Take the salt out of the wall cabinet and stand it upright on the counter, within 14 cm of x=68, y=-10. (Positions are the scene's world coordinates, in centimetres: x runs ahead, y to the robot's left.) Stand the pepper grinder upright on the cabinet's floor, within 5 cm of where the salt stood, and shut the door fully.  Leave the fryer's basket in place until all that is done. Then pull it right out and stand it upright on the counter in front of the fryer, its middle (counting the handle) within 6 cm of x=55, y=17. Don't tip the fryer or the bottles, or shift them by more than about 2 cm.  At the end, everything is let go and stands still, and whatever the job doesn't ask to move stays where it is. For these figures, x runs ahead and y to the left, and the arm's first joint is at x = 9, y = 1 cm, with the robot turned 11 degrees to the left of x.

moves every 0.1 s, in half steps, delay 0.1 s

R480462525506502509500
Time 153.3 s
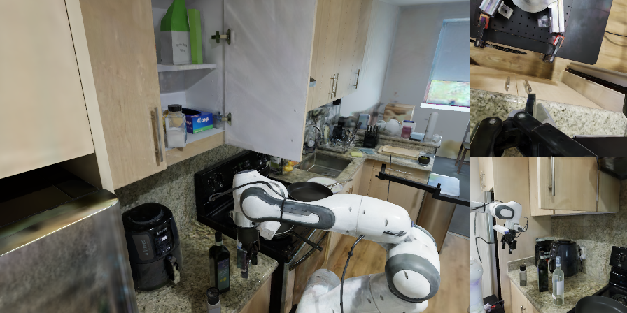C521 R511676431508596473461478411087e608618386

R459426550514504518500
R443390573522504525500
R436370588524506529500
R433364597525506527500
R432366602526506526500
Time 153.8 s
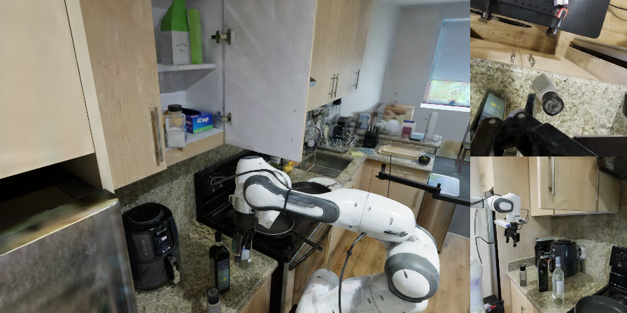C521 R504663439493598482461481410087e607618386

R431368603525506525500
R428370604526506523500
R428368604526506523500
R430368605527506524500
R430368605527508524500
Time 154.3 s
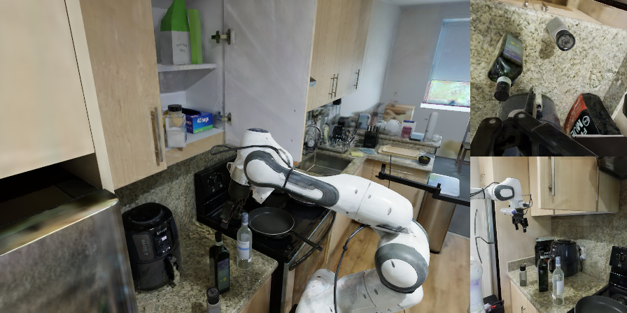C521 R492639454474597497459487410087e602614389

R431366603527508524500
R431366603527508524500
R431366603527510524500
R431366603527510524500
R431366603527510524500
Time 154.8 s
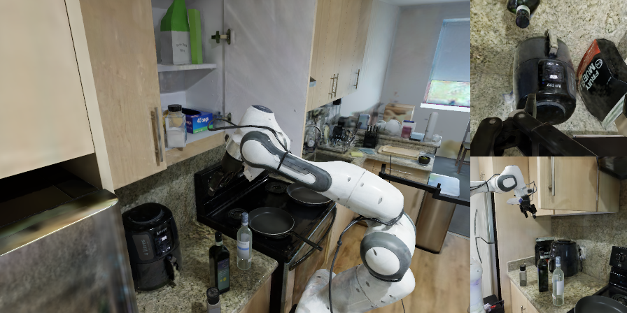C521 R479616470457589514456493411087e594609393

R431364603526512523500
R430364605526512523500
R430364605526514523500
R429362607525514525500
R429362607522514525500
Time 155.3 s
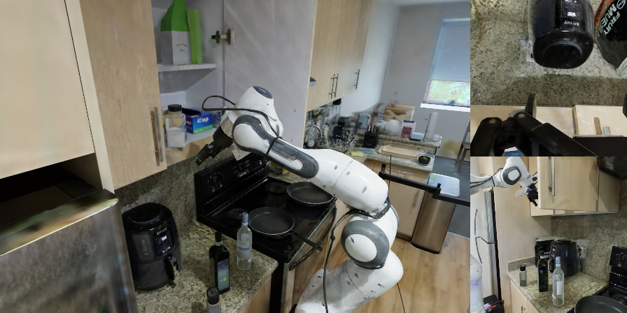C521 R467593486443577530451498413087e584605399

R429362607521514527500
R429362607519514526500
R427362606519516526500
R426362607517518525500
R425362609517520525500
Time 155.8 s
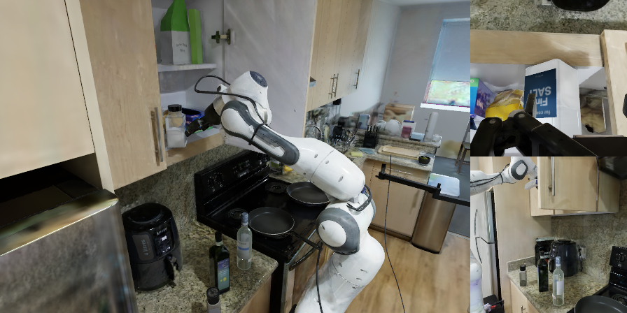C521 R456570503434561544445500417087e571602408

R442398582513516517500
R456424562510512511500
R470444545509510508500
R483456532506508506500
R492466524504506505500
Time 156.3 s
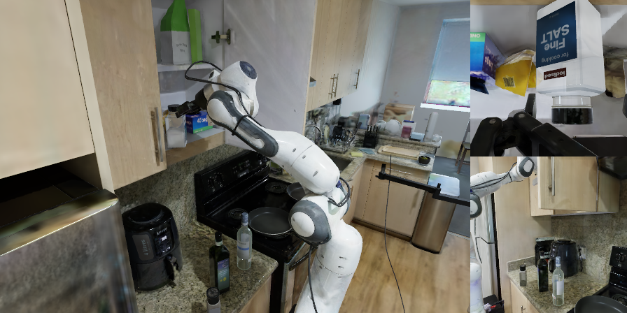C521 R447557513432553552439500421087e558603417

R498474518503504502500
R500482514
R500486512
R499488509
R499490509
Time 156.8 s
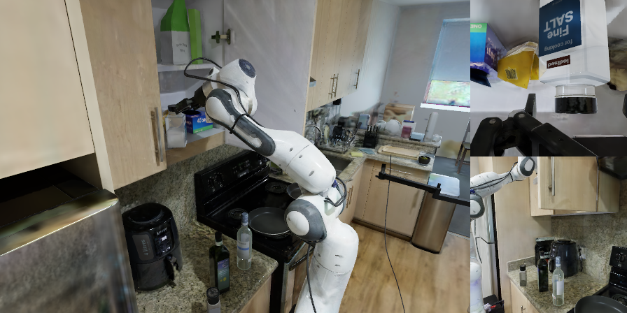C521 R447554515432551553438500421087e556603418

R501494506
R501498503
hold
hold
hold
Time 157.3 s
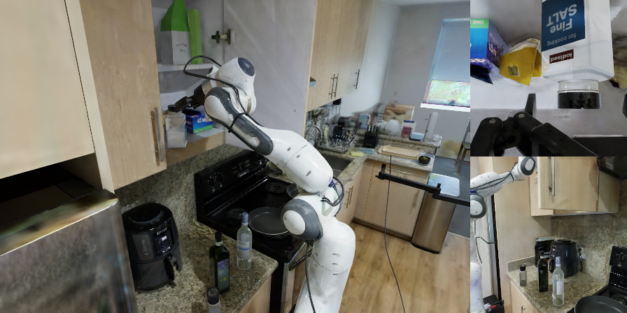C521 R447553516433551554438500422087e554603420

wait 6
R484504511500496500500
R468506520500494500500
R456506525500490500500
R451502526501488503500
R455498524502486501500
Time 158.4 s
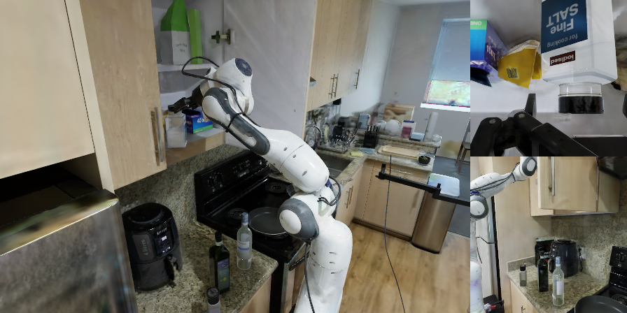C521 R444554518433552553438500421087e551604422

R461494521503488502500
R470490514503490502500
R475490510503490502500
R476490509502490501500
R478492510502490501500
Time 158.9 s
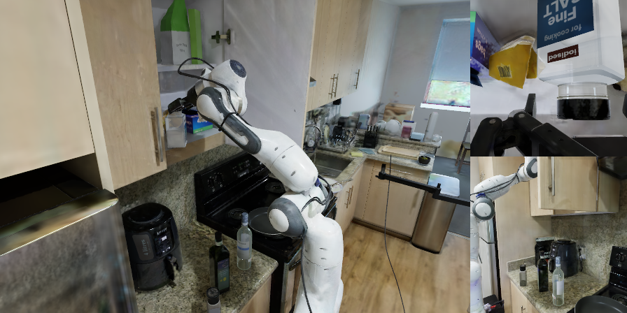C521 R439555522431551551440500420087e546606426

R476492511502492501500
R479492508503492502500
R482492506503492502500
R487492502503492502500
R492492502502494501500
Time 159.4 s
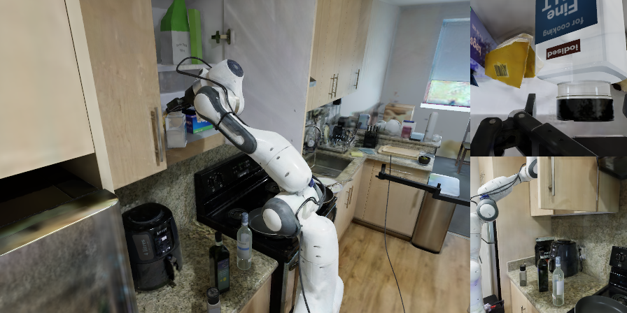C521 R436555523431552550441500419087e542608429

R493492500502494501460
R493492500501494503460
R494494501502494501460
R496498502502496501460
R497500501500498500460
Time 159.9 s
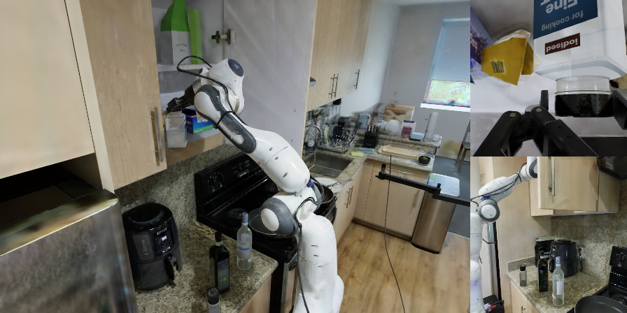C521 R435554523429551549443500418060e541608430

R501502503500500500460
R501502503500500500460
R501502503500500500460
hold
R508490498
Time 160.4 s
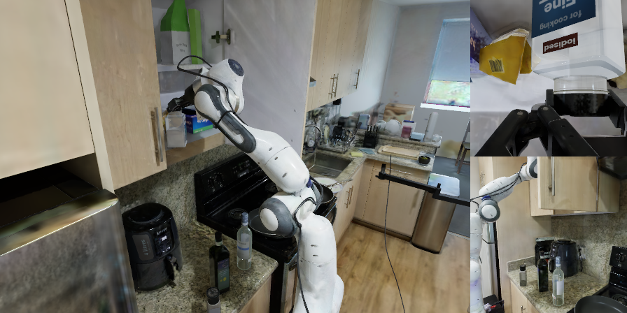C521 R435554523429551548444500417054e541609431

R513478494
R534474483500504500490
R553468472502508501490
R571468457502518504490
R591470441502526504490
R599470425501532506490
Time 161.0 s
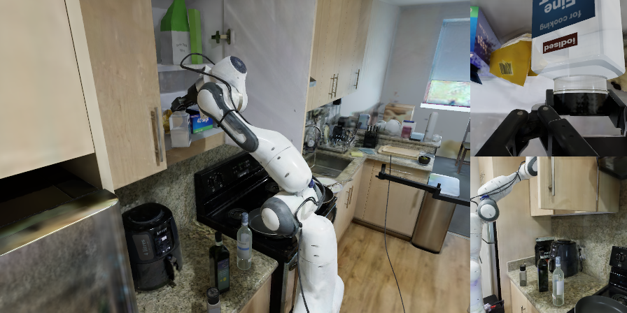C521 R441554523432553551440501420054e543608429

R590498424502528508490
R577528430504524509490
R562550442505520508490
R547572454506512506490
R535582463507504507490
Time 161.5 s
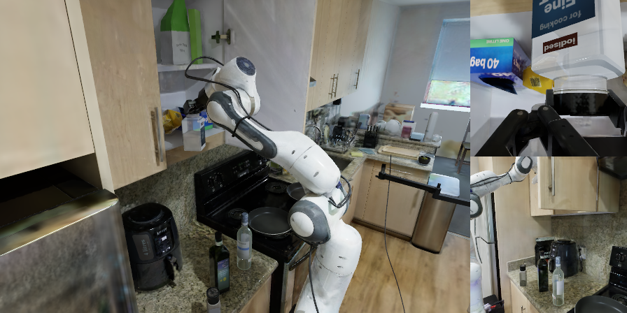C521 R455557516442555561427500431054e559603416

R530584471509500508490
R529584476509498508490
R530582479509496508490
R530578479511496509490
R530576479512494507490
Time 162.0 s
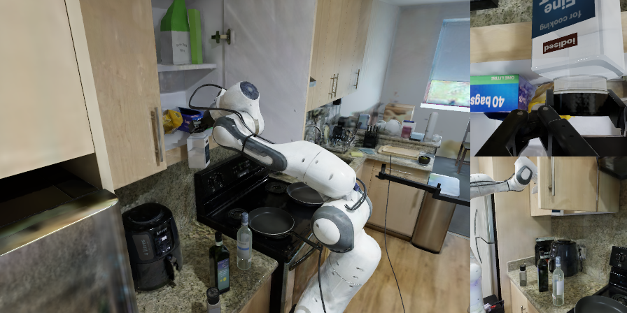C521 R458576517442556560427499431054e571602408

R529574476512494507490
R527572475513492506490
R526570474513492506490
R523570474513492506490
R521568473512490507490
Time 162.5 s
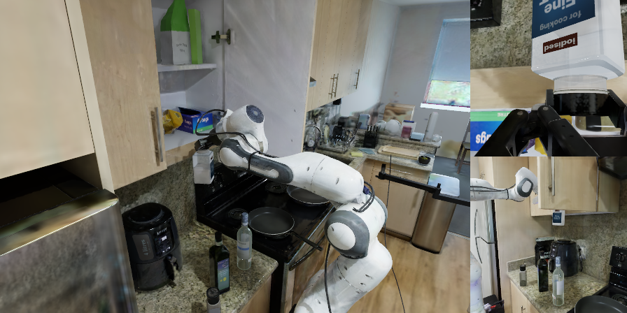C521 R462595520442556559428498431054e579604403

R519568474512490507490
R519568474512490507490
R515566472511488509490
R512564472511486509490
R511564471511484509490
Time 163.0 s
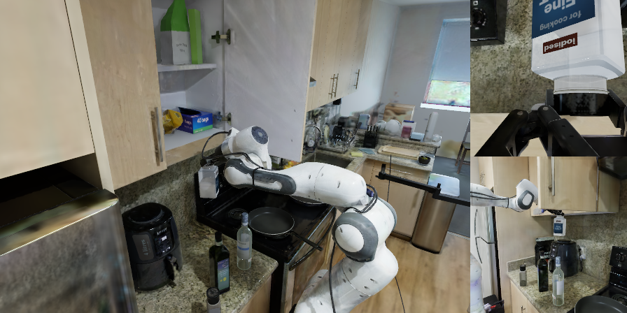C521 R467614523441556559429500430054e584605402

R509562470510484511490
R508562472510482511490
R505560473510480511490
R504558474509480512490
R504556479509478512490
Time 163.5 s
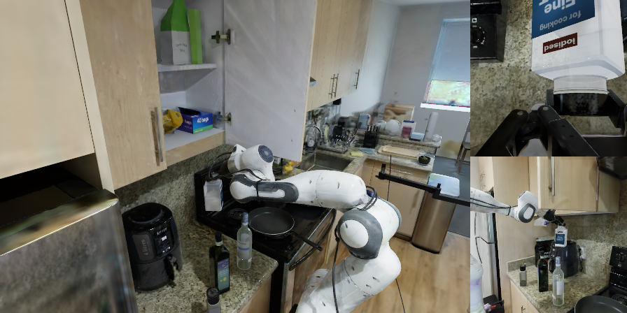C521 R471632526439556556433501426054e588606405

R503554480509474512490
R502554482509474512490
R500552486506470513490
R497550489506466513490
R495546490505464515490
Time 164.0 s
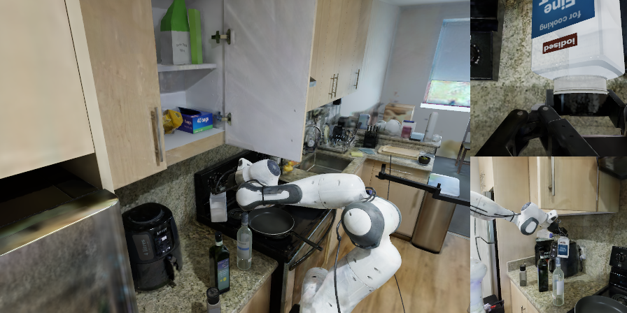C521 R476650530434556549441501419054e595608415

R493542496507458516490
R489540498506454518490
R486538503503448518490
R484532511501442517490
R481518519501438517490
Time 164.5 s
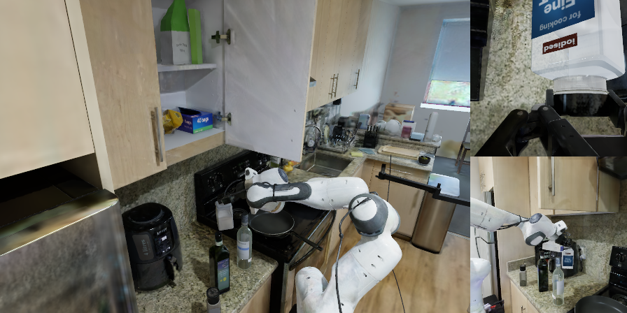C521 R481667538425557535459502409054e606618432

R479508527501434517490
R475506532501434517490
R472510537501434517490
R470520538501434517490
R467530541500436514490
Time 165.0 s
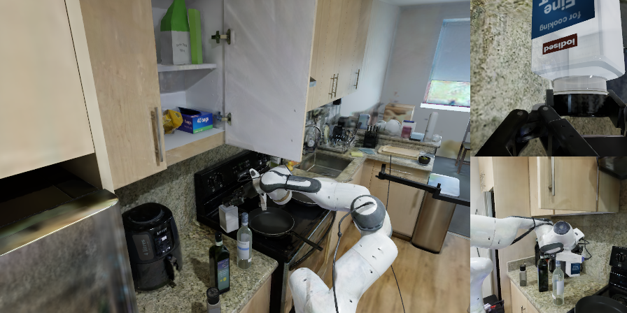C521 R487676547417556505493499400054e614635451

R463544536499442513490
R463554533500448512490
R461560528500454512490
R458568514498464511490
R457574504499474509490
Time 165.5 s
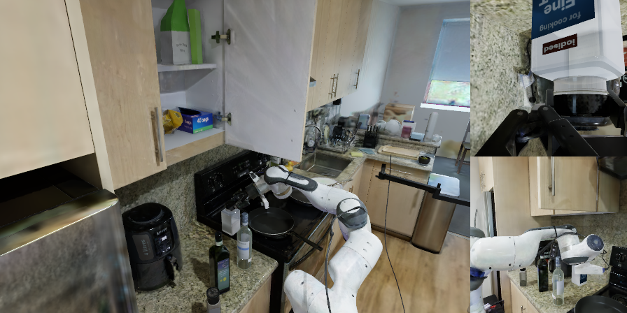C521 R489689556418554480523500403054e610651468

R455576493497480508490
R456576484497486508490
R454570479499488506490
R454560476499490506490
R451546477500492507490
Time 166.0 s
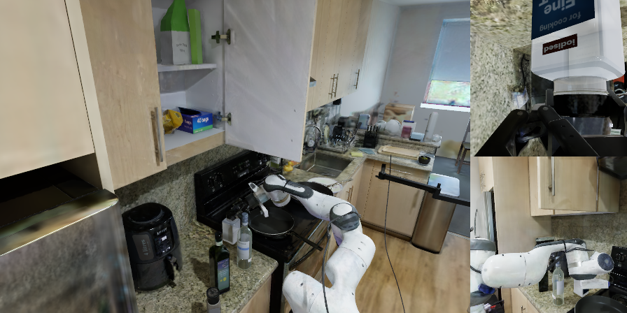C521 R490707559419553474530499405054e607661475

R448528477500492507490
R445520478501494506490
R444514480501494506490
R444512480501494506490
R444510480501494506490
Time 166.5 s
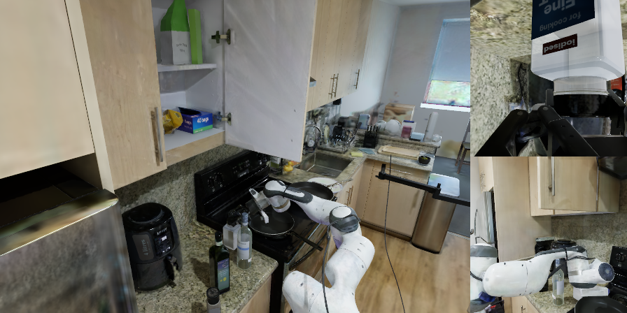C521 R491715559419552473531498405054e608666476

R444506480501496506490
R444506480501496506490
R443506479501494506490
R444506477501494506490
R444504477501494506490
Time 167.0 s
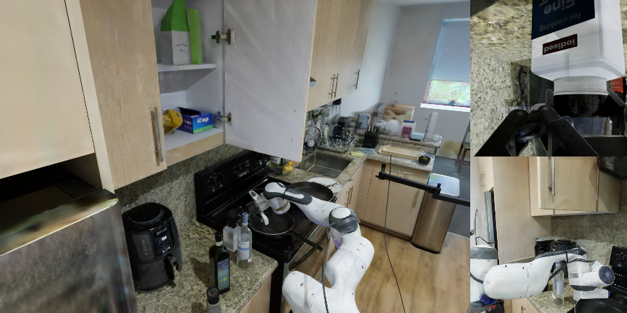C521 R491717559419552473531499405054e608667476

R444504477501494506490
R444506477501494506490
R444506477501494506490
R444506477501494506490
R444506477500494504490
R448506477500496504530
R462506481499496502530
R481506486500498500530
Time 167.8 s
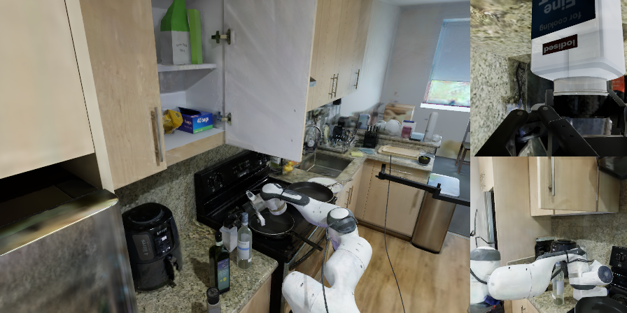C521 R485718558418550472533500406058e606669477

R501506491499500497522
R514502497499502497512
R517500499
R514500497
R509500494
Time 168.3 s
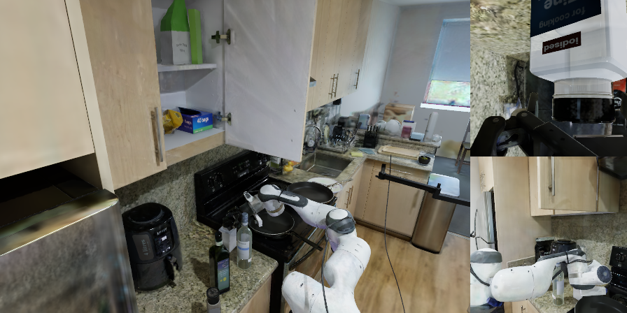C521 R483718557418550471533500406084e605670478

R503502495
R499502494
hold
hold
hold
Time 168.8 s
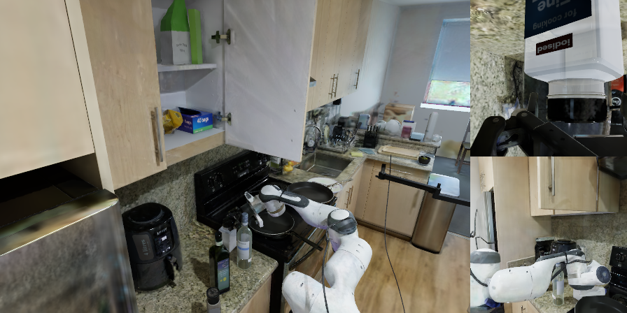C521 R484718556418550471533500406084e607670478

hold
hold
hold
hold
hold
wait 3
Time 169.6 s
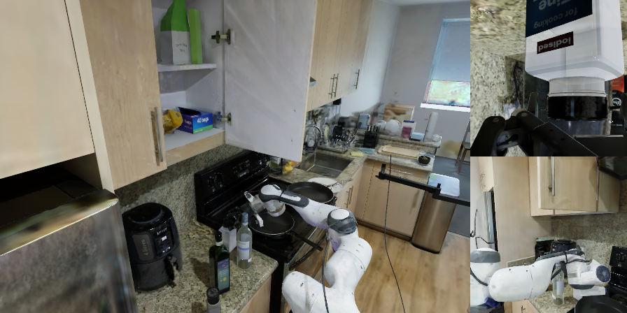C521 R484718556418550471533500406084e606669477

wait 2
R499454506
R495406511
R498360511
R501334506
R506328499
R509328494496500500500
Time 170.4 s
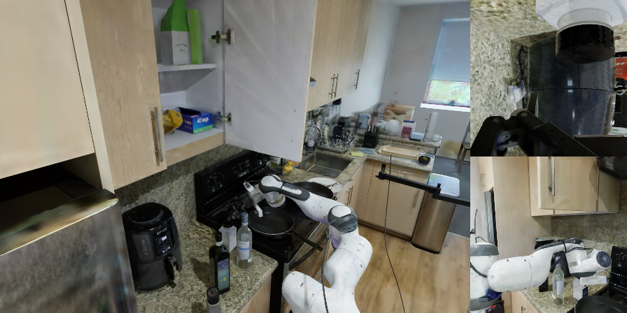C521 R482700558418551473532502405084e606664476

R507356469497512498500
R506384445497524498500
R506426419496534495500
R506458400497540493500
R508482389498544492500
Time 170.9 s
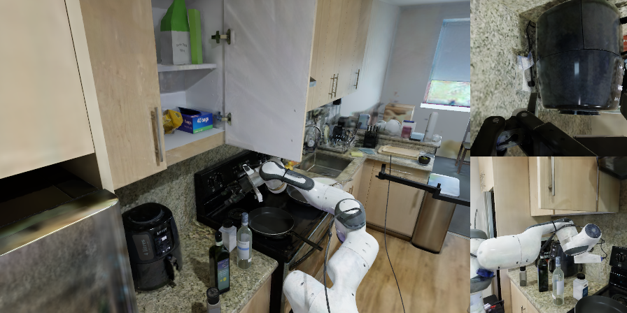C521 R480676552417553484520501402084e609651469

R507492387496546491500
R506494388497548489500
R507494391498550487500
R506492395498550487500
R506494400497550486500
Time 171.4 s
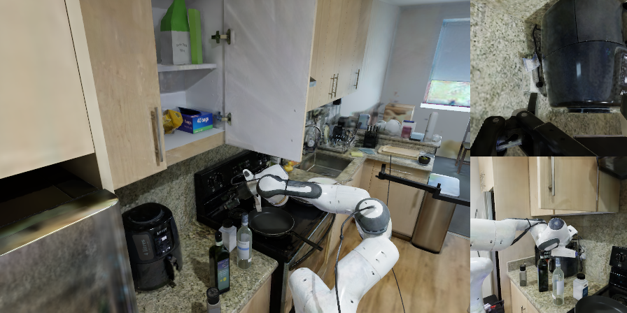C521 R479672533418557507492500400084e617636448

R504494406497550486500
R502492409497552486500
R503488412497552489500
R501486416497552489500
R501484418496552491500
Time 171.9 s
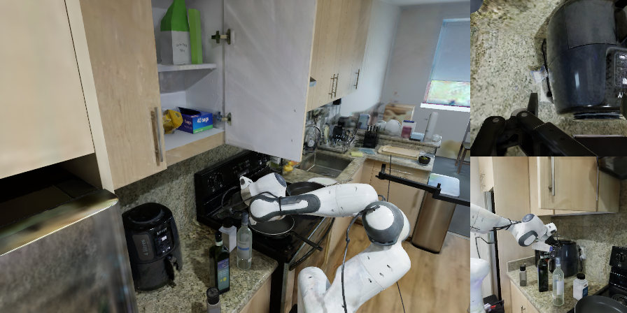C521 R477671513429564528463499407084e611618422

R501478418498550492500
R501472418499550494500
R502466417500550496500
R504464413502548497500
R508464411502548497500
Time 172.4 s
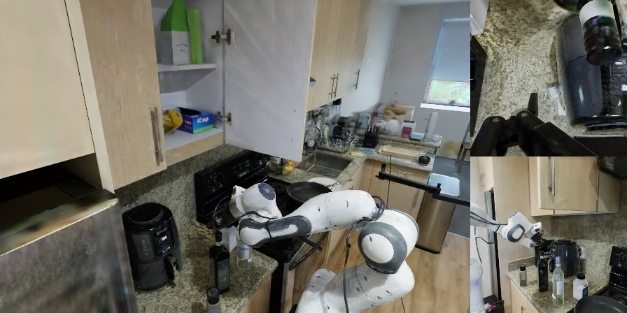C521 R474673496445571544436498423084e597610395

R513466407504548498500
R518466407507548497500
R520472407508548498500
R522478408510548499500
R523488410512546500500
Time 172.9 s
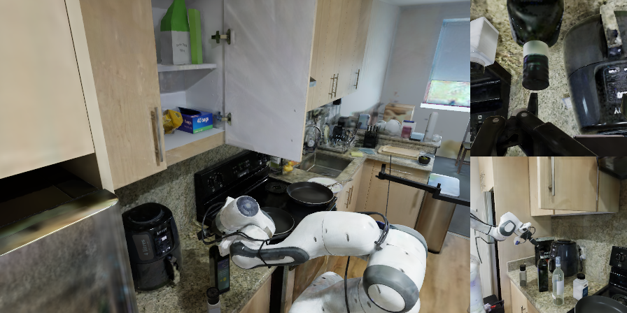C521 R472674478461574555417498445084e591615375

R521494414513546501500
R520506418515544502500
R519514420517542503500
R519520424518540504500
R518528429520536505500
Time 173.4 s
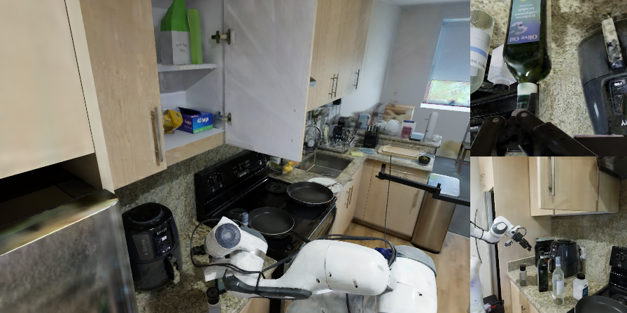C521 R472680462477572565405500468084e590623361

R520532434523534505500
R518538441523532505500
R518542445526530504500e492560441
R517546449526528504500
R516550451526526504500
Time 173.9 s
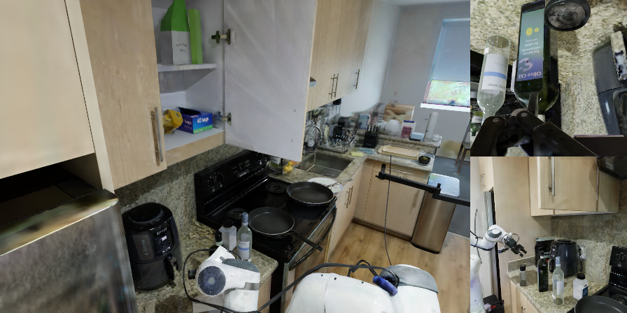C521 R474692449489565575401500485084e589630353

R513552452527526502500
R512552454527526502500
R509546456525524501500
R502526466521520501500
R500520474519518500500
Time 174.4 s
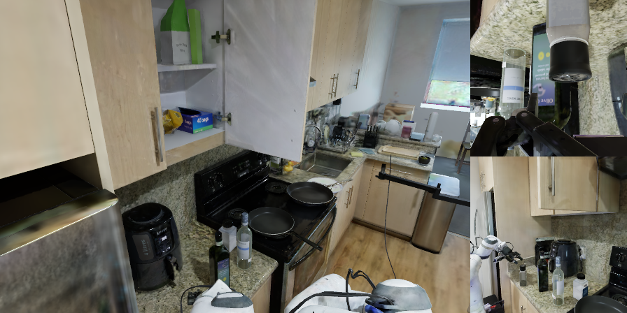C521 R476707439498556583400500497084e585635347

R500518481516516501500
R501520484516516501500
R501518487514514500500
R500514488513514498500
R500510488513512498500
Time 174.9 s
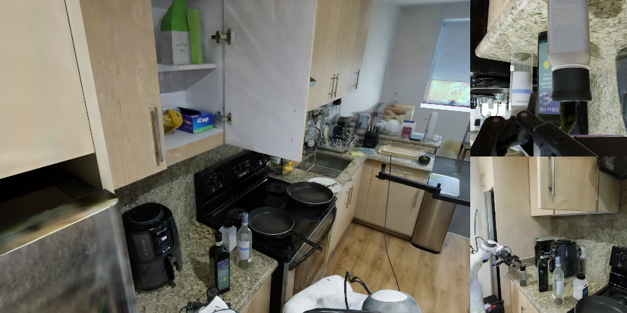C521 R476713436503550586400500503084e581638343

R499508490510512499500
R501508491510510499500
R501506491510510499500
R503506492510510499500
R501502494510510499500
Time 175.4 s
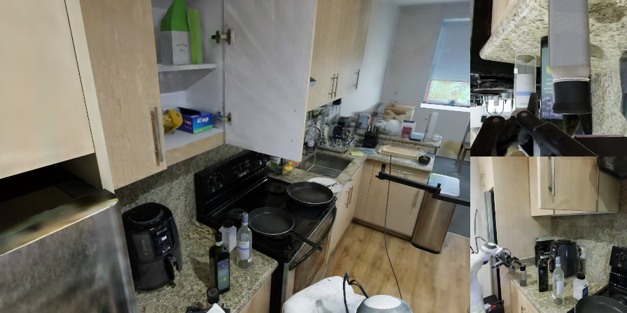C521 R476717435505548587400500506084e578639342

R500498496508508498500
R501494498508508498500
R501490498508508498500
R501490498508506498500
R502490497508506498500
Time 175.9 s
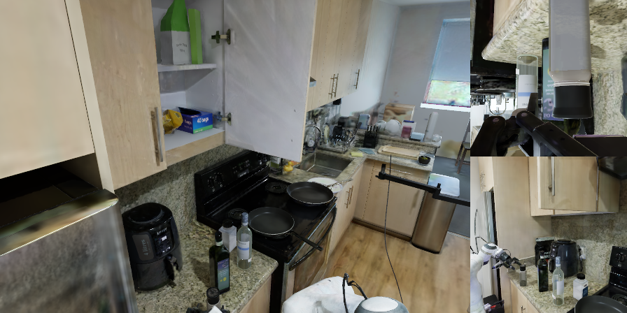C521 R476718434507548588400500508084e577640341

R499492497507504500500
R500492500506504499500
R499492502
R501496503
R499498502
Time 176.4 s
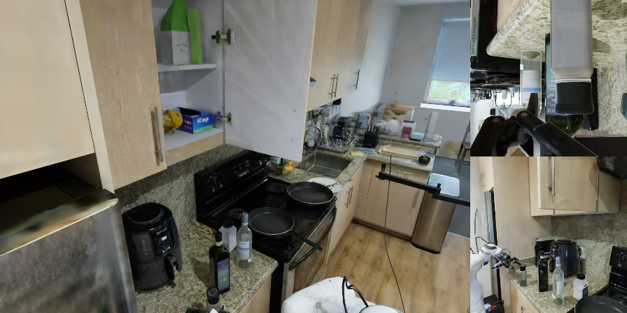C521 R477717434510544589401499511084e576643339

hold
hold
hold
R502506523
R505508541
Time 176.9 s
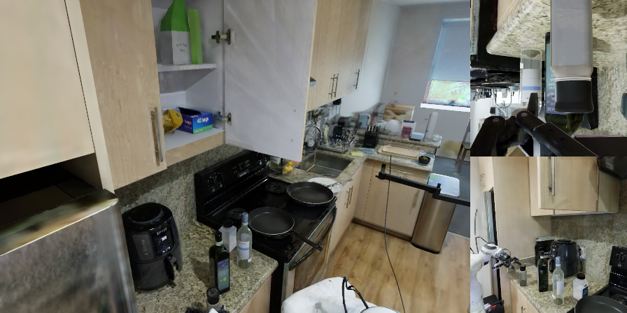C521 R477716434510544589401500511084e575643339

R506510555
R505510560
R504510554
R503508544501494503500
R502504532501492503500
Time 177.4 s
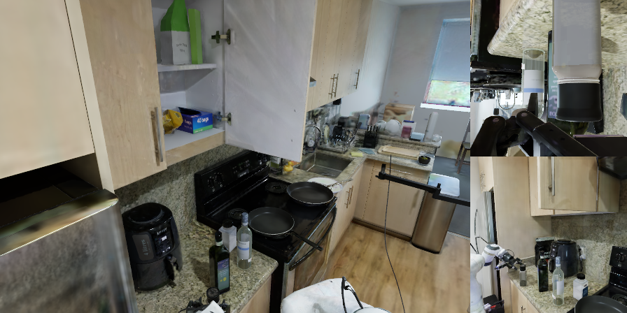C521 R478718442512545588401501513084e571643338

R501502524501492503500
R501500524502492501500
R502500527502494501500
R500500531502494501500
R500500531502494501500
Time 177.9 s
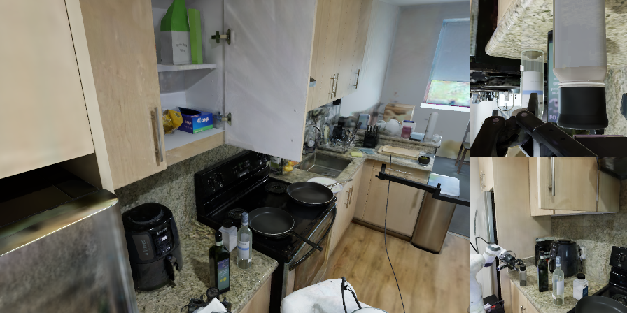C521 R478719445512545588401501513084e570643338

R499498525502494501500
R499498521502494501500
R498496515502494501500
R499496513502492501500
R499496513502492501460
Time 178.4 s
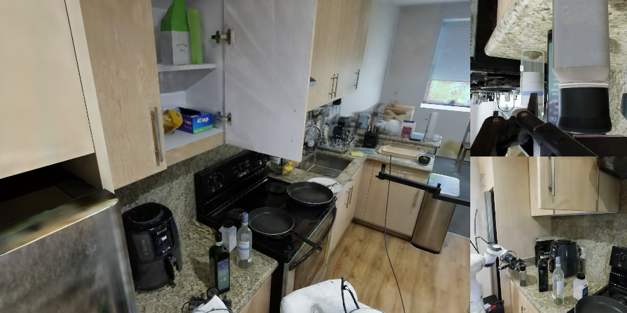C521 R478719447512546588401500513084e568644338

R499496513502492501460
R501496510503494499460
R501496506503496499460
R500498500502498501460
R500500496502500501460
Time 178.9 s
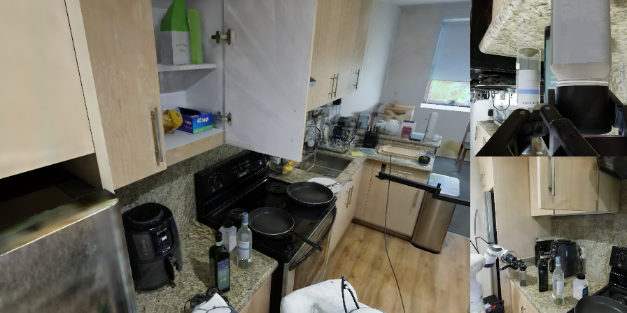C521 R478719449510545589401501510051e569643338

R500500496501500503460
R502500497501500503460
hold
hold
hold
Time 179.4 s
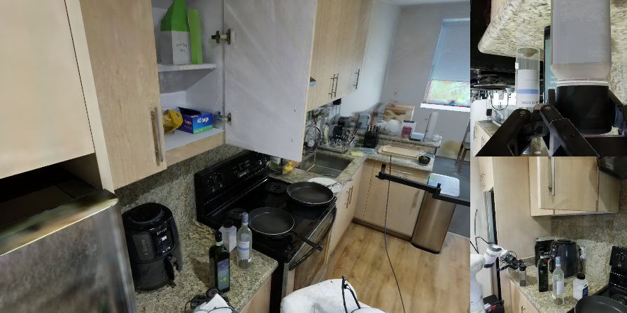C521 R478719449509545589400500509051e570643338

hold
hold
R498470503
R496442507
R488400519499496497490
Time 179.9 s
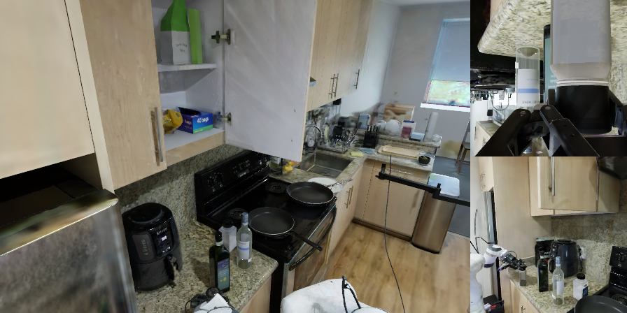C521 R478717449508545589400499510051e570643338

R485372528499494494490
R481356538499494494490
R479350541500492493490
R474346542501492494490
R469344542501492494490
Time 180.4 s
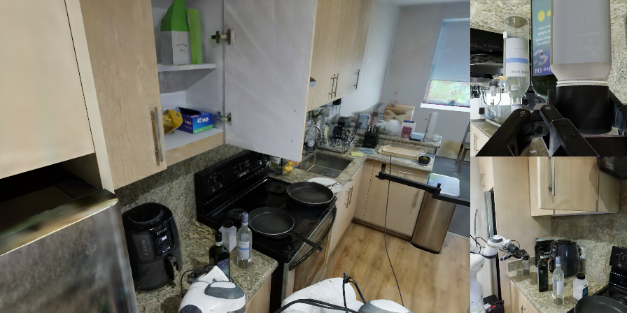C521 R474694456504545589400497505051e574640340

R466344543501490494490
R463342545501490494490
R463342548501490494490
R459342550501490494490
R457344551499488494490
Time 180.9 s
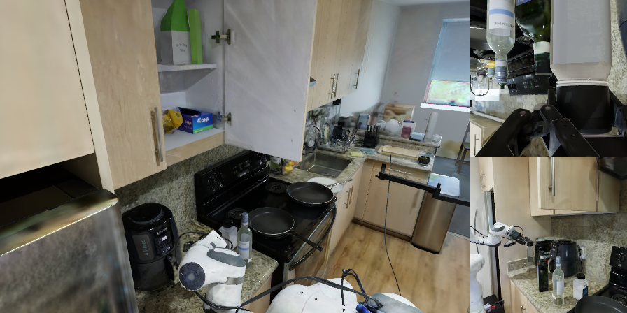C521 R470665464498544590400497499051e573637343

R453346553497486493490
R449348555497484493490e454442544
R448348557497482493490e456436552
R449348560497478493490
R449346560497476493490
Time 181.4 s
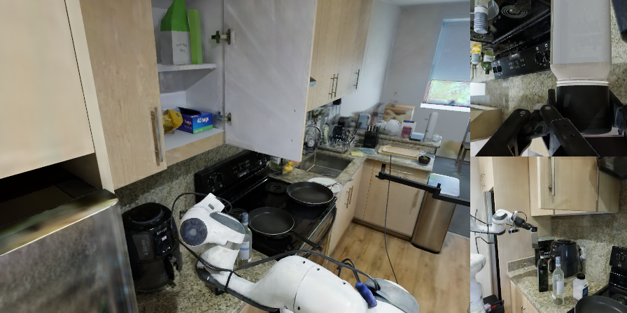C521 R466637473491543590400498491051e569630348

R449346563496472495490
R447344563496470495490
R447344566496466495490
R445344565496462495490
R444346564496456495490
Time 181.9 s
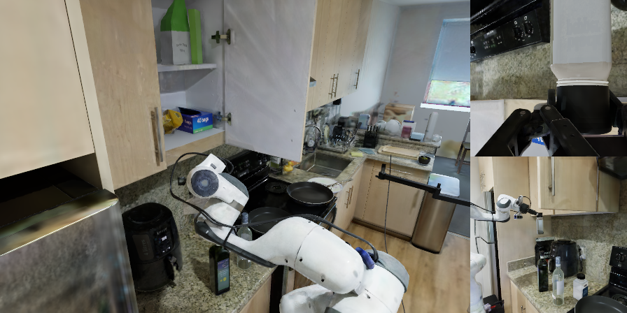C521 R461609484478543588403499476051e567619360

R442346563496452495490
R440346562495446497490
R440346562495442497490
R440344562497438498490
R440340562498436499490
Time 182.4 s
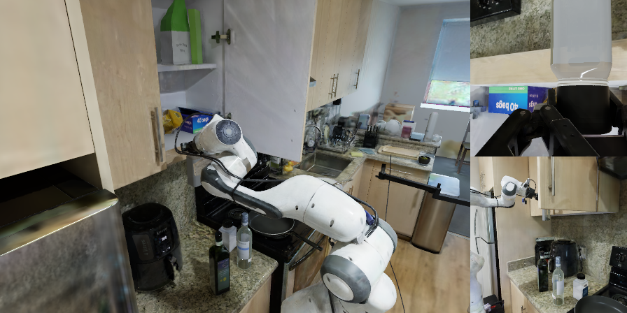C521 R457583496456544578413500451051e570608380

R440338559498436499490
R440336559499436497490
R433352559499442497490
R424366561501446498490
R410410562503458499490
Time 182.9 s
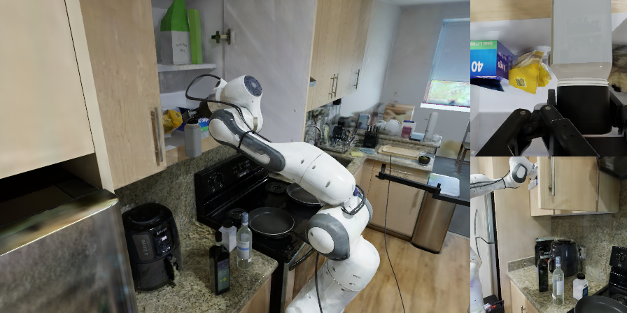C521 R452559509433545559433498426051e565602404

R401448561504470500490
R402474555504478500490
R425478533504482500490
R440474524503486502490
R453472515503488502490
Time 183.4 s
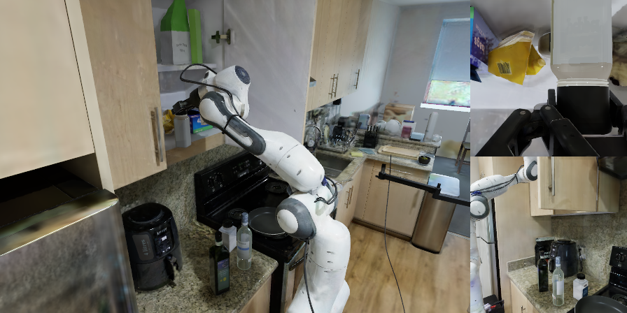C521 R439555522428546551442500419051e550604423

R462472507503488502490
R467474508503490502490
R470478507502490501490
R472480506502490501490
R477480502502492501490
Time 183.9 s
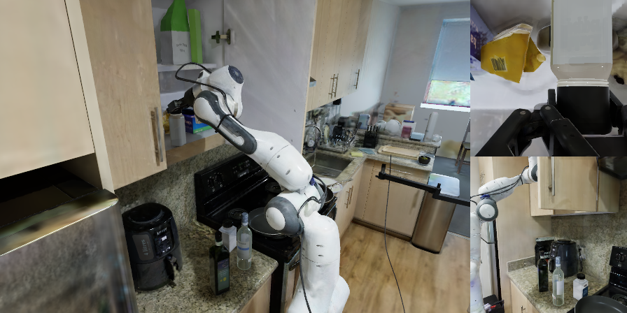C521 R433555527427546550443499418050e544607430

R480486497503492502490
R486492492502492501490
R490494489502492501490
R491498488502492501490
R491502488502492501490
R491502488502492501490
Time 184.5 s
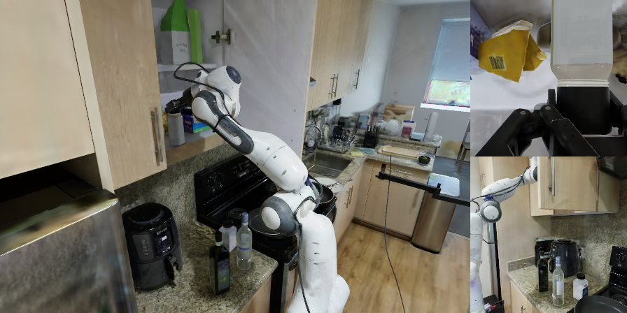C521 R431555528426546550443499418050e541609432

R493504489502492501490
R494504487502492501490
R495504485501492498490
R498504485501492498490
R499504483501492498490
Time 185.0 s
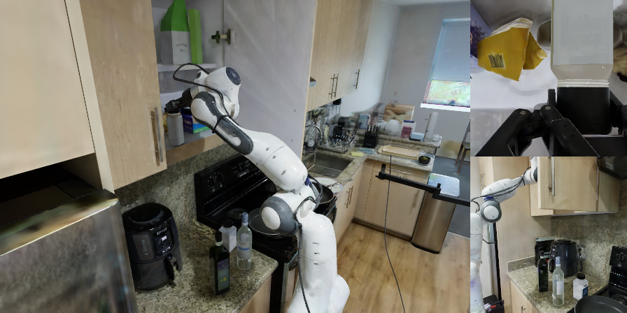C521 R431555529426544551443500418050e541609432

R500506486498492499534
R501506487497494501534
R501504491497496501534
R503498495500500500525
R507488497502500501516
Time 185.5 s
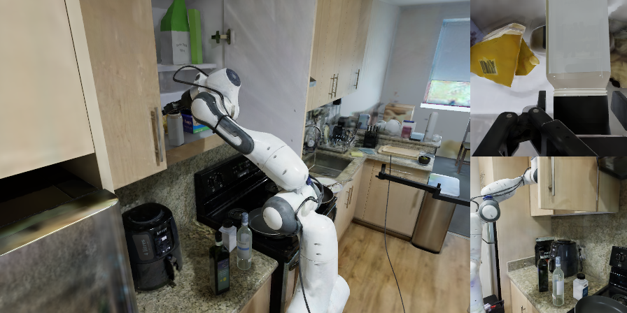C521 R429558527425546547446499416073e542608431

R507486500502500501507
R506488501
R502494504
R498496503
R496498502
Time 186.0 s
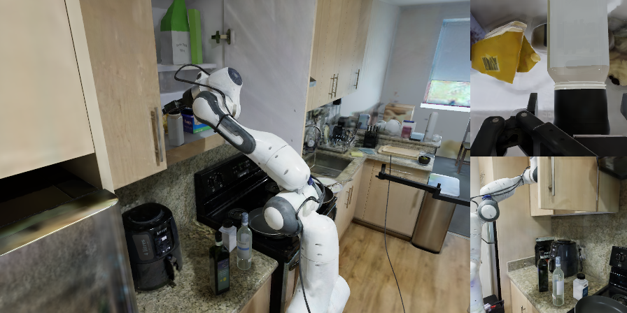C521 R431556527425545548446500416084e543608431

R496498502
R496498502
R496498502
R496498502
R496498502
R496498502
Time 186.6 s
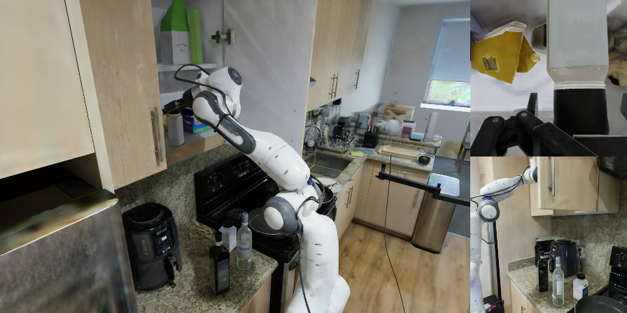C521 R431556527425545548446500416084e543608431

hold
hold
hold
hold
hold
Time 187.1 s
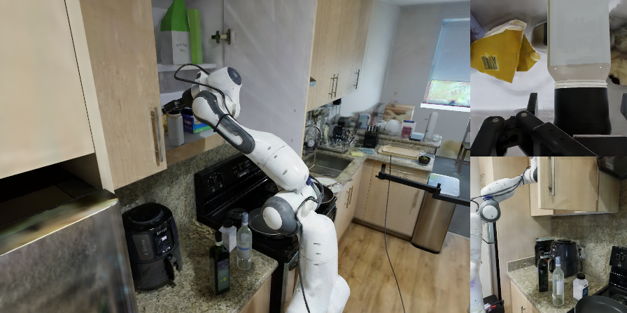C521 R430556527424545548447500415084e543608431

hold
R527500484
R551498468
R576498453
R597504450500506500500
R609510450500512500500
R613518455501514498500
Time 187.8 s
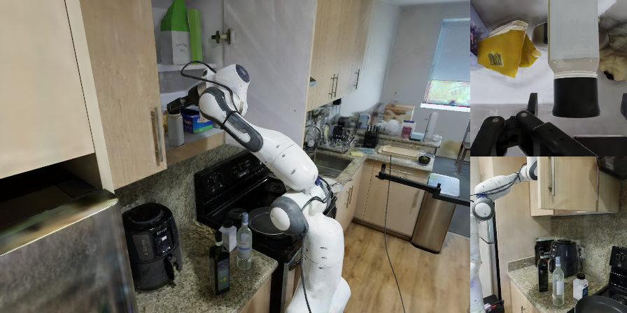C521 R438553523424544548447500415084e548605425

R613532462500514500460
R615540470500512500460
R615546477501512503460
R617552483502510504460
R616556485502508504460
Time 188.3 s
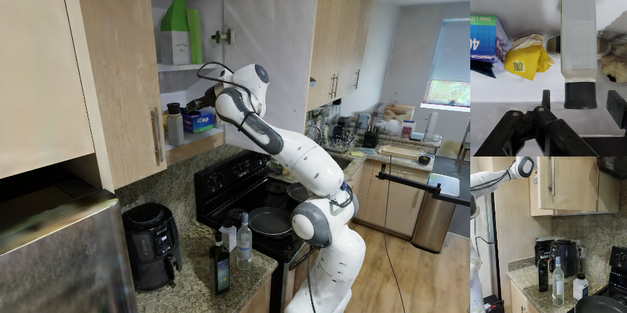C521 R455553517427544552442500419056e561602411

R616558485502506504460
R614558484504504505460
R614558484503504507470
R612558483503504507480
R610558481503502507490
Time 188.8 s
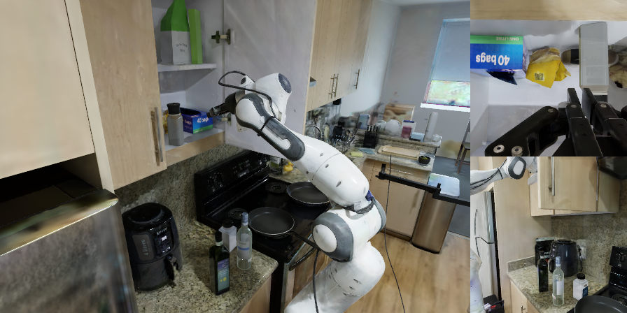C521 R474559515428543554440500420005e573603399

R609558480503502507500
R606556481505502508500
R603556482505502508500
R601558481504502509500
R600558482502500508500e583542446
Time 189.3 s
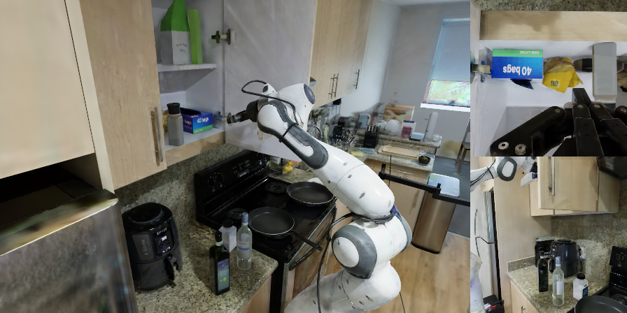C521 R493564514428540556439501421000e583607388

R599556481502500508500e583544450
R599556481504500509500
R596558482505500508500
R596558482505500508500
R595558484503500507500
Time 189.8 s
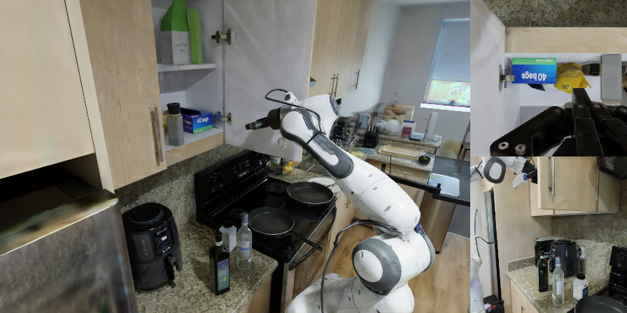C521 R511570511427537557439500421000e593613381

R593558483503500507500
R592560484503500507500
R593562483
R592564482502500504500
R593564483
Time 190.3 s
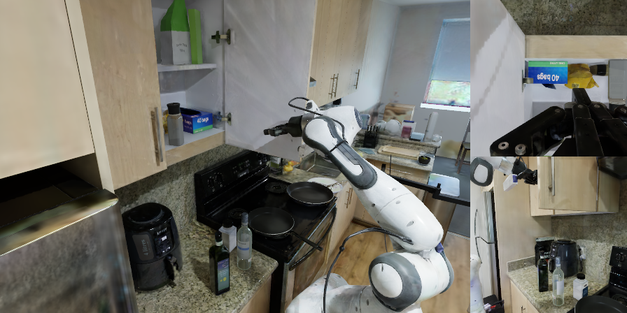C521 R529574510426533559438500422000e601620374

R593566483501500503500
R595568484
R595570484499500502500
R594570485500500500500
R591570486502502501500
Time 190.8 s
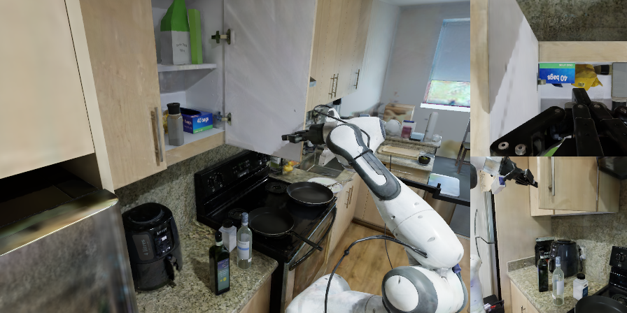C521 R546579507425529559438500422000e607627369

R590570488
R589572489500498500500
R588572491
R581576506500488500500
R576580519499482502500
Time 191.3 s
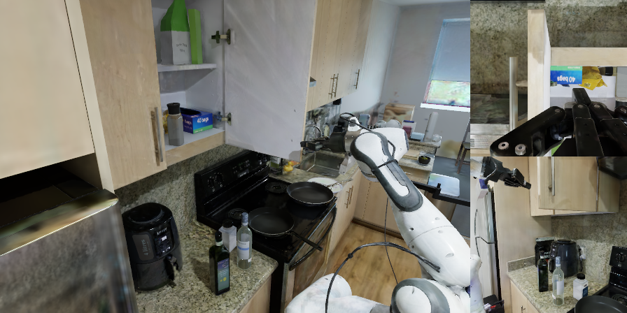C521 R565585506424526560438500421000e612634366

R566578530499476502500
R545570545499468502500
R525560551498464499500
R511552554498464499500
R502542546498472496500
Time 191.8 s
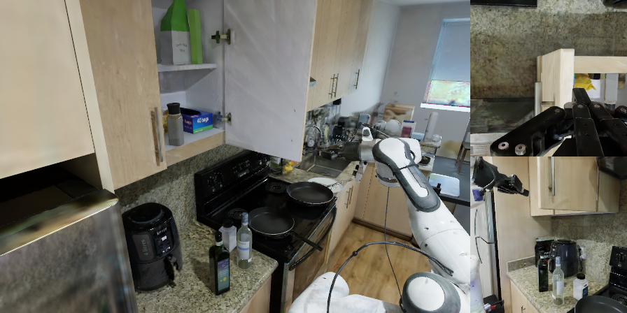C521 R577595510416524548450500413000e621638372

R500538542496478495500
R498538537495482492500
R499538535495484492500
R499540535495486492500e522502556
R498540537494488494500
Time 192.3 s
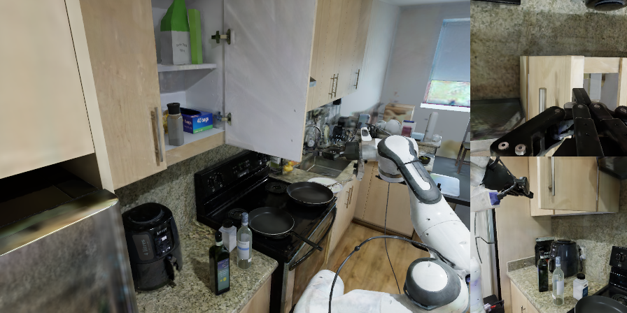C521 R578597515410523536463501407000e628639384

R497542536494488494500
R495542535494488494500
R496540533494488494500
R495538527494492494500
R492536524494496494500
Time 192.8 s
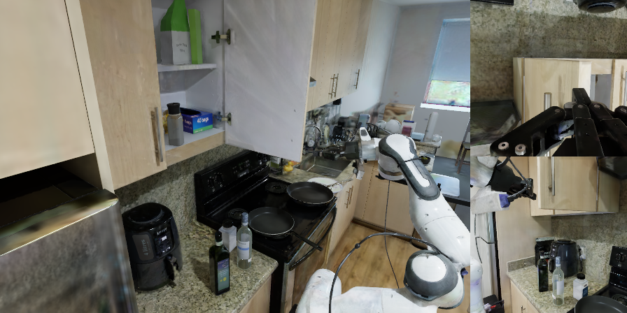C521 R579599518407522530469501405000e630639390

R493534519495498492500
R491536518495498492500
R491536518495498492500
R489536517495498492500
R490530515496498495500
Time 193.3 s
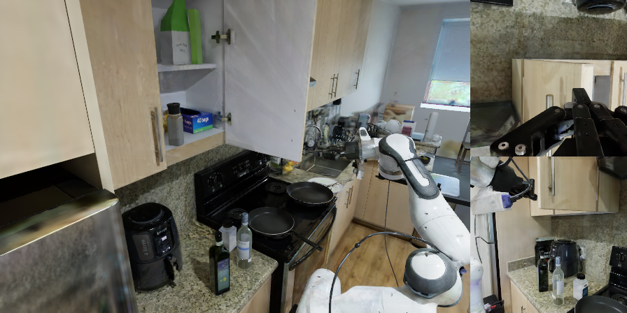C521 R580600519407524529470501405000e631639392

R491520511
R495510504
R500504500
hold
hold
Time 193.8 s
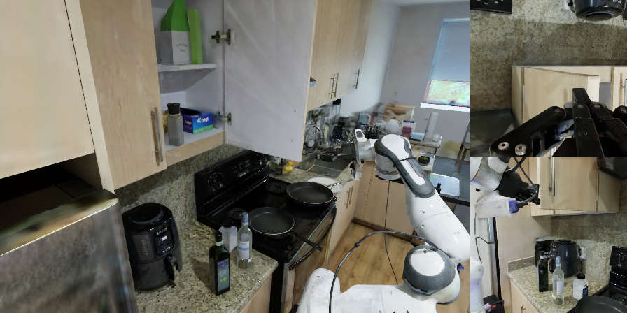C521 R578603521408526528471500404000e631639394

hold
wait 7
R497500498
R469500509
R439498519
R417496528
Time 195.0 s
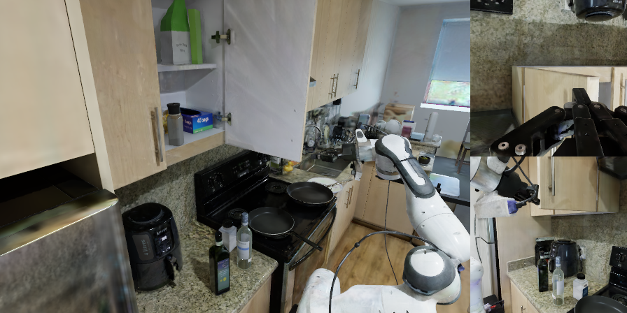C521 R578604521408526528471500404000e631639394

R412494521
R416492509499504502500
R428490491498506503500
R437490477497506505500
R439492465497506505500
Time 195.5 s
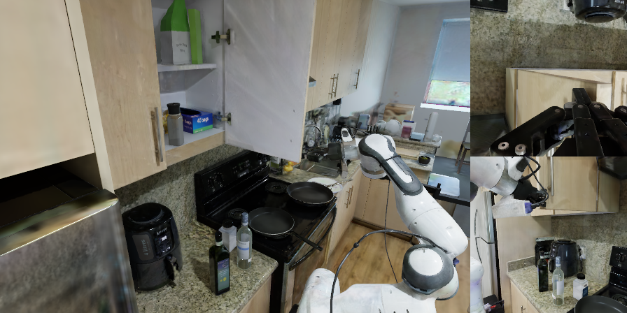C521 R564604522408528528472502404000e630638394

R440494460496506507500
R434494452496506507500
R424492444495506508500
R420492439496506510500
R415492436496506510500
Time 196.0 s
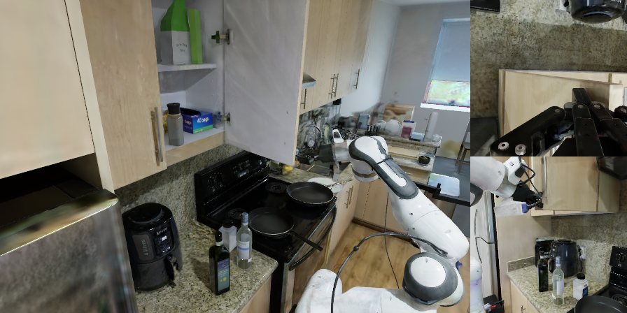C521 R553604514409529530470503405000e627637387

R414494435496506510500
R414494437496506510500
R412494441496506510500
R410494444496506510500
R410494449496506510500
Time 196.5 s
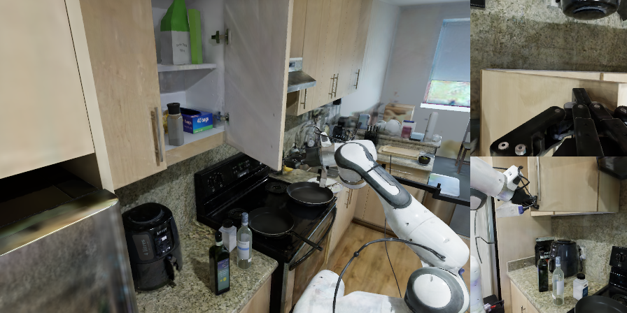C521 R538604504410529532468503405000e625638379

R407496452496508510500
R406496458496508510500
R407496461495508508500
R405496467495506508500
R405496471496506507500e492486505
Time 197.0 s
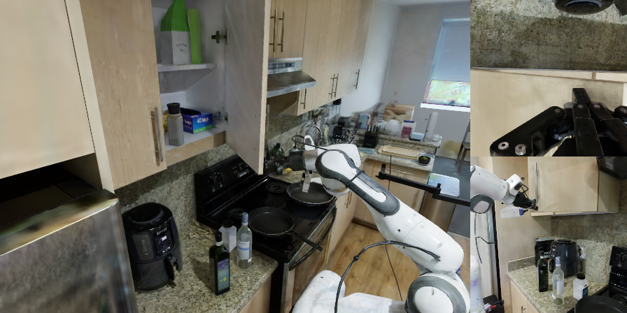C521 R520604496410528534466503406000e623637375

R403494478496508507500
R398492486495506508500
R393492490495506508500
R391492493495504508500
R390492500496506507500
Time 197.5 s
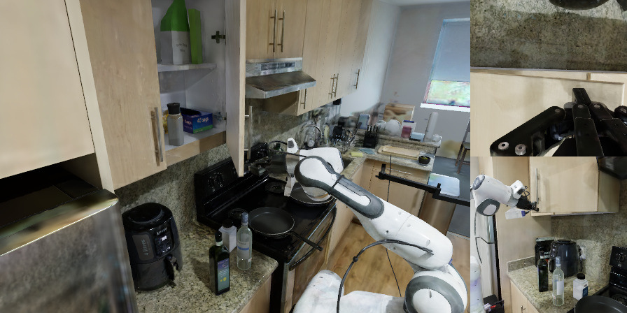C521 R504604491411528536463503407000e620634377

R391492505494506506500
R390492510494506506500
R391490517494506506500
R390486521496506507500
R390482526495506508500
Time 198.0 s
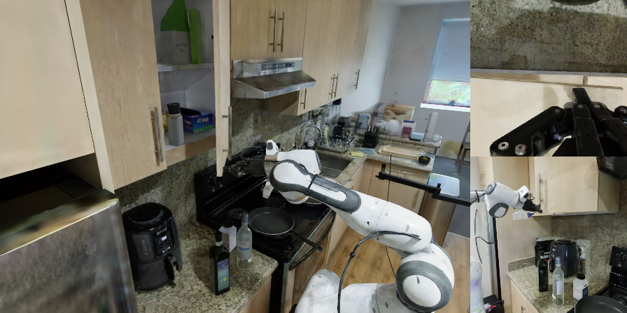C521 R486605491412528538461504408000e615625384

R389480530495506508500
R389478535493506507500
R389478539494506506500
R390476545496508507500
R391476547496510507500
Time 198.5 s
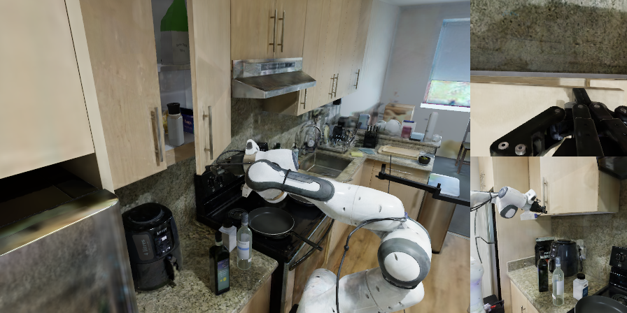C521 R468606495413528540460503409000e605615393

R393476547495510508500
R417476538495508508500
R427476537495508508500
R438476535496506510500
R452474529496506510500
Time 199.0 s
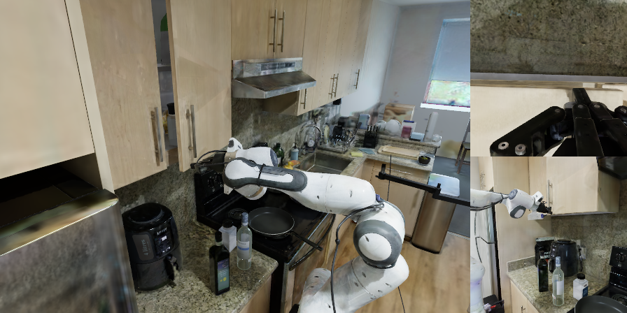C521 R453606501414529542457503410000e592607401

R456474529496504510500
R461476528496504510500
R466476528496504510500
R471476524497504508500
R475476522497504508500
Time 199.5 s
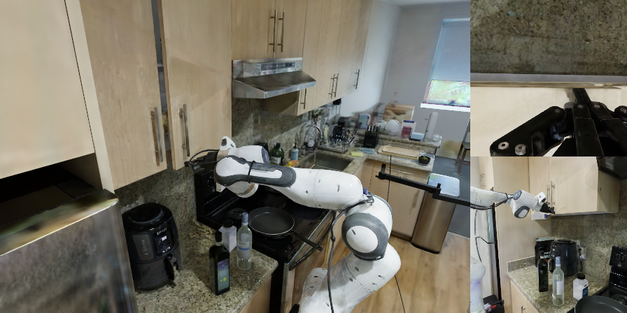C521 R447606505414529543456502410000e586605405

R476476520497502508500
R478478520497502508500
R479478518499502509500
R479480518499502509500
R481480516499502509500
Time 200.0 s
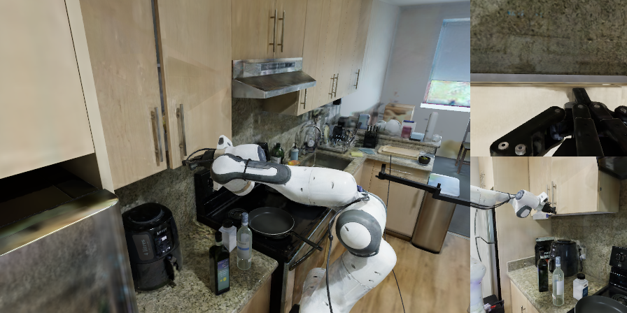C521 R445606507414529543456502410000e584604407

R483480513500502507500
R485480512500502507500
R489480510500504507500
R490480508500502507500
R493480507500502507500
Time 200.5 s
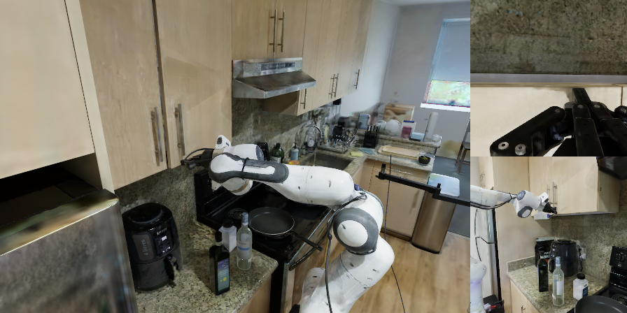C521 R443606508414529543456502410000e582604409

R493478507500502507500
R494482506499502506500
R494488506
R497494505
R499498502
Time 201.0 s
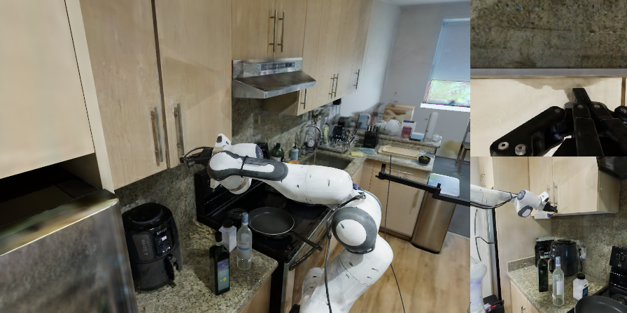C521 R442603509414526543455500411000e581604409

hold
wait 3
R523518486
R545536474499500497500
R564550462499500494500
R557574453494502487540
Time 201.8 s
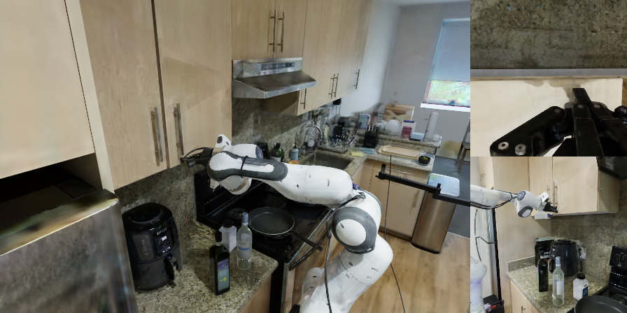C521 R443604509414526544454500411000e582604409

R544590448491504480540
R527602446488504474540
R510612450484504469540
R502616459482506465539
R499614464482508465529
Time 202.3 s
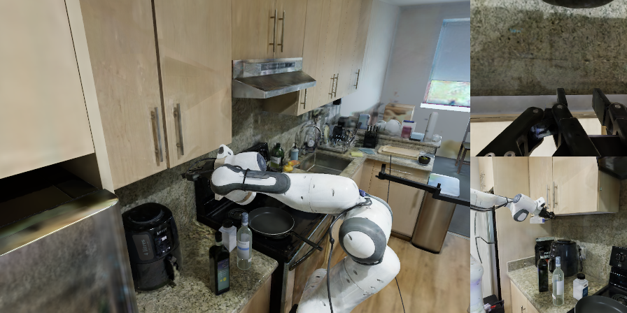C521 R447618502418538543453500412037e583605400

R495614471480510464520
R493616474480510464510
R493616477480510464500
R494616480480510464500
R495614481480512464500
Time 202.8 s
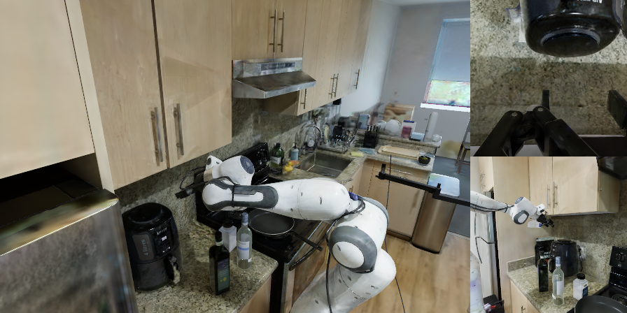C521 R443636496428557540451499413061e576604395

R495610481480512464500
R493608481480512464500
R492606483480512464500
R490602486480512464500
R490602489480512464500
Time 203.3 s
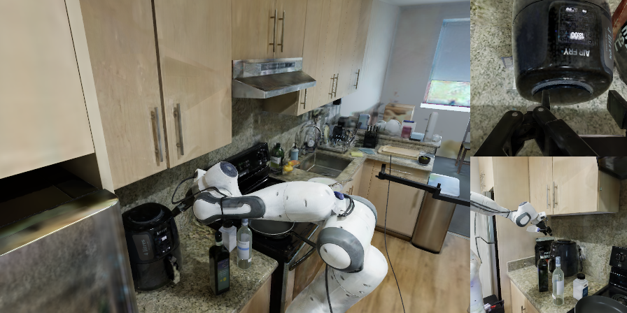C521 R439655490442574534448499415061e568603395

R489602491482514465500
R489602491482514465500
R491602492481512467500
R492602495481512467500
R492602497482512468500
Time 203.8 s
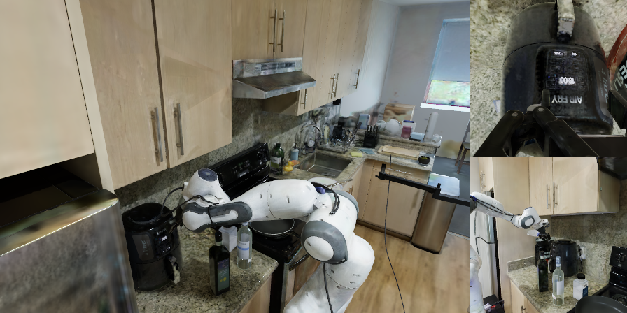C521 R435673485458587526445498417061e559603401

R492602505484512469500
R493604507486510470500
R495600511485510472500
R500572512490508478500
R502562515493508481500
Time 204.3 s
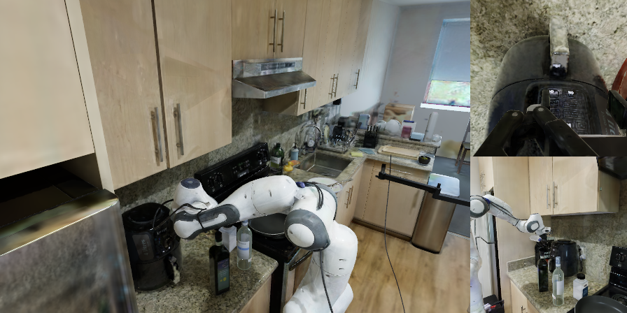C521 R431691483471594518443498418061e551603412

R507552516494508482500
R509550515496508483500
R512546515498508485500
R513540513497506486500
R514534511498506487500
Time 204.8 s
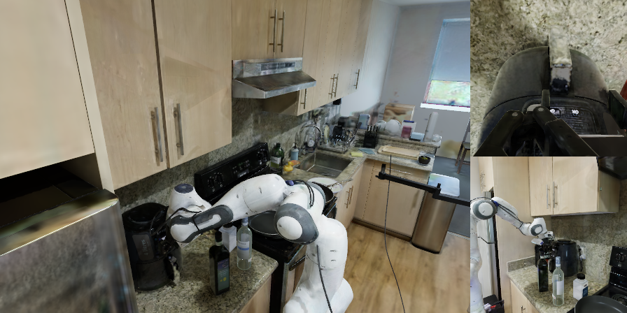C521 R429700485476596513442497419061e545605420

R514528511498506487500
R514524511501506487500
R515520510500506488500
R516520508500506488500
R516520508500506488500
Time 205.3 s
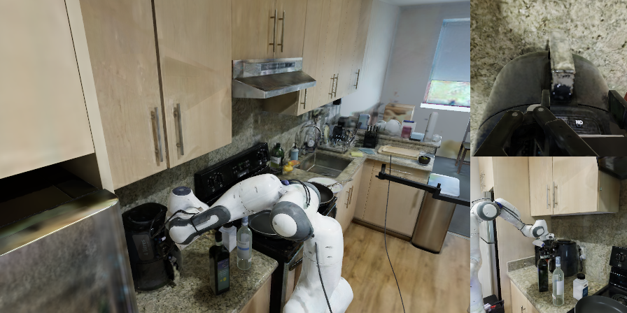C521 R428705486478597512442497419061e543606424

R517516506500506488500
R517510506502506489500
R519506507502506489500
R520504505502506489500
R520504505504506490500
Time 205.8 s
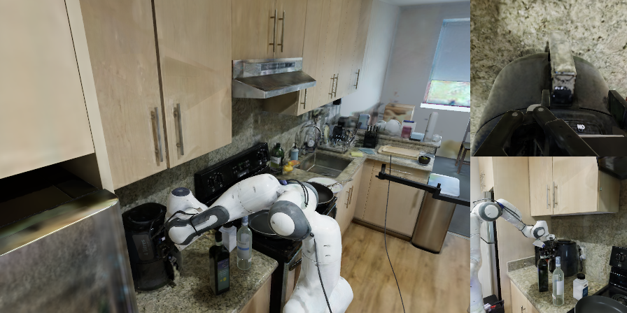C521 R428706486479597511442496419061e542607425

R520504505504506490500
R517504503503506492500
R512502503500504496500
R508500503
R505500503
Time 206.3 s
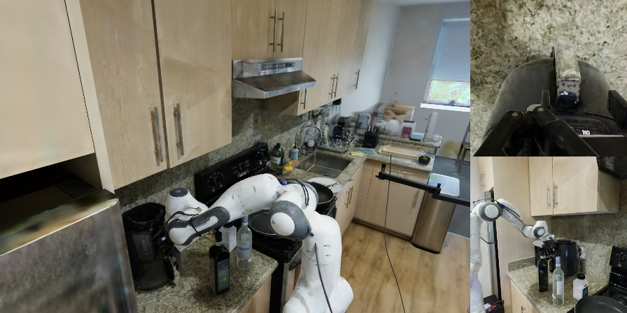C521 R430707486483598512440500420061e542607425

hold
hold
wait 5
R498526503
R497546508
R495562508
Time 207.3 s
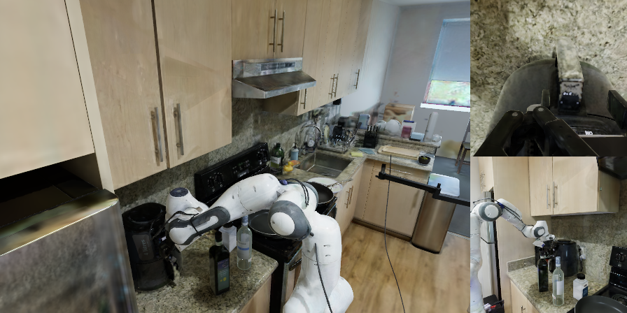C521 R430708487484598512440500420061e542607426

R492566509
R491560511
R494550510
R495540508
R494532506
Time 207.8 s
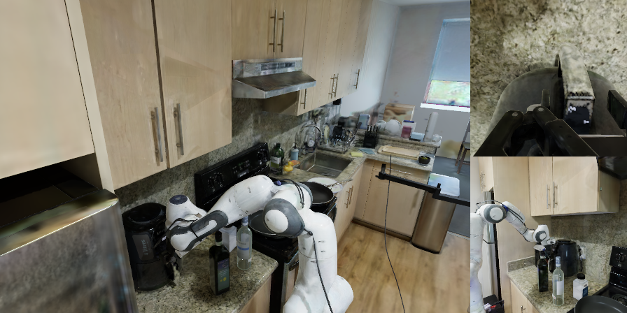C521 R430717488485598511440500420061e539609430

R494528506
R493526503
R493524503
R494522501
R494522501
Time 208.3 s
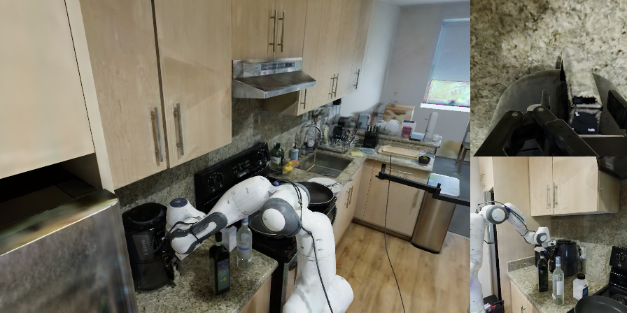C521 R429721489485598511440500420061e538610432

R496518502
R497514501
R497512501
R496510500
R496510500503500502460
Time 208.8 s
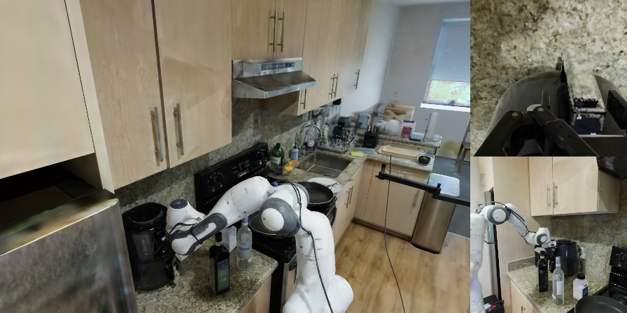C521 R429722489485598511440500420061e537611433

R496510500503500502460
R498508499502500504460
R498506499501500503460
R502502501502500501463
R502500501500500500470
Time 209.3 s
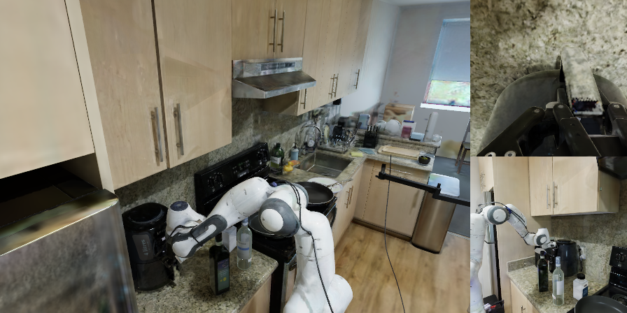C521 R429724489484598512440500420031e537611433

R502500501500500500470
R512500491500500500470
R524500484
R543500468
R562500454
R584498437
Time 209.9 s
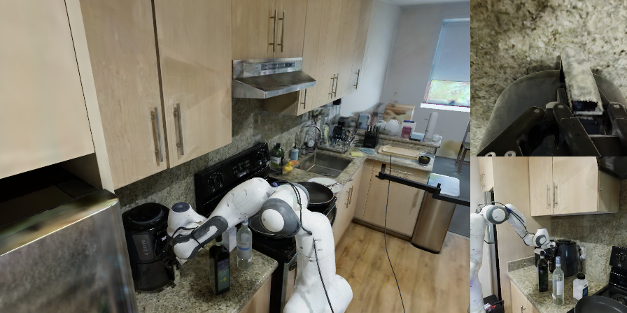C521 R429724488482597513440500420031e538610431

R602498422
R615498414497500493490
R617498410497498493490
R618496409497498493490
R615494409499498494490
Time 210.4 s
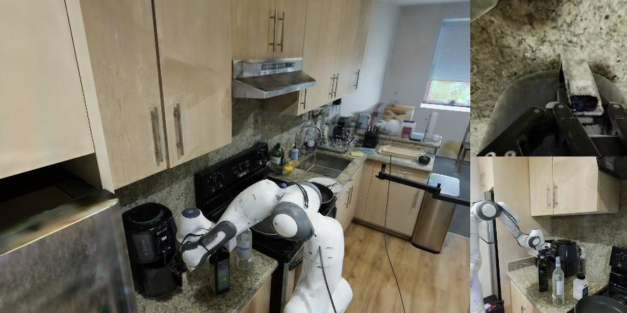C521 R441724479481597513439499421031e545606421

R607492404
R597490400500500496490
R587486401501502498490
R573480402
R560474403502504501490
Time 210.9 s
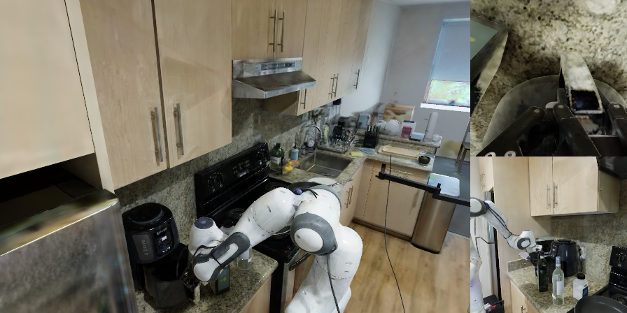C521 R457727464484598512438499422031e555603407

R551474407503506502490
R537474429
R534478438
R534486446
R532492449499504497490
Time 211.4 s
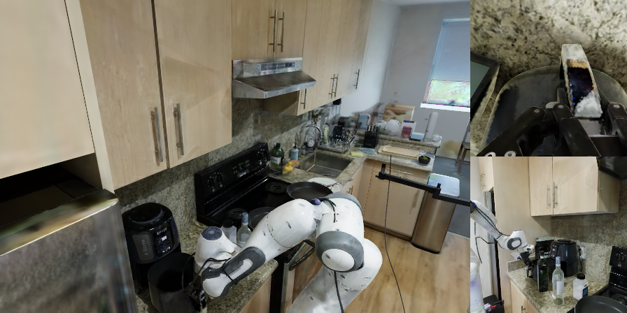C521 R463725451483598514437500423031e565603395

R529496454
R526498458
R524498461
R522498464
R521500466
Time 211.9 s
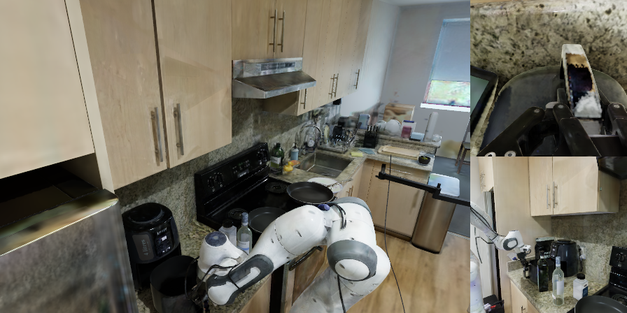C521 R467725446483597515436500424031e570604390

R521500466
R521502466495502497490
R521502466496502495490
R518500471496502495490
R513500475
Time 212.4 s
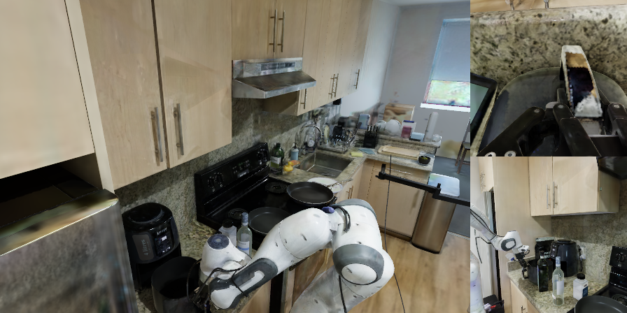C521 R469726443483597515435500424031e572605389

R512498477
R511498479
R510498480
R508498484
R506498490498500499527
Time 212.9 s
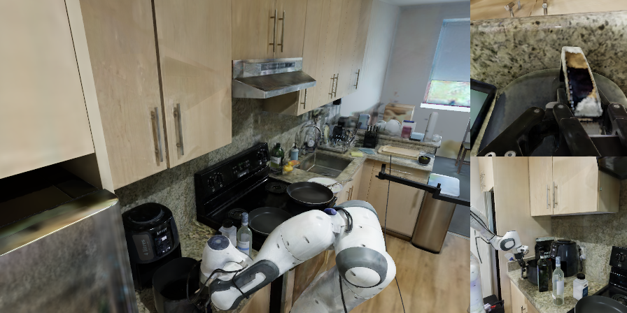C521 R470726441484598514434500424031e573605387

R502498497500500500527
R501498503500500500527
R499500506500498500518
R499502506500500500509
R499502506
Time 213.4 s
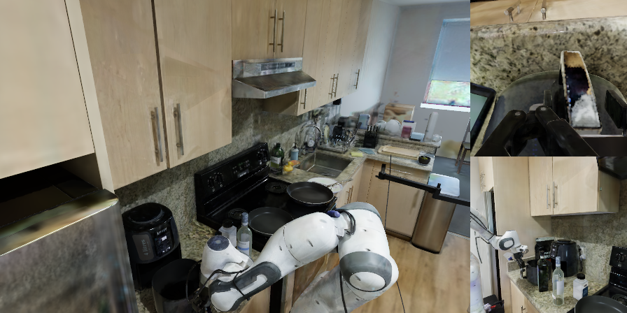C521 R470726439485598514434500425057e575606386

R499502506
R499502506
R497502505
R498502503
R497502501
R496502500
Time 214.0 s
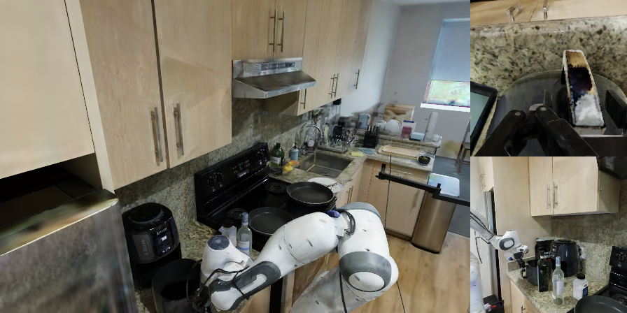C521 R471726440485598514434500425057e574606386

R496502500
R496502500
R496500500
R496500500
R494498501
R494498501
R494498501
hold
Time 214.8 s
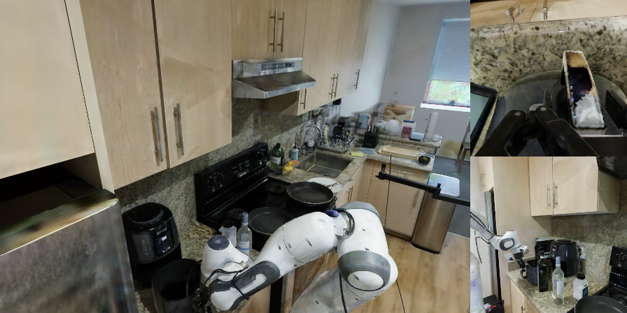C521 R471726440485598513434500425057e574606386

hold
hold
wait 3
R509452494500500500509
R517404487500500500509
R532364475500500500528
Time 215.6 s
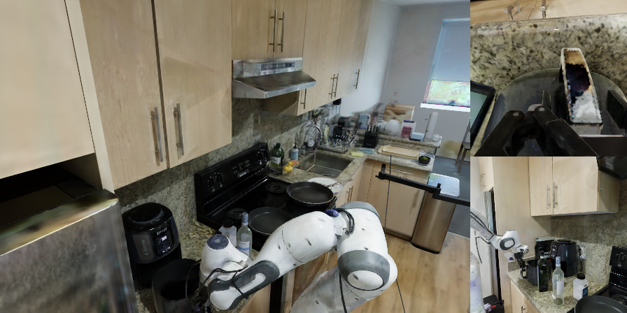C521 R470724440485598513434500425063e575607385

R547338463502498501521
R554346456502498501518
R557364453502498501508
R548414464
R535456477
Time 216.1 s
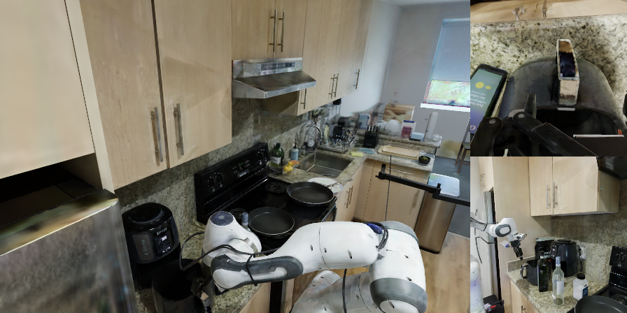C521 R474699436484598514435500424088e591614375

R526486485
R518500490
R518504490
R517504492
R514502492
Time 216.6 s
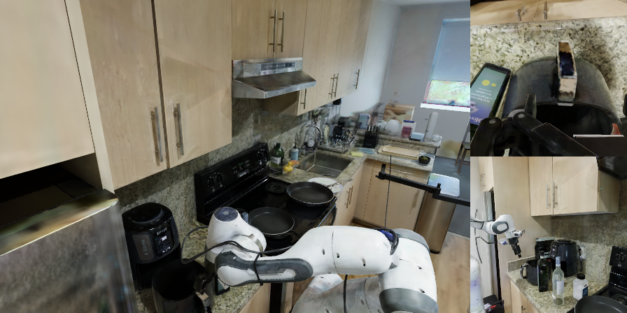C521 R477695434484598514435500424088e596618373

R509500494
R508500495
R506500499
R504500500
hold
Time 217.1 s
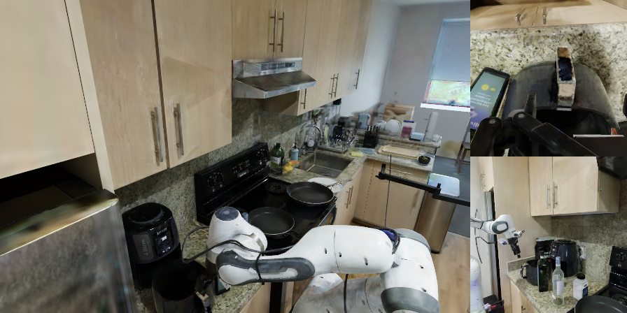C521 R478695433485598513435500424088e597618373

hold
hold
hold
hold
hold
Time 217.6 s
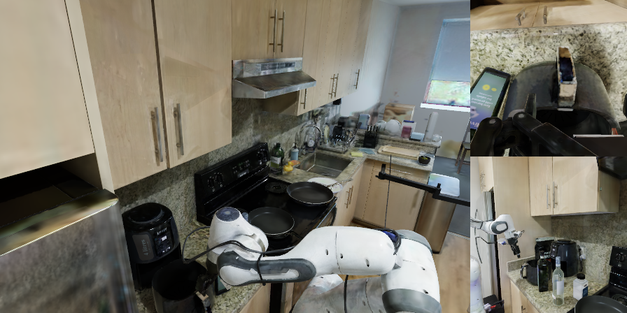C521 R478695433484598513435500424088e597618373

hold
hold
hold
hold
hold
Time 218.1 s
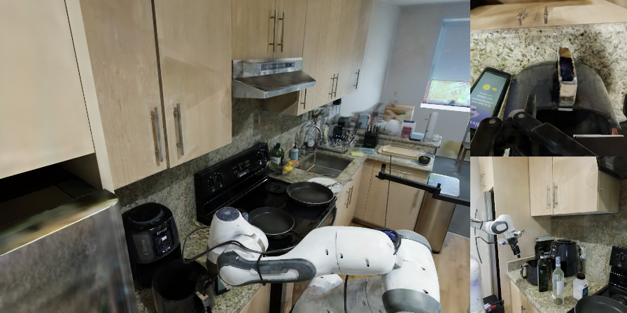C521 R478695433485598513435500424088e597618373

hold
hold
hold
hold
hold
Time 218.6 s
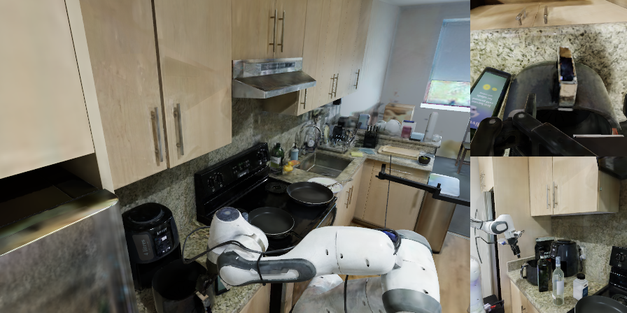C521 R478695433485598513435500424088e597618373

done
